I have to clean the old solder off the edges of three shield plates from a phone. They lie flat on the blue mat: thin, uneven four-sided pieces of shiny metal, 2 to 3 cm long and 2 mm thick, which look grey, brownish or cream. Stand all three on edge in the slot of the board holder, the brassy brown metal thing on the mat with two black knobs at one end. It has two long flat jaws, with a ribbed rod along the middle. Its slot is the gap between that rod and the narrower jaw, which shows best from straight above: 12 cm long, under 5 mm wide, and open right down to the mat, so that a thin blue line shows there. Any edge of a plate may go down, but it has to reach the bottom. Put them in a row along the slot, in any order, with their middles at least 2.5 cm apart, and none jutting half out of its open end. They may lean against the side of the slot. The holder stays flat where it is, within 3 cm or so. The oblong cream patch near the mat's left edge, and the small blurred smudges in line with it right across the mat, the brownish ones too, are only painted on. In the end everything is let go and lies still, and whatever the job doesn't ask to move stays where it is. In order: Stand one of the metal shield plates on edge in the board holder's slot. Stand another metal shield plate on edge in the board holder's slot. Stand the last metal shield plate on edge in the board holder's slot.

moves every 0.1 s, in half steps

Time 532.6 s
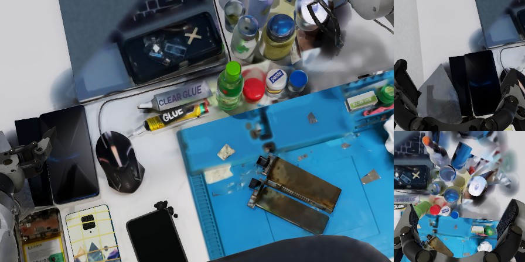C576 R546678357481584551594500535121e613648277 L431703305497560580600499505121e448697183

R502506494494500498460
R503514486486500495460
R506528472484498493460
R508540462484498493460e516476495
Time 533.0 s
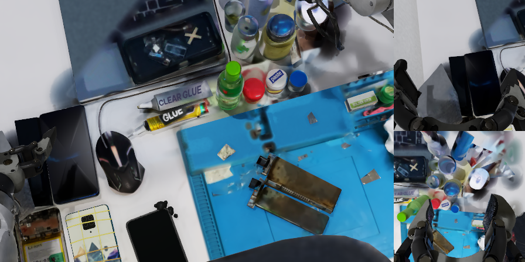C576 R546682353483589543593500536070e613647277 L431703305497560580600499505121e448697183

R511550453484498495460e527476490
R521550455488500493460
R514540463492500494474
R511546459490500495488
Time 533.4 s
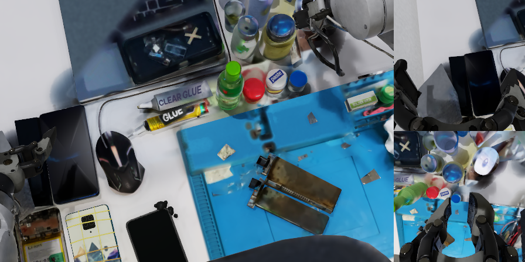C576 R548691345486592536593500536023e617645275 L431703305497560580600499505121e448697183

R513552453488500495500e521488485
R515556451488500495500e523484485
R519552455490498493500
R515554455490498495500
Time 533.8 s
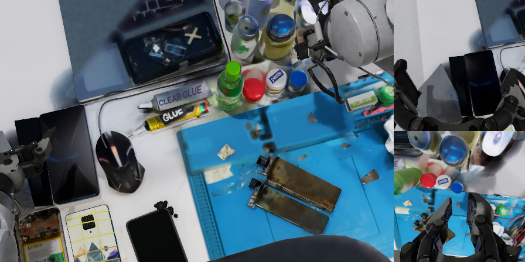C576 R550701335489595528593500537022e620644273 L431703305497560580600499505121e448697183

R513560451488500495500
R510538469492500496500
R508538468492500498500e508492495
R510548463490500497500e508492495
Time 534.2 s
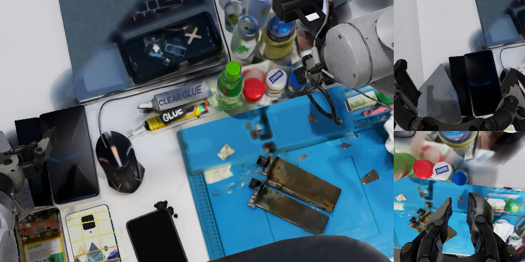C576 R552710328490597522593501537022e622645271 L431703305497560580600499505121e448697183

R517554459490500493500
R512550465490500493500
R508546468490498495500
R506540474492498498500
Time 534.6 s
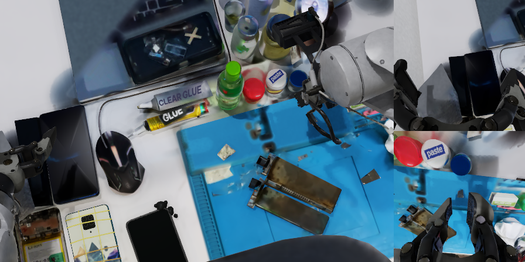C576 R554720321494598516593500537022e623647270 L431703305497560580600499505121e448697183

R505532480492500498500
R505520488
R502516492496500498500
R502518492494500498500e493492510
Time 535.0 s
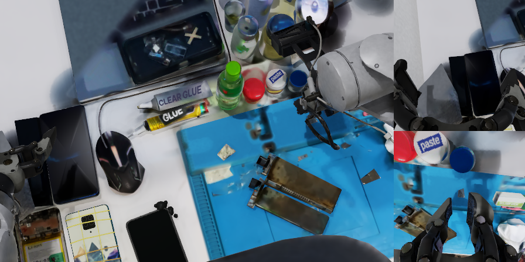C576 R554724319495599512593500537022e622648270 L431703305497560580600499505121e448697183

R500520492494500498500e493490510
R502514500496498498500
R502512498
R502514496496500498500
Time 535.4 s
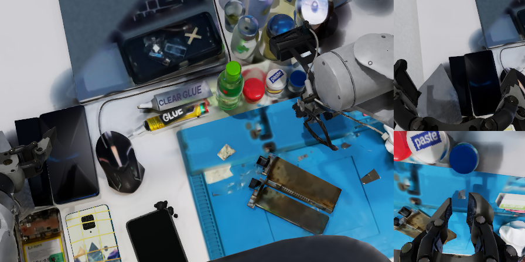C576 R555727318496599510593500538022e621647271 L431703305497560580600499505121e448697183

R502516494
R500512494
R500506498
Re496492506
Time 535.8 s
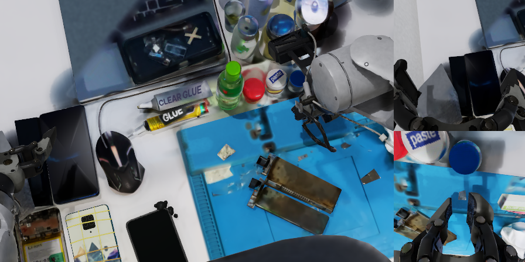C576 R555728317496600508593500538022e621647272 L431703305497560580600499505121e448697183

hold
hold
hold
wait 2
R502506500
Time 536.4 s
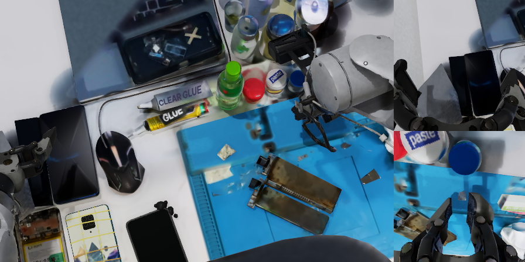C576 R555728318497600509593500538022e620646272 L431703305497560580600499505121e448697183

R502512500498500500500
R502510498
R502510498
R502512500
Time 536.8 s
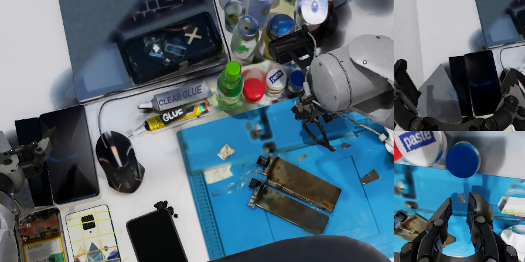C576 R555730318497600508593500538022e620647272 L431703305497560580600499505121e448697183

R502510498
R500512498
R500514500
R502512498
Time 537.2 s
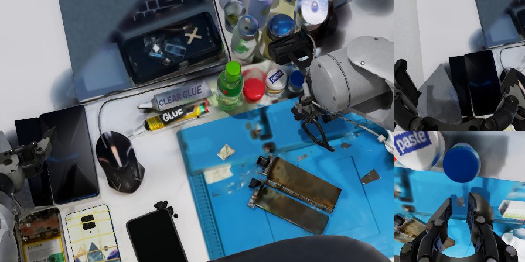C576 R555732318497600508593500538022e620648272 L431703305497560580600499505121e448697183

R502508496
R502506496
R502506496e498492504
R502506494e500492504
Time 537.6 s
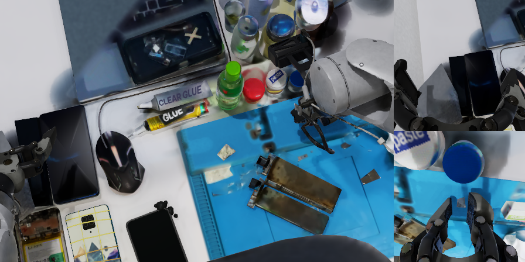C576 R555733318496600508593500538022e620647272 L431703305497560580600499505121e448697183

R504504496
R502504496
R502504496
R502506494
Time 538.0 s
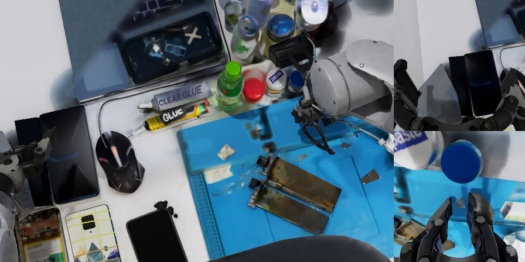C576 R556734318496600508592500538022e620647272 L431703305497560580600499505121e448697183

R502508494
R500500500
hold
hold
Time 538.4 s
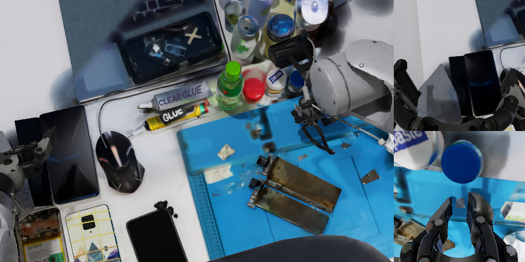C576 R556734318496600508593500538022e620647272 L431703305497560580600499505121e448697183

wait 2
R502500498
R502500496500502500500
R502502496
R500506498
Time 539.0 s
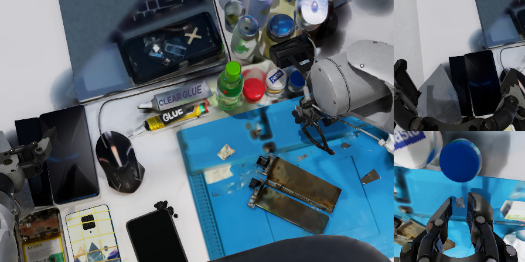C576 R556734317497600508593500537021e620647272 L431703305497560580600499505121e448697183

R500506498
R500504498
R500504498
R502504498
R502504498
R500504498
R500504498
R500504498
R500504498500500498494
R502504498500500498494
R502504498500500500490
R504504498500500500491
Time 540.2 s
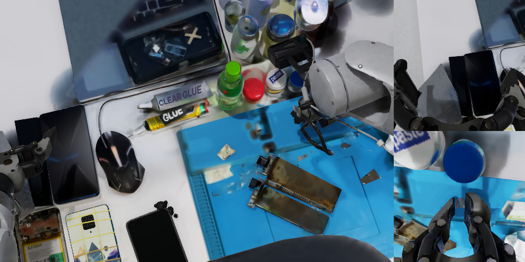C576 R555734317496600508593500537012e620647273 L431703305497560580600499505121e448697183

R504504498500500500493
R504504498500500498494
R504504498500500498495
R504504498500500500495
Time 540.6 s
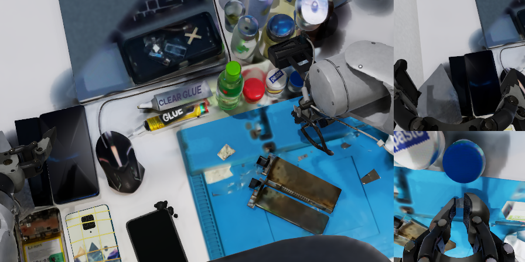C576 R555734317496600508593500538010e620647272 L431703305497560580600499505121e448697183

R504504498500500500504
R504504498
R504504498
R504504498
R504504498
R504504498
R504504498
R504504498
R506500494500484498500
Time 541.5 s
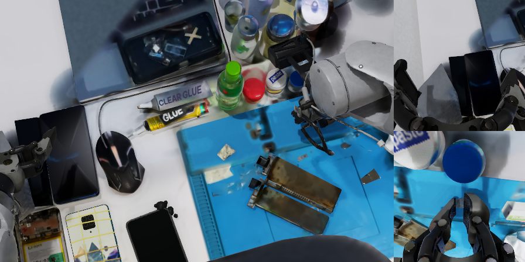C576 R555734317496600508592500540010e620647272 L431703305497560580600499505121e448697183

R509498489500468498500
R511496487498464500500
R509494489500464500500
R508492493502464500500
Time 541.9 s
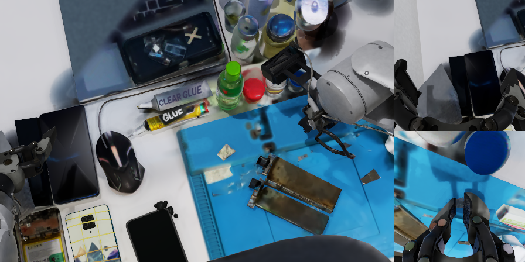C576 R557733315494600507578500563010e622645271 L431703305497560580600499505121e448697183

R507492490500464500500
R506494492500464498500
R504494492500464500500
R504494492500464500500
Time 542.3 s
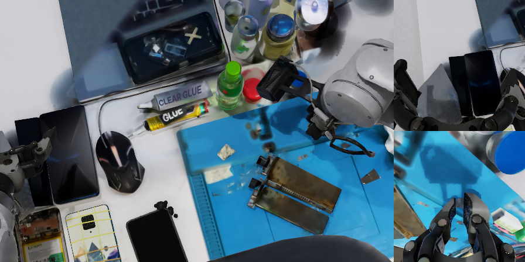C576 R557732314493600504558500581010e623643270 L431703305497560580600499505121e448697183

R506496494502464500500
R502496494502462500500
R502496496500464500500
R502498496500464500500
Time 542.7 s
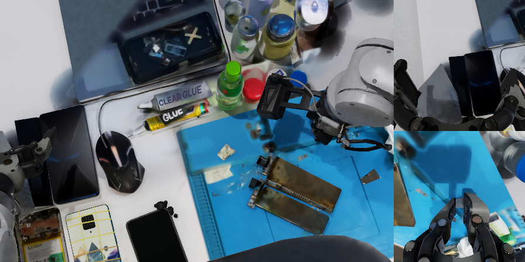C576 R558732313492600502533500594010e624642270 L431703305497560580600499505121e448697183

R502500498502464500500
R504500498500464500500
R502500498500464500500
R502500502502464500500
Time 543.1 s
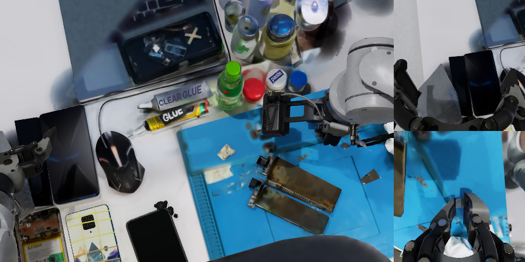C576 R558732313492600500506500600010e624642270 L431703305497560580600499505121e448697183

R500500500500464502500
R500502500500464500500
R500504500502464500500
R498504500500462500500
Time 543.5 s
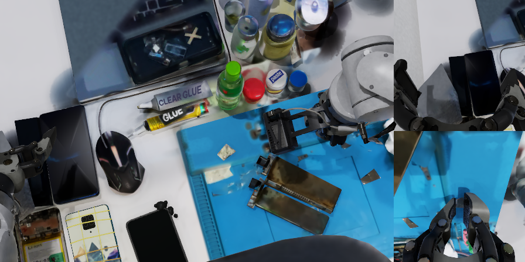C576 R558732312492600498478500598010e624642270 L431703305497560580600499505121e448697183

R500504500500464500500
R498506502500464500500
R500508500500464500500
R498504500500480502500
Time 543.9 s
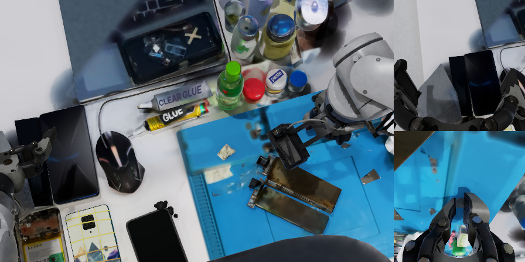C576 R558734313493600496455500589010e623642271 L431703305497560580600499505121e448697183

Re498490504
Re498490504
hold
hold
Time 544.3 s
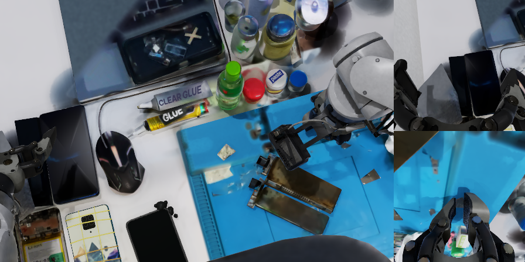C576 R557734312492600496454500589010e622641272 L431703305497560580600499505121e448697183

hold
R500500500500500500514
R500500500500500500512
R500500500500500500508
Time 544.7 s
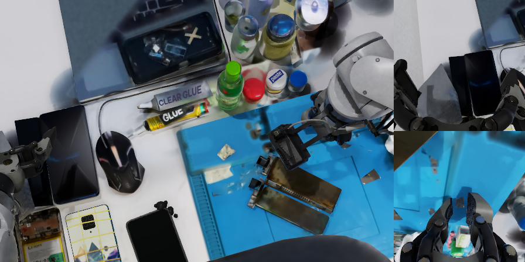C576 R557734313492600496454500589021e622641272 L431703305497560580600499505121e448697183

hold
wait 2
R500498500507500486500
R502498500514500473500
R496498496516496469500
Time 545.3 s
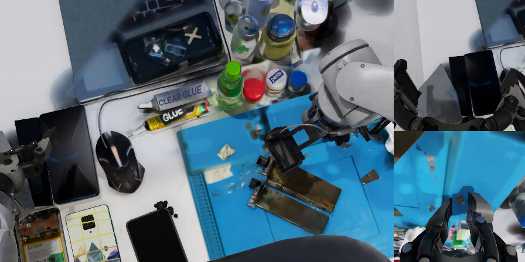C576 R559733313505600503455500589021e619640275 L431703305497560580600499505121e448697183

R494498496516496471500
R492498496516498471500
R492498496514498471500e439478542
R490502493507496484500e454472531
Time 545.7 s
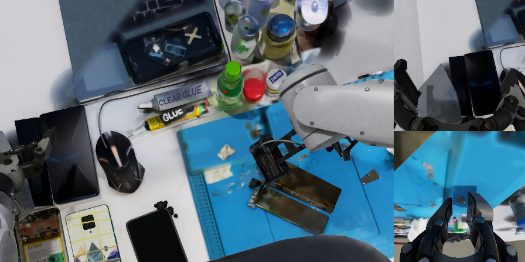C576 R558733313525596513455499589021e611639281 L431703305497560580600499505121e448697183

R494504498502496494500
R498504500
R498504498
R500504498
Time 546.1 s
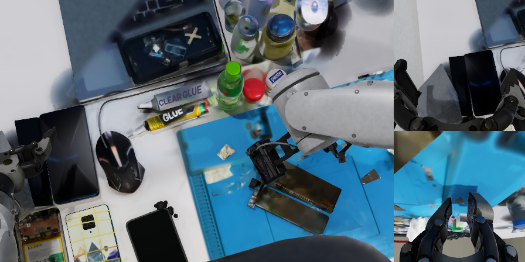C576 R558733313526595515454499589022e608636283 L431703305497560580600499505121e448697183

R500504496
R500504496
R500504496
R500504496
R500504496
R500502496
R500498496
R500498496
R498500494500498500500e492478505
R498502496e490474507
R498504496
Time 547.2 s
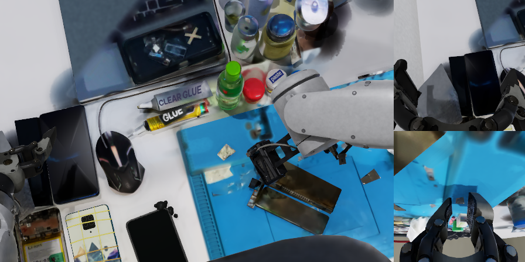C576 R558733313526595515453499588022e607634283 L431703305497560580600499505121e448697183

R498504496
R498504496
R498504496
R498504496
R498504496
R498504496
R498504496
R498504496
R498504496498500502494
R498504496498500502494
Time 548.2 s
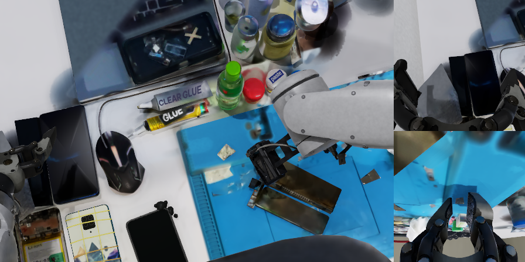C576 R558733313526595515453499588020e607633284 L431703305497560580600499505121e448697183

R500504496498500500489
R500504496498500500490
R500504496500500500492
R500504498500500500494
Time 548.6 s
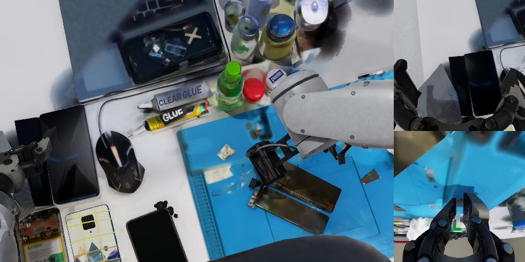C576 R557733313526595515453499588010e607633284 L431703305497560580600499505121e448697183

R500502496498500500495
R500502496498500500495
R500502496498500500504
R500502496
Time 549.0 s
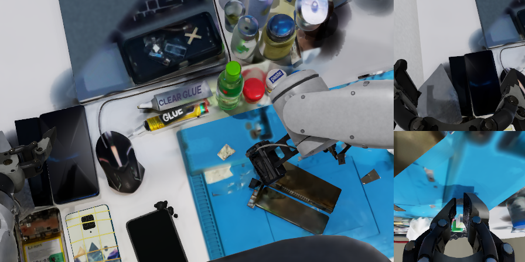C576 R557733313526595515453499588009e607633284 L431703305497560580600499505121e448697183

R502502496
R502502496
R500502496
R500502496
R500502496
R500502496
R500498496
R502494496
R502492498
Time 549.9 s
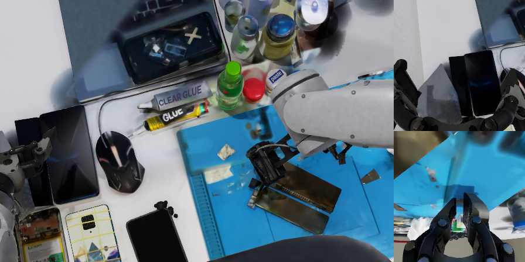C576 R558733312526596514453500588010e607633284 L431703305497560580600499505121e448697183

R500488500
R500492500e494480504
R500496500e494482504
R500496500
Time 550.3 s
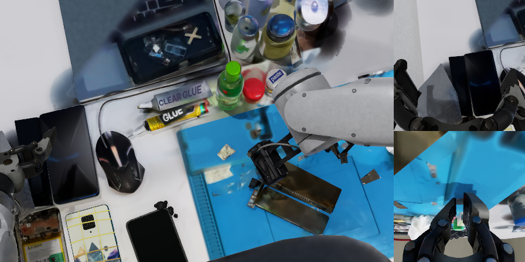C576 R558732312526595514453500588010e606631284 L431703305497560580600499505121e448697183

R496496500
R496498498
hold
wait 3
R500482498495492514500
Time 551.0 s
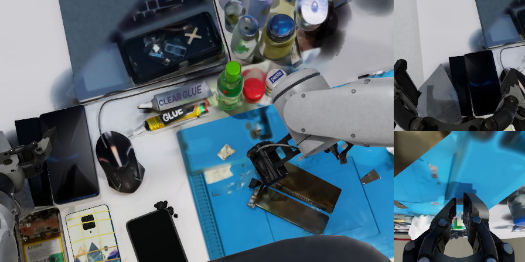C576 R557732312524596513452500587010e608630283 L431703305497560580600499505121e448697183

R500466494490486525500
R505460488488488529500
R503464482486486529500
R504468474486486529500
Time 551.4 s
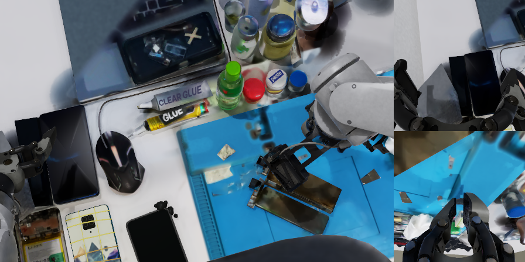C576 R556725308503600505441497581010e620628275 L431703305497560580600499505121e448697183

R504472470486486529500
R504476462484486529500e549494451
R505480458482486527500e537474460
R507484454480484525500
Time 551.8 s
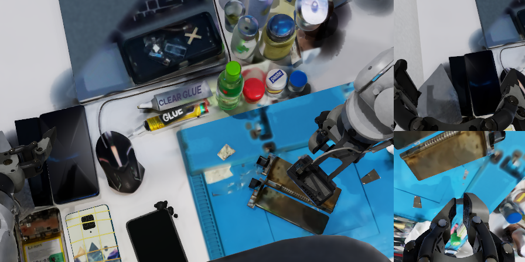C576 R555720300482598492433493574010e629626266 L431703305497560580600499505121e448697183

R505486454480484525500
R507488452481484523500
R507492452481484523500
R505498454479484523500
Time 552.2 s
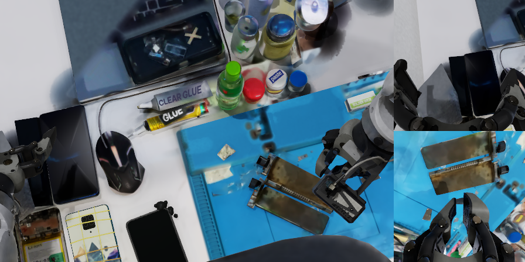C576 R554718289466591475424490565010e632623262 L431703305497560580600499505121e448697183

R503502452477484521500e498490502
R503506454477482521500e485480517
R507508456477480519500
R506512462477482517500
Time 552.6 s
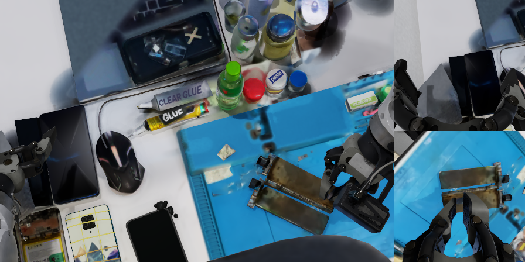C576 R553718279457578455418487556010e629621265 L431703305497560580600499505121e448697183

R506516466477482515500
R507514478483488509500e468490534
R507516484486490507500e464494536
R505514484483488509500
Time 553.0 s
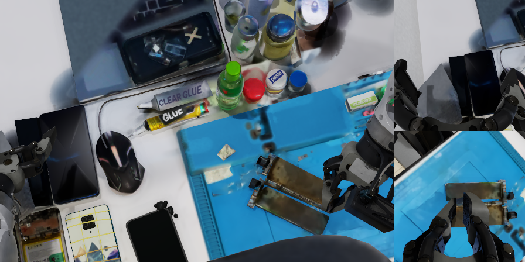C576 R553719274455567442414485549010e623621271 L431703305497560580600499505121e448697183

R505514486486488507500
R505512490490492503500
R502512494490492505500
R502514496486488507500
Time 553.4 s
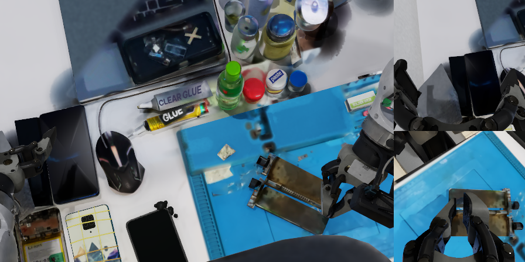C576 R553721272456559433412484544010e618623276 L431703305497560580600499505121e448697183

R504516496486488507500
R502516498488490507500
R502510498494494504500
R502506500
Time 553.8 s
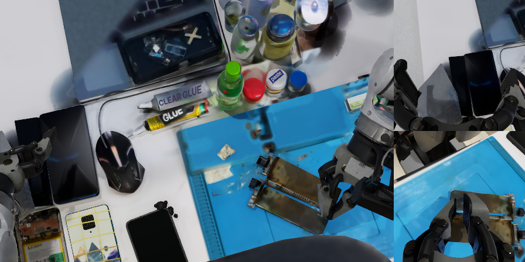C576 R553723272458553426410483540009e613627280 L431703305497560580600499505121e448697183

hold
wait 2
R508506506
R511510511500502498500
R511512513
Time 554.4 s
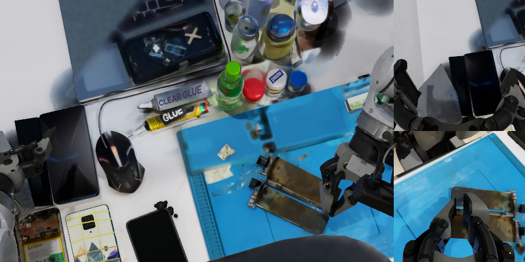C576 R555724273457553427410484540009e612628280 L431703305497560580600499505121e448697183

R508508506
R504510502
R502512502
R502510502
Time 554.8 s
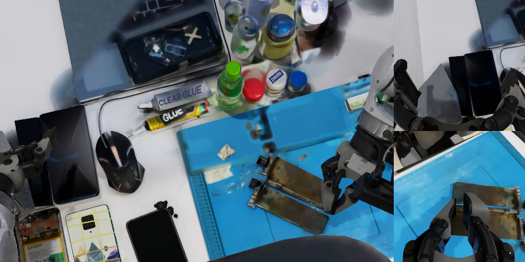C576 R555727274458553427410484541009e612629281 L431703305497560580600499505121e448697183

R502510500
R500512500
R500508500
hold
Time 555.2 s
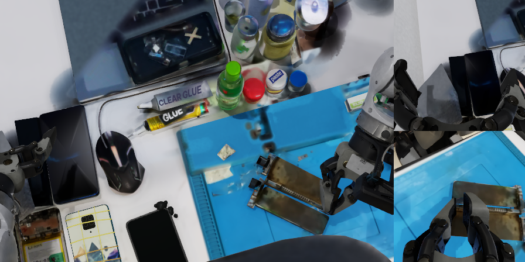C576 R555728274457553427410484541009e611630281 L431703305497560580600499505121e448697183

Re492498505
Re492498505
R504504500
R504504500
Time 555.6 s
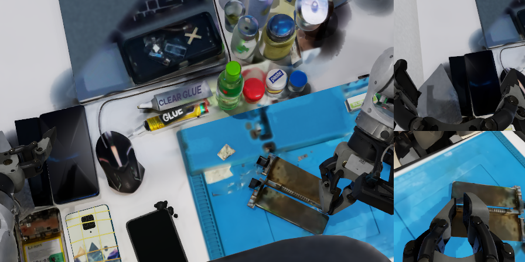C576 R555728274457553427410483541009e610630282 L431703305497560580600499505121e448697183

R504504500
R504504500
R504502500500500498514
R504502500500500498513
R502504500500500500509
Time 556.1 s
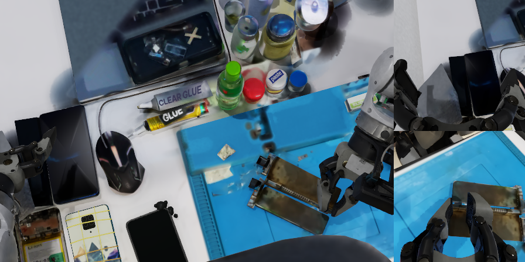C576 R555728274458553426410484540020e610630282 L431703305497560580600499505121e448697183

hold
hold
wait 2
R502486502
R504470502
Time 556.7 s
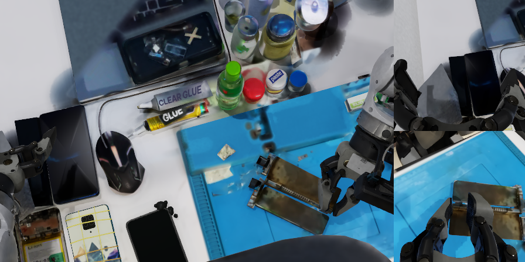C576 R556727274458553427410484540021e611628281 L431703305497560580600499505121e448697183

R506462504510510493500
R508466506521520485500
R510464507525522486500
R509466509525522486500
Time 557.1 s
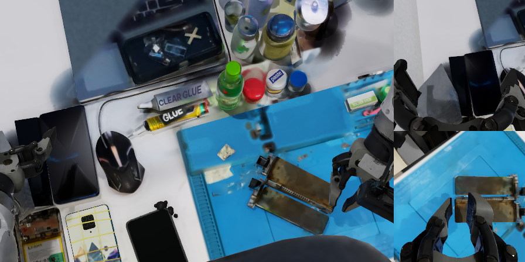C576 R559722276457569441414488549021e622620272 L431703305497560580600499505121e448697183

R511470511525522486500
R511474511525520486500
R513480513523520483500e540478442
R513484513523520483500e529478450
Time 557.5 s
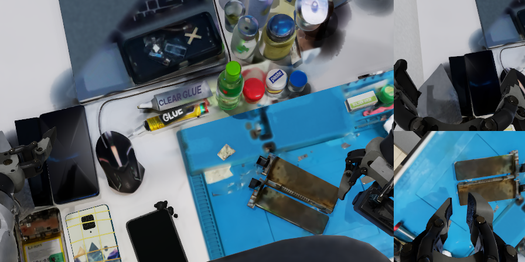C576 R563719280461584462421490560021e632616259 L431703305497560580600499505121e448697183

R517488513523520479500
R515490513521520481500
R513494513521518481500e512482473
R513498513519518479500e495460492
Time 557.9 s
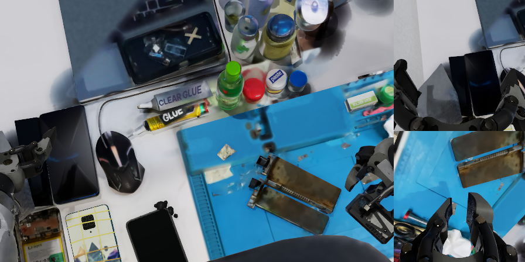C576 R568718284471594482429492570021e636614252 L431703305497560580600499505121e448697183

R521502511518516475500
R519506511518516475500
R516510507518518475500e462444532
R516512505516516475500e449440545
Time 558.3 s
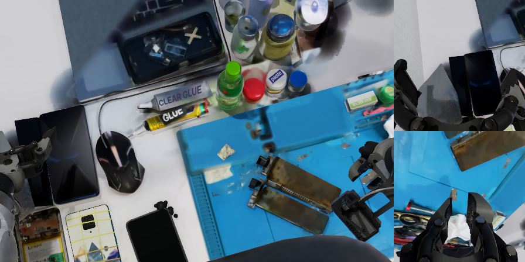C576 R572720288487599499439493579021e632607255 L431703305497560580600499505121e448697183

R524518501514514469500
R516520503514516471500
R508520497510512475500
R504518494507510476500
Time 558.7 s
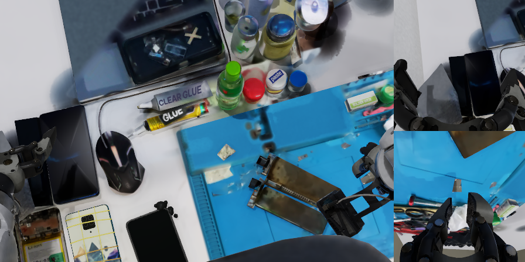C576 R576723290508599510447496585021e623603265 L431703305497560580600499505121e448697183

R502516496505508480500
R498510494501502490500
R498510496502504492500
R500512500505508488500
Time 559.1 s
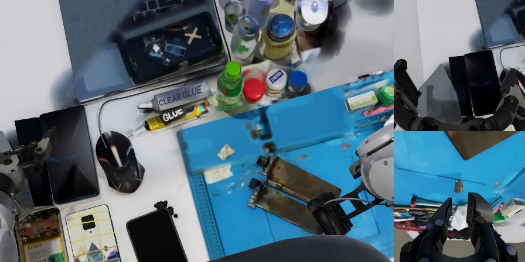C576 R577725290518598512451498587021e616603272 L431703305497560580600499505121e448697183

R500514498505508486500
R500514498505508484500
R498508496503504490500
R496504498
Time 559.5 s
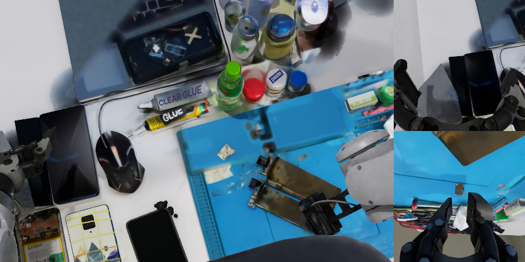C576 R577727290526595514455499589021e609605277 L431703305497560580600499505121e448697183

hold
hold
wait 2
R500510498498498502500
R500518498
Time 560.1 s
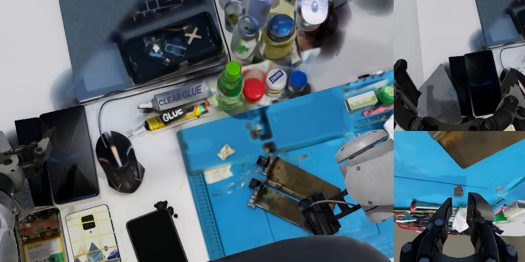C576 R576728290525596514454499589021e609606278 L431703305497560580600499505121e448697183

R504520496500498500500
R504518494
R502516494498498498500
R502512496
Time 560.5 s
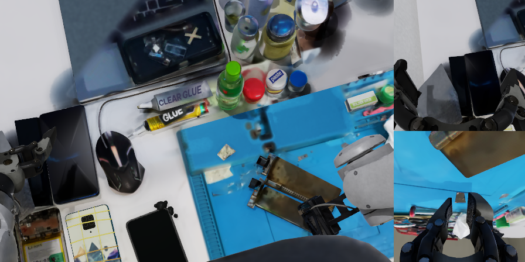C576 R577732290526595515453499588021e608608279 L431703305497560580600499505121e448697183

R500512498
R500514498
R500510498
R500504498
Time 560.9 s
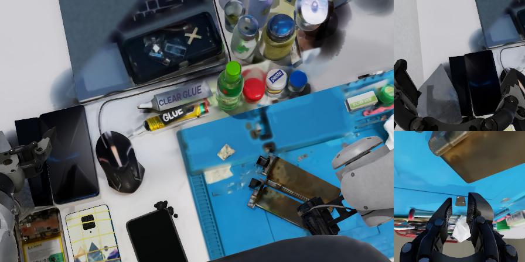C576 R577733290526595515452499588022e607609280 L431703305497560580600499505121e448697183

hold
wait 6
R500504498500500502494
R500504498500500502494
R500502498500500502489
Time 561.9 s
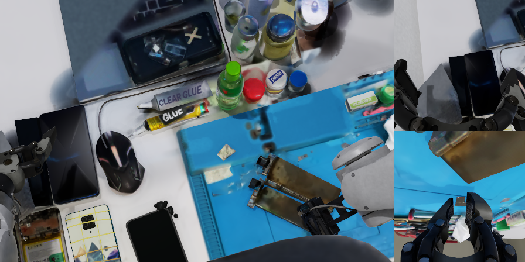C576 R577733290526595515452499588016e607609280 L431703305497560580600499505121e448697183

R500502498500500502490
R500500498498500500492
R502500496498500500494
R502500498500500500495
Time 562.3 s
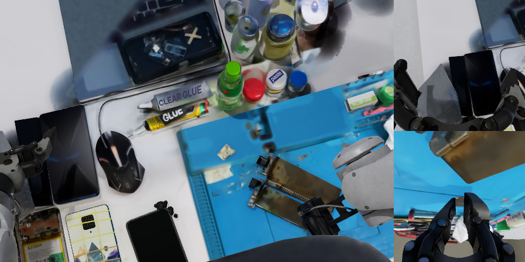C576 R577733290526596515452499588011e607609280 L431703305497560580600499505121e448697183

R500500498500500500495
R502500496500500500504
hold
hold
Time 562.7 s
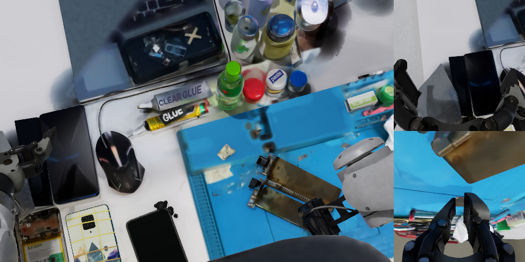C576 R577733289526596515452499588011e609608279 L431703305497560580600499505121e448697183

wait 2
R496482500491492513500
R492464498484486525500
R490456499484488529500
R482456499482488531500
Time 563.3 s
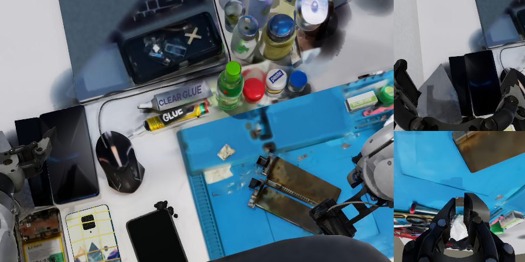C576 R574727287508600504443501582011e618604270 L431703305497560580600499505121e448697183

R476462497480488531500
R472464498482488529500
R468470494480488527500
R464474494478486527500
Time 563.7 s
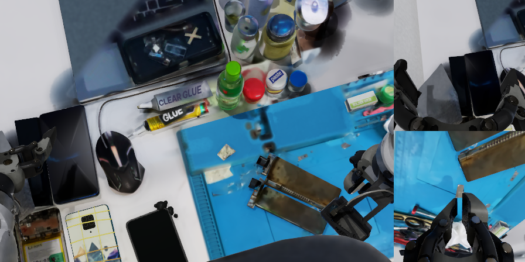C576 R568721284488598488434501575006e626604262 L431703305497560580600499505121e448697183

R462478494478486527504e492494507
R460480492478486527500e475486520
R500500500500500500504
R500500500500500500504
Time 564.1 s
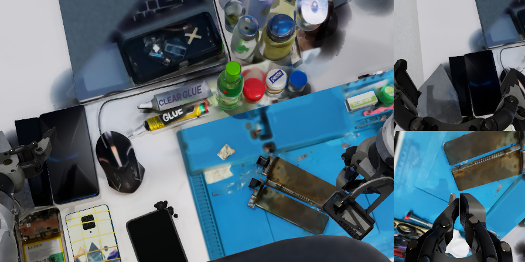C576 R563718283478595479430499571000e625603263 L431703305497560580600499505121e448697183

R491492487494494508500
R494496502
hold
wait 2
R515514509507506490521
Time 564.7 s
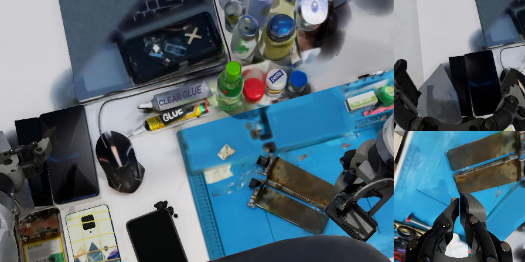C576 R562718283476595478430499571003e625603263 L431703305497560580600499505121e448697183

R529524514513512485521
R526522504509508487515
R518520501507506490500e475478514
R516520503506504492500e471480518
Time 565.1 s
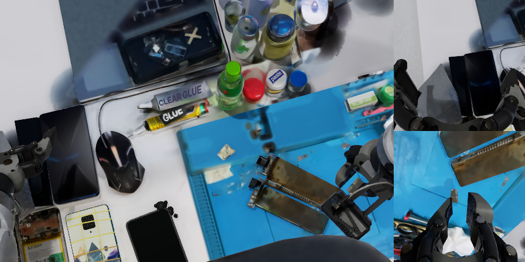C576 R567722286483598487434498575021e623602264 L431703305497560580600499505121e448697183

R520520497503502490500
R514516499502504492500
R510514501502504494500
R508512498
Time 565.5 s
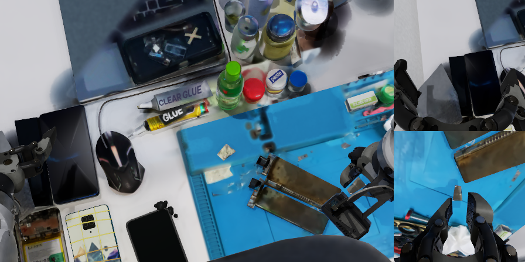C576 R569725286487599489436500577021e621601266 L431703305497560580600499505121e448697183

R508512498502502496500
R510512503504502494500
R508510498
R504504496
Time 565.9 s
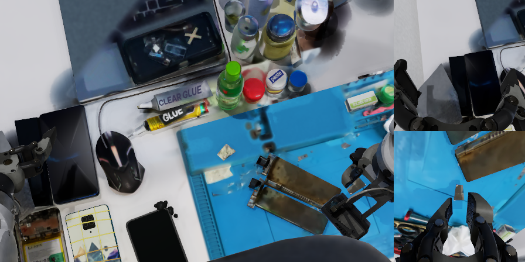C576 R571727286489599491437500578021e620602267 L431703305497560580600499505121e448697183

hold
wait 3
R502512500502502498500
R502520500
R502520498500502496500
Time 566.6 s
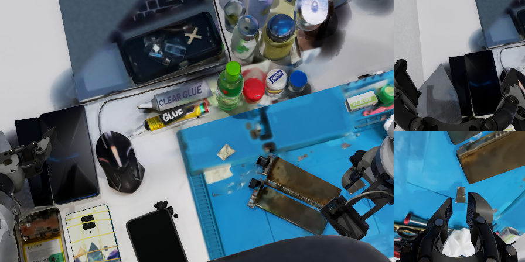C576 R571730286490599492438500578021e620603268 L431703305497560580600499505121e448697183

R502516502
R500514502502500498500
R502512502
R500512502
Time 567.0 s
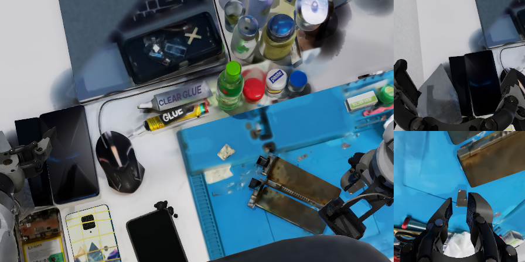C576 R572733286492599493438500579021e619604270 L431703305497560580600499505121e448697183

R500512504
R500508504
R500504504
hold
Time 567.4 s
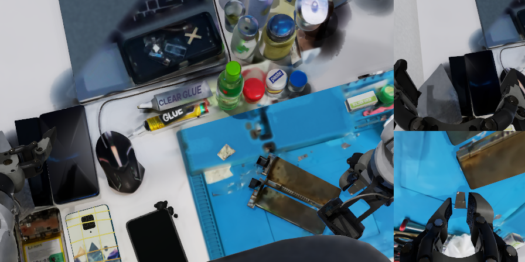C576 R572734286492599493438500578022e618605270 L431703305497560580600499505121e448697183

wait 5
R500502502502502498494
R500502502502502498494
R500502504502500500489
R498500506502500502490
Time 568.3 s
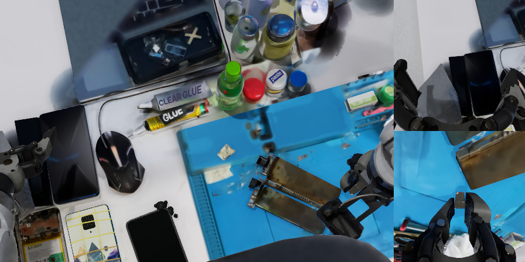C576 R572734286492600494438500579014e618605271 L431703305497560580600499505121e448697183

R500500502500500500492
R500500502500500500492
R502500502500500500495
R502500502500500500504
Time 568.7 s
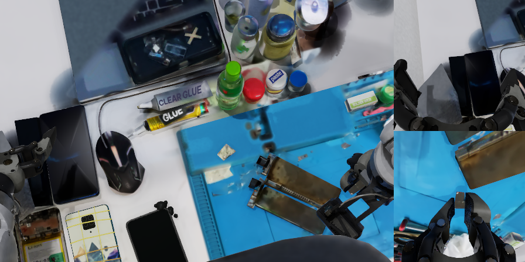C576 R572734286492600494438500579014e618605271 L431703305497560580600499505121e448697183

hold
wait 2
R504498502
R508498506
R513498511
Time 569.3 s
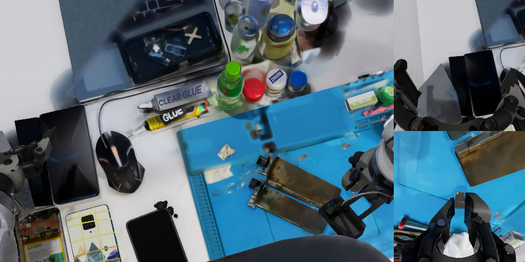C576 R573733287492599493438500578014e619605270 L431703305497560580600499505121e448697183

R513500511
R513500511
R511500509
R508500506
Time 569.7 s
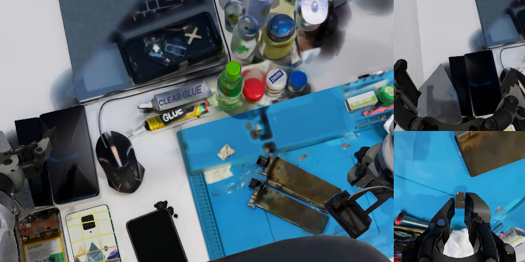C576 R575733289492599494438500579014e619605269 L431703305497560580600499505121e448697183

R508500506
R510500507
R510500507
R506500504
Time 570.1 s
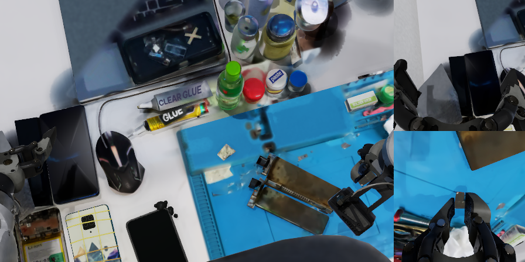C576 R576733290492599494438500579014e620605269 L431703305497560580600499505121e448697183

hold
hold
hold
R500502500500500500514
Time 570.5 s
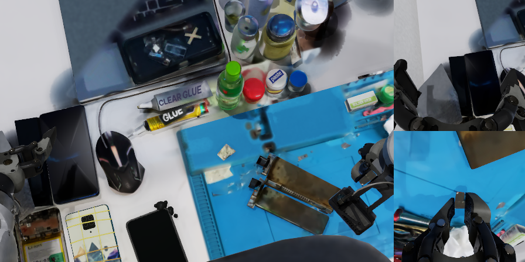C576 R577733290492600494438500579016e620605269 L431703305497560580600499505121e448697183

R500502500500500500508
R498500498509500489500
R496496498520500475500
R491496491520498471500
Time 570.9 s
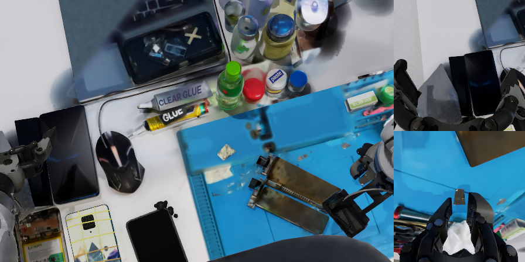C576 R577733291504600503440500580022e616604272 L431703305497560580600499505121e448697183

R487498489518498471500
R489500489520498471500
R489502487520496471500
R491506487509496485500
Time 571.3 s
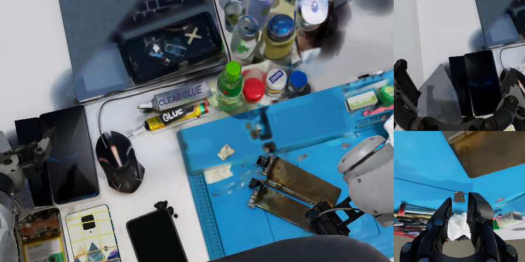C576 R576732290524596517440500580022e605605280 L431703305497560580600499505121e448697183

R491510489
R498506496
hold
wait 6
R496502500500500500494
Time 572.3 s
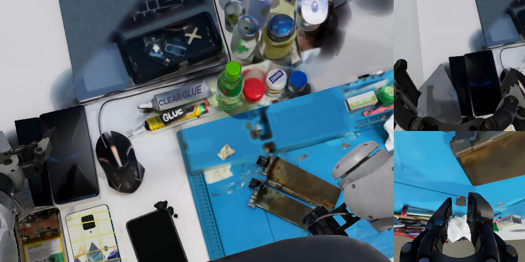C576 R576733289525595517439501580021e603606281 L431703305497560580600499505121e448697183

R496502500500500500494
R496502500500500500489
R496502502500500502490
R496500502500500502492
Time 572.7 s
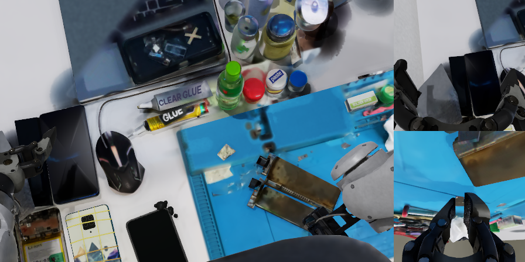C576 R576733289525595517439502579012e603606281 L431703305497560580600499505121e448697183

R496500502500500502494
R498500502500500500495
R498500500502500500495
R498500500500500500504
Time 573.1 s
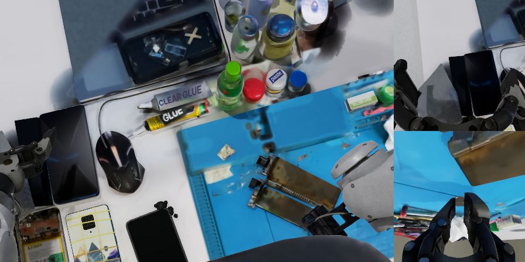C576 R576733290525595517440501580012e603606281 L431703305497560580600499505121e448697183

hold
hold
hold
hold
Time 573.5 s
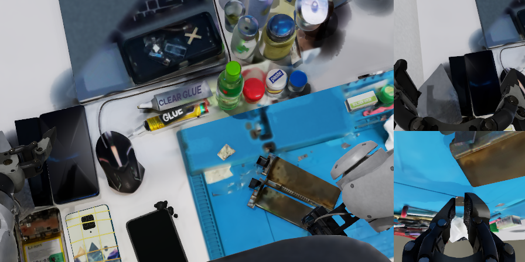C576 R576733289525595517439502579012e603606281 L431703305497560580600499505121e448697183

R500500500500500500514
hold
R500500500500500500496
R502500500500500500491
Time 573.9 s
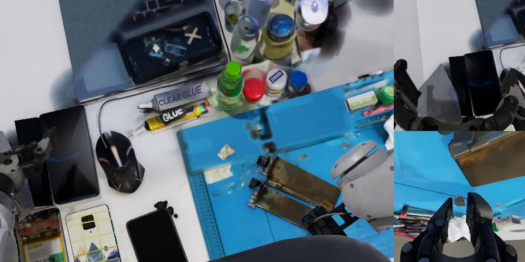C576 R576733289525595517439501579017e603606281 L431703305497560580600499505121e448697183

R500500500500500500495
hold
hold
hold
hold
R500500500
hold
hold
hold
hold
R500502500
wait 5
R502502500500500500495
R502502500500500500495
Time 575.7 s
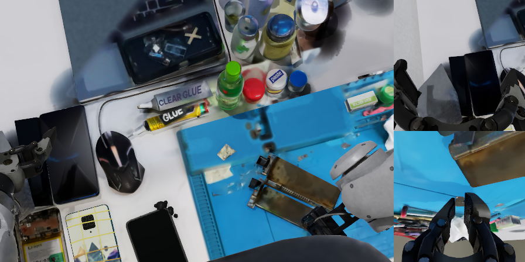C576 R576733289525595517439502579012e603606281 L431703305497560580600499505121e448697183

R500502500500500500493
R500502500500500500493
R500502500500500500495
R500502500500500500504
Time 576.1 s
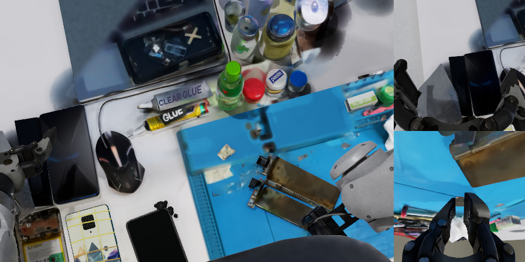C576 R576733289525595517439502579012e602606281 L431703305497560580600499505121e448697183

hold
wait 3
R500498500
R500494500
R500492500
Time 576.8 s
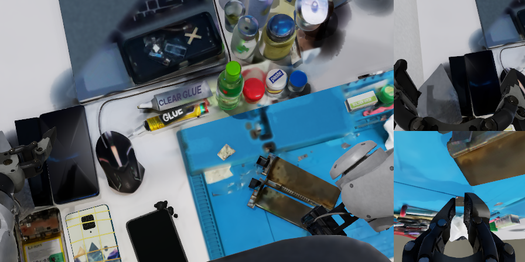C576 R575733290525595517439501579012e602606281 L431703305497560580600499505121e448697183

R500492498
R502494498
R502498496
R502500496
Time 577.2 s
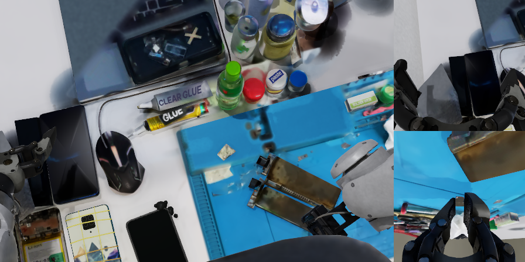C576 R576732290525595517439501579012e604605280 L431703305497560580600499505121e448697183

hold
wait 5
R496484498491496513500
R492468498482490525500
R490460501480492527500
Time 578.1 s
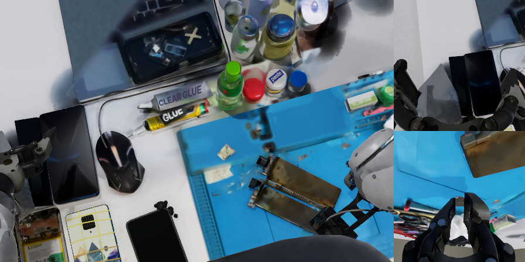C576 R574728287513599508434503575012e610601274 L431703305497560580600499505121e448697183

R484462501480492527500
R478466503480492527500
R474470498478492527500
R470474496478492525500
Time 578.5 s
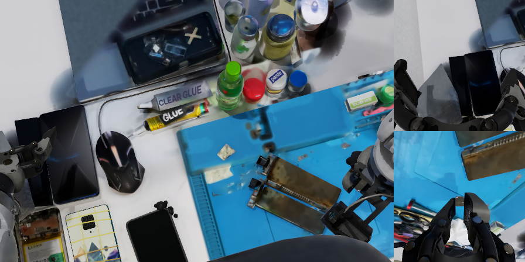C576 R569722285494599490428502569012e619599266 L431703305497560580600499505121e448697183

R468476496478492525500
R462478496476492525500
R460482494477492523500e475492518
R460488492477490523500e460490532
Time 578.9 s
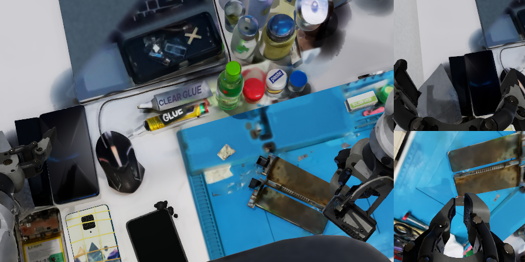C576 R560718282477593471423501564012e619601267 L431703305497560580600499505121e448697183

R469494490475486518500
R469498490473488518500
R465500490473488520500
R467506490473488520500e451526545
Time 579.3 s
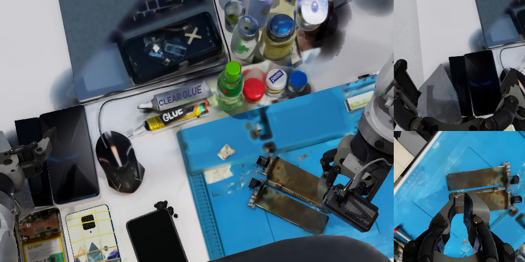C576 R553717278467580451418501557012e613604274 L431703305497560580600499505121e448697183

R470508492475490516500e447526545
R488510497484492507500
R488512497485492509500
R486512497483492511500
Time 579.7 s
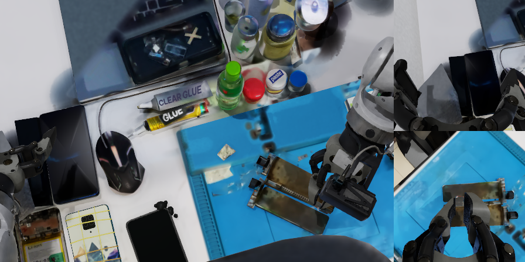C576 R549718276463569438414501552012e606609281 L431703305497560580600499505121e448697183

R486512497483494509500
R490508499490496505500
R494510502490494507500
R494512502487494509500
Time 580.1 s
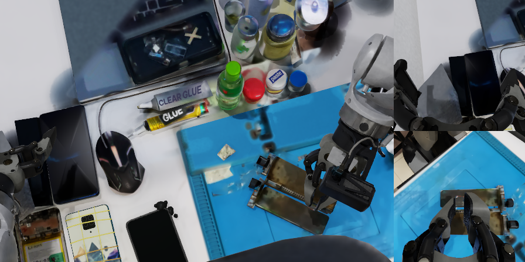C576 R548719275462560430413501548012e601615284 L431703305497560580600499505121e448697183

R494518502485494509500
R494514502486494507500
R496510502494496504500
R498506502
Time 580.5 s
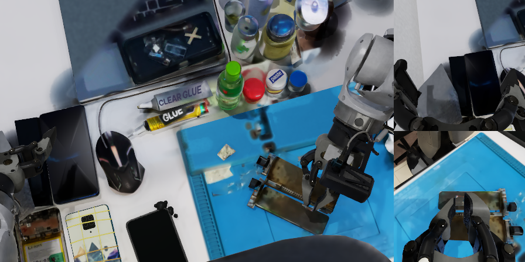C576 R547721275462553424411502546012e597621287 L431703305497560580600499505121e448697183

hold
hold
hold
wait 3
R502506506
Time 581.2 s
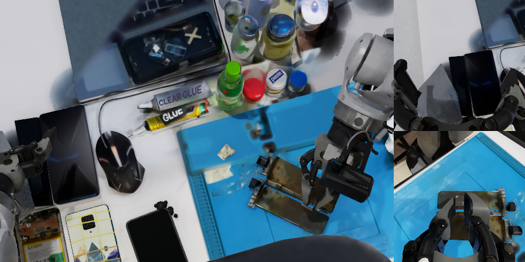C576 R547722276462553425411501546012e597621287 L431703305497560580600499505121e448697183

R505510514
R505508510
R502510504
R500512500
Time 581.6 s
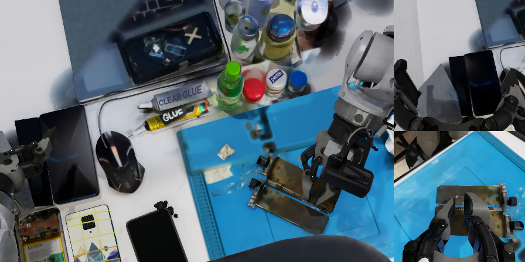C576 R548724277462554425411501545012e596623287 L431703305497560580600499505121e448697183

R500508500
R500508500
R500510500
R500512500
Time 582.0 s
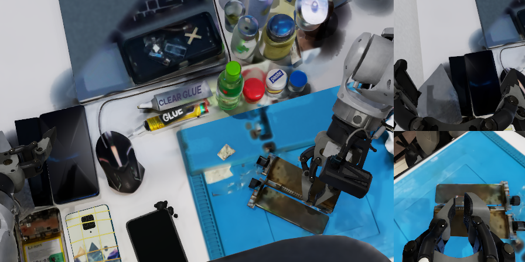C576 R548726277462554425411501545012e596625288 L431703305497560580600499505121e448697183

R500512502
R500510502
R500504500
hold
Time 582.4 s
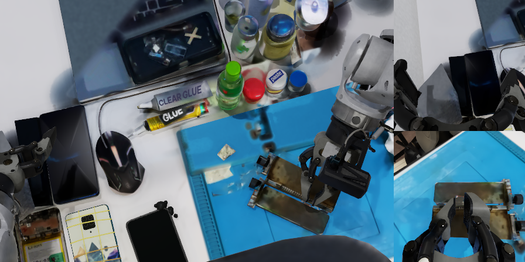C576 R548727278462554425411501545012e595626288 L431703305497560580600499505121e448697183

hold
hold
R500500500500500500514
R500500500500500500514
R500500500500500500510
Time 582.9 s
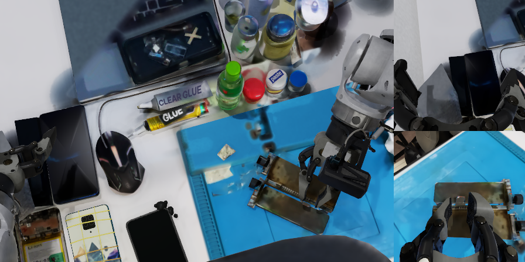C576 R548727278462554425411501545023e595626288 L431703305497560580600499505121e448697183

hold
hold
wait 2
R498482506
R495466510
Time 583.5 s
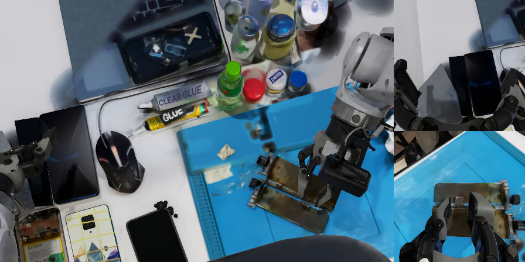C576 R547725278462553425411501545025e596624288 L431703305497560580600499505121e448697183

R491462515512504493500
R487468517525508486500
R477466519531510484500
R473470520531510484500
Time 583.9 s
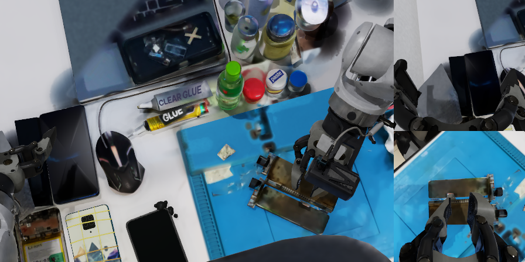C576 R544720283465570438414502551025e599613285 L431703305497560580600499505121e448697183

R467474522529508484500
R460480524529508484500
R456486523529506482500
R457490521529506480500e444446495
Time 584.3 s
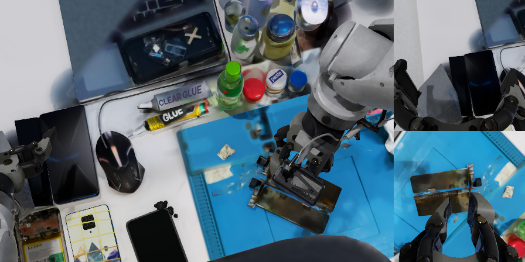C576 R536717289471586457418501558025e597603282 L431703305497560580600499505121e448697183

R454496523529506480500e426446497
R458502523527504478500
R459506521527506478500
R455508521527506478500
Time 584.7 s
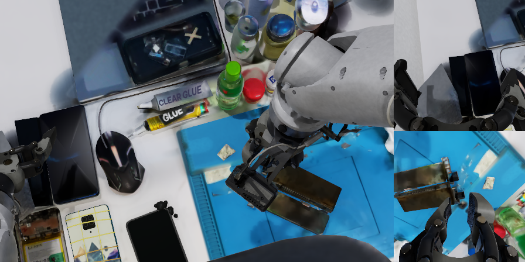C576 R527717295483596478423501564025e582595281 L431703305497560580600499505121e448697183

R457514519528504476500
R457516519528504476500
R461518518526506476500
R467520514523504477500
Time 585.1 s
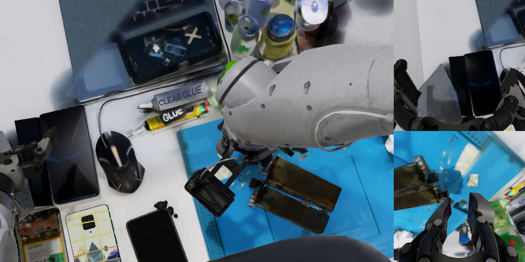C576 R520720299499600497427501568025e564593280 L431703305497560580600499505121e448697183

R480514507515500485500
R484514505513502487500
R485516509517506485500
R484516503515502485500
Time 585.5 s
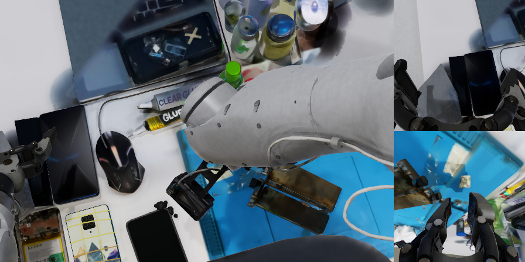C576 R517723301510599508429501571025e552595278 L431703305497560580600499505121e448697183

R488512501509500491500
R492512502508502493500e486518505
R496512502511504489500e488522507
R492514496509504491500
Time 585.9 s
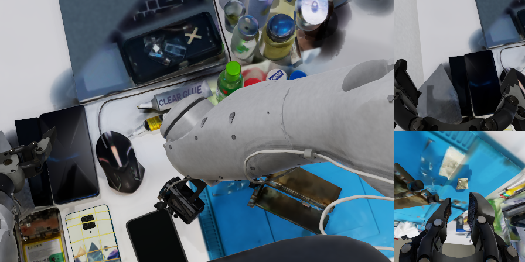C576 R516725302517597515431501572025e547598278 L431703305497560580600499505121e448697183

R492514500509502491500
R496512500509502491500
R496508500504500494500e499518510
Re511514513
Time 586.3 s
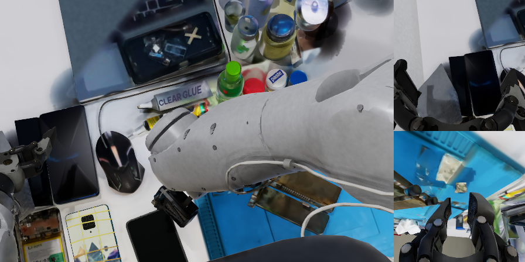C576 R515727302523595520431501573025e544601278 L431703305497560580600499505121e448697183

hold
hold
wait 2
R500508500
R500518500
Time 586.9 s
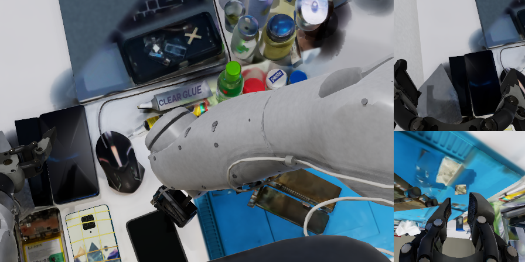C576 R514728301522596519431501573025e545603279 L431703305497560580600499505121e448697183

R500520498
R500518498e517526519
R500516500e521528521
R498514496
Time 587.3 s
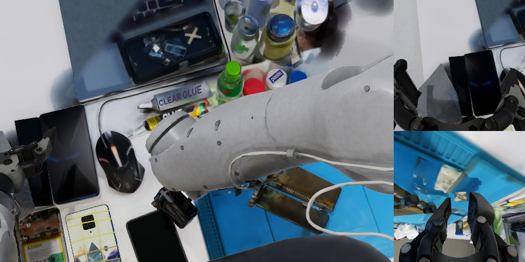C576 R515732301523595519431502573025e546607281 L431703305497560580600499505121e448697183

R498512498
R498514500
R500510500e509514509
R502504500e509510509
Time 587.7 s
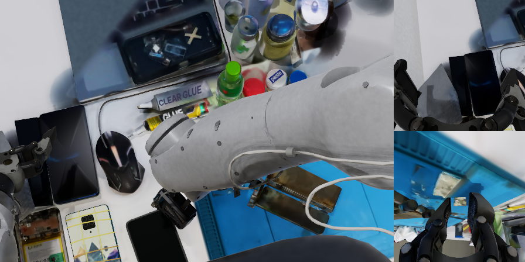C576 R514733301522595520431501573025e547609282 L431703305497560580600499505121e448697183

hold
hold
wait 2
R502502498500500500494
R502504498500500500494
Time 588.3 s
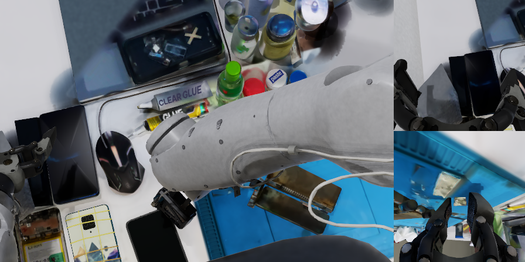C576 R514733301522595520431501573022e547609283 L431703305497560580600499505121e448697183

R502504498500500500488
R500502498500500500489
R500502498500500500491
R500502498500500500492
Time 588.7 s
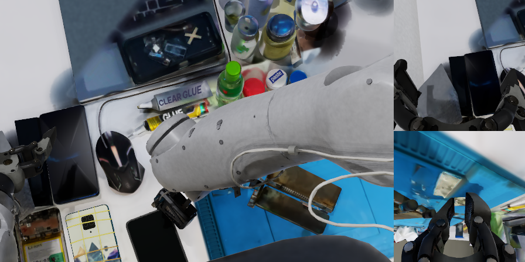C576 R514733301523595520431501573015e547609283 L431703305497560580600499505121e448697183

R500502500500500500495
R500502500500500500495
R500498498500500500504
R500496498
R500492500
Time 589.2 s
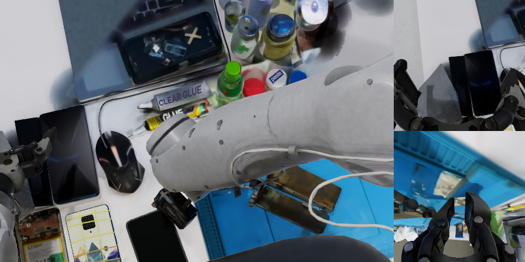C576 R515733301523595520431501573015e548609283 L431703305497560580600499505121e448697183

R500490500
R500494498e512502505
Re512504507
R500500496
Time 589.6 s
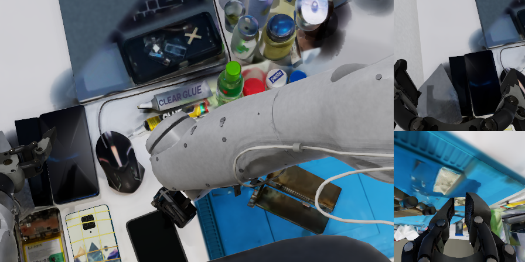C576 R514732302523595520432501573015e550609283 L431703305497560580600499505121e448697183

hold
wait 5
R502480498489496511500
R504462494479492523500
R514454497476494527500
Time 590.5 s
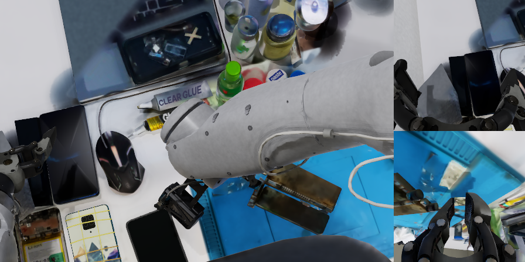C576 R515728300512599511428502569015e558605285 L431703305497560580600499505121e448697183

R520456493476496525500
R525462486474496524500
R527466484474494524500
R533472480472494524500
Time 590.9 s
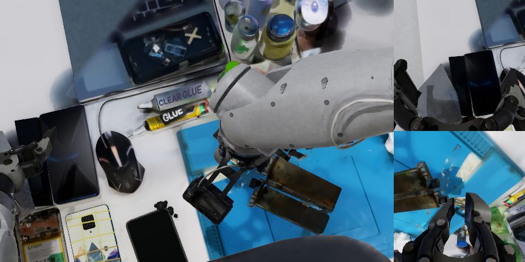C576 R520721296495600492423502564015e578602285 L431703305497560580600499505121e448697183

R533476478472496524500
R536482476472496524500
R538488474471496522500
R538492472471496522500
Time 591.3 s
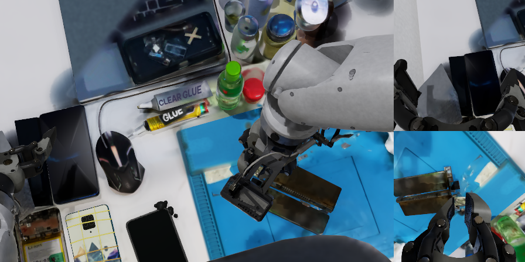C576 R527717290481594471419502558015e595607284 L431703305497560580600499505121e448697183

R536496476471496522500e547518489
R536500476471496522500e526512494
R541506483473494518500
R535510482471494516500
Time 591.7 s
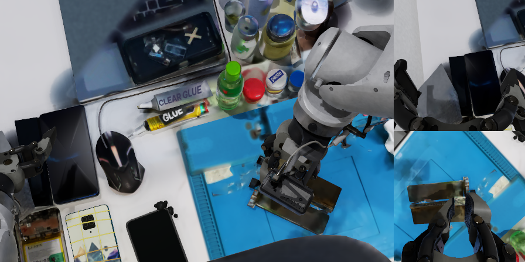C576 R533717284469581450415500553015e602611283 L431703305497560580600499505121e448697183

R529514484471496516500e489522511
R519512491481498509500e477504511
R520516495486496505500
R514514493483494511500
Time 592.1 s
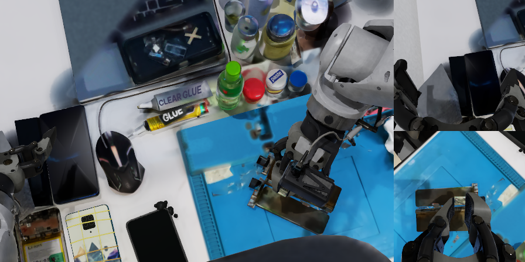C576 R536718281464569438413500550015e600615285 L431703305497560580600499505121e448697183

R516518493483496509500
R510512497488498503500e475512512
R506512498488498503500e469514514
R506514498486496507500
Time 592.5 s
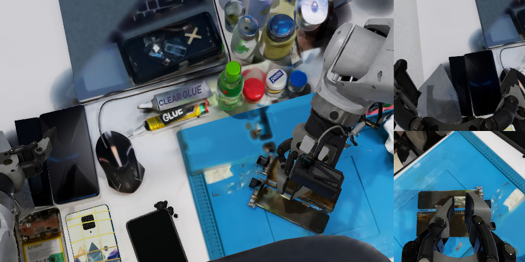C576 R538720280462560430412500548015e596619287 L431703305497560580600499505121e448697183

R508518498486494507500
R506518498486496507500
R504512498492498503500
R502508500
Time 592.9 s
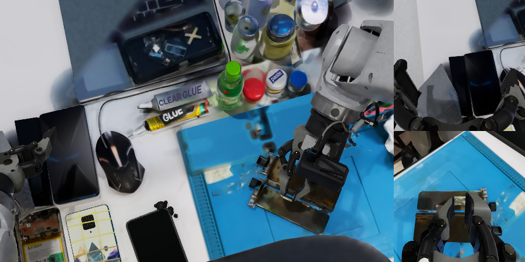C576 R539722279462553425411501546015e593625289 L431703305497560580600499505121e448697183

hold
hold
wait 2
R506506506
R509510511500498500500
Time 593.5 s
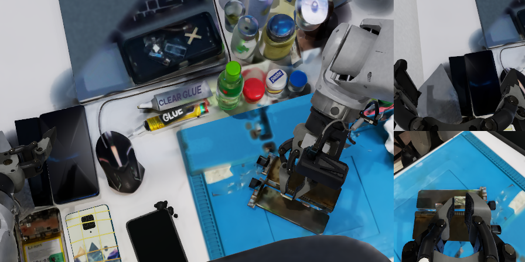C576 R539723280462553424411500545015e592626289 L431703305497560580600499505121e448697183

R507510508
R504510504
R502512502
R502510502
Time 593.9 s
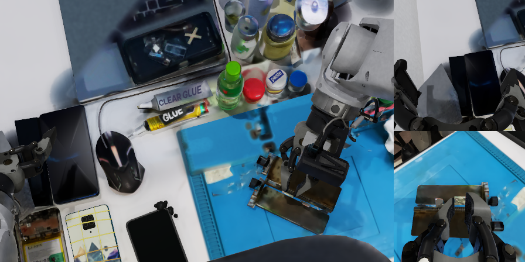C576 R540725281462553424411501545015e591627289 L431703305497560580600499505121e448697183

R502510500
R500512500
R500512500
R500508500
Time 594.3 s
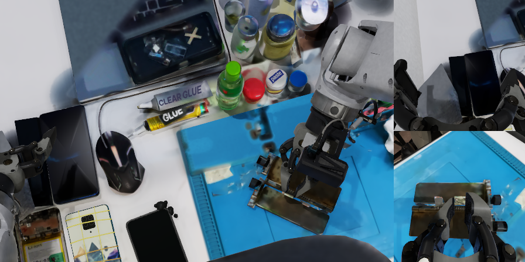C576 R540727281463553424411501545015e591629289 L431703305497560580600499505121e448697183

hold
hold
hold
hold
R500500502500500500514
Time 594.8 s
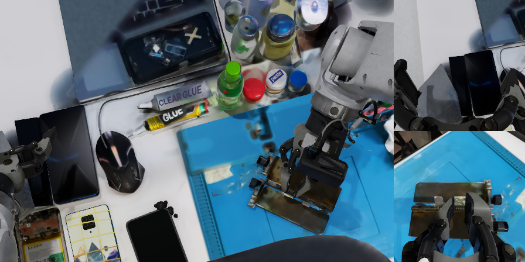C576 R540727281463553424411501545017e591629289 L431703305497560580600499505121e448697183

R500500502500500500508
R500498500
hold
hold
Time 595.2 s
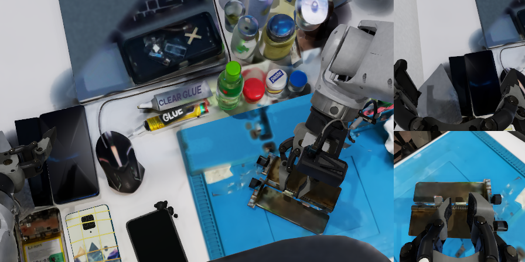C576 R540727282463553424411501545023e591628289 L431703305497560580600499505121e448697183

hold
R506472500
R514444503
R527442510512500495500
R537454512525500488500
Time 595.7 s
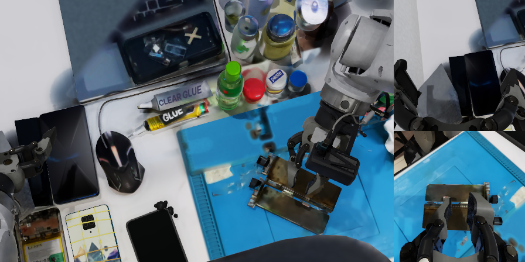C576 R544719282465559427410501544023e596620287 L431703305497560580600499505121e448697183

R539464510529500486500
R537470510529502488500
R528480506525502490500
R518488503521502489500
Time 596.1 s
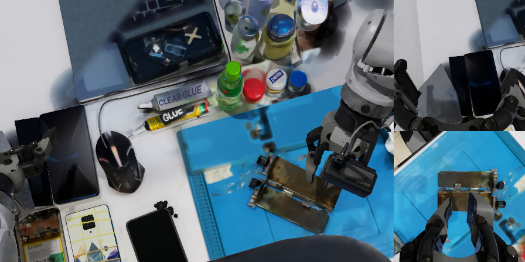C576 R550714285471575441410500545023e603608281 L431703305497560580600499505121e448697183

R512492501517500491500e505462482
R508494498508500497500e497474492
R506498498
hold
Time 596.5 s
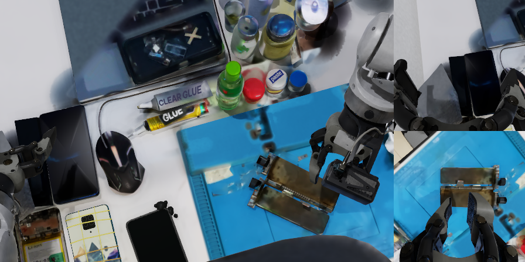C576 R551713285473579445410500545023e604603279 L431703305497560580600499505121e448697183

hold
hold
hold
hold
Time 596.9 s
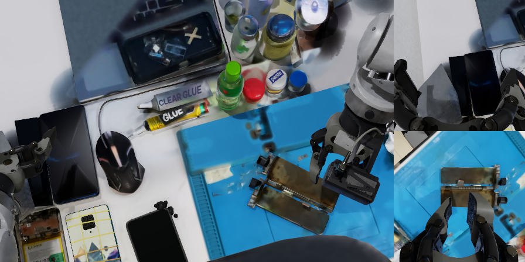C576 R551713285473579445411500545023e604603279 L431703305497560580600499505121e448697183

hold
hold
hold
hold
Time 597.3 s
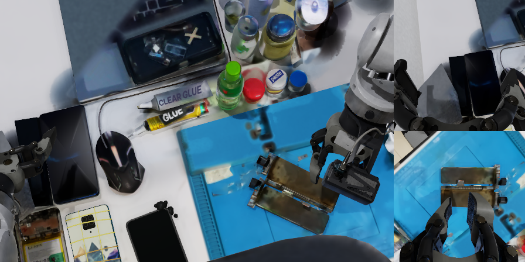C576 R551713285473579445411500545023e604603279 L431703305497560580600499505121e448697183

hold
hold
hold
hold
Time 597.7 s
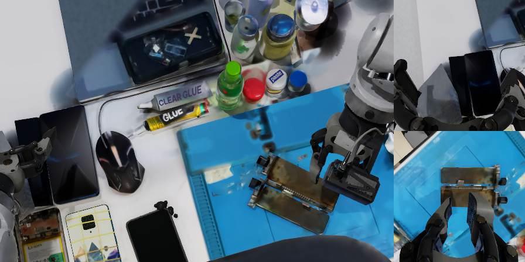C576 R551713285473579445411500545023e604603279 L431703305497560580600499505121e448697183

done
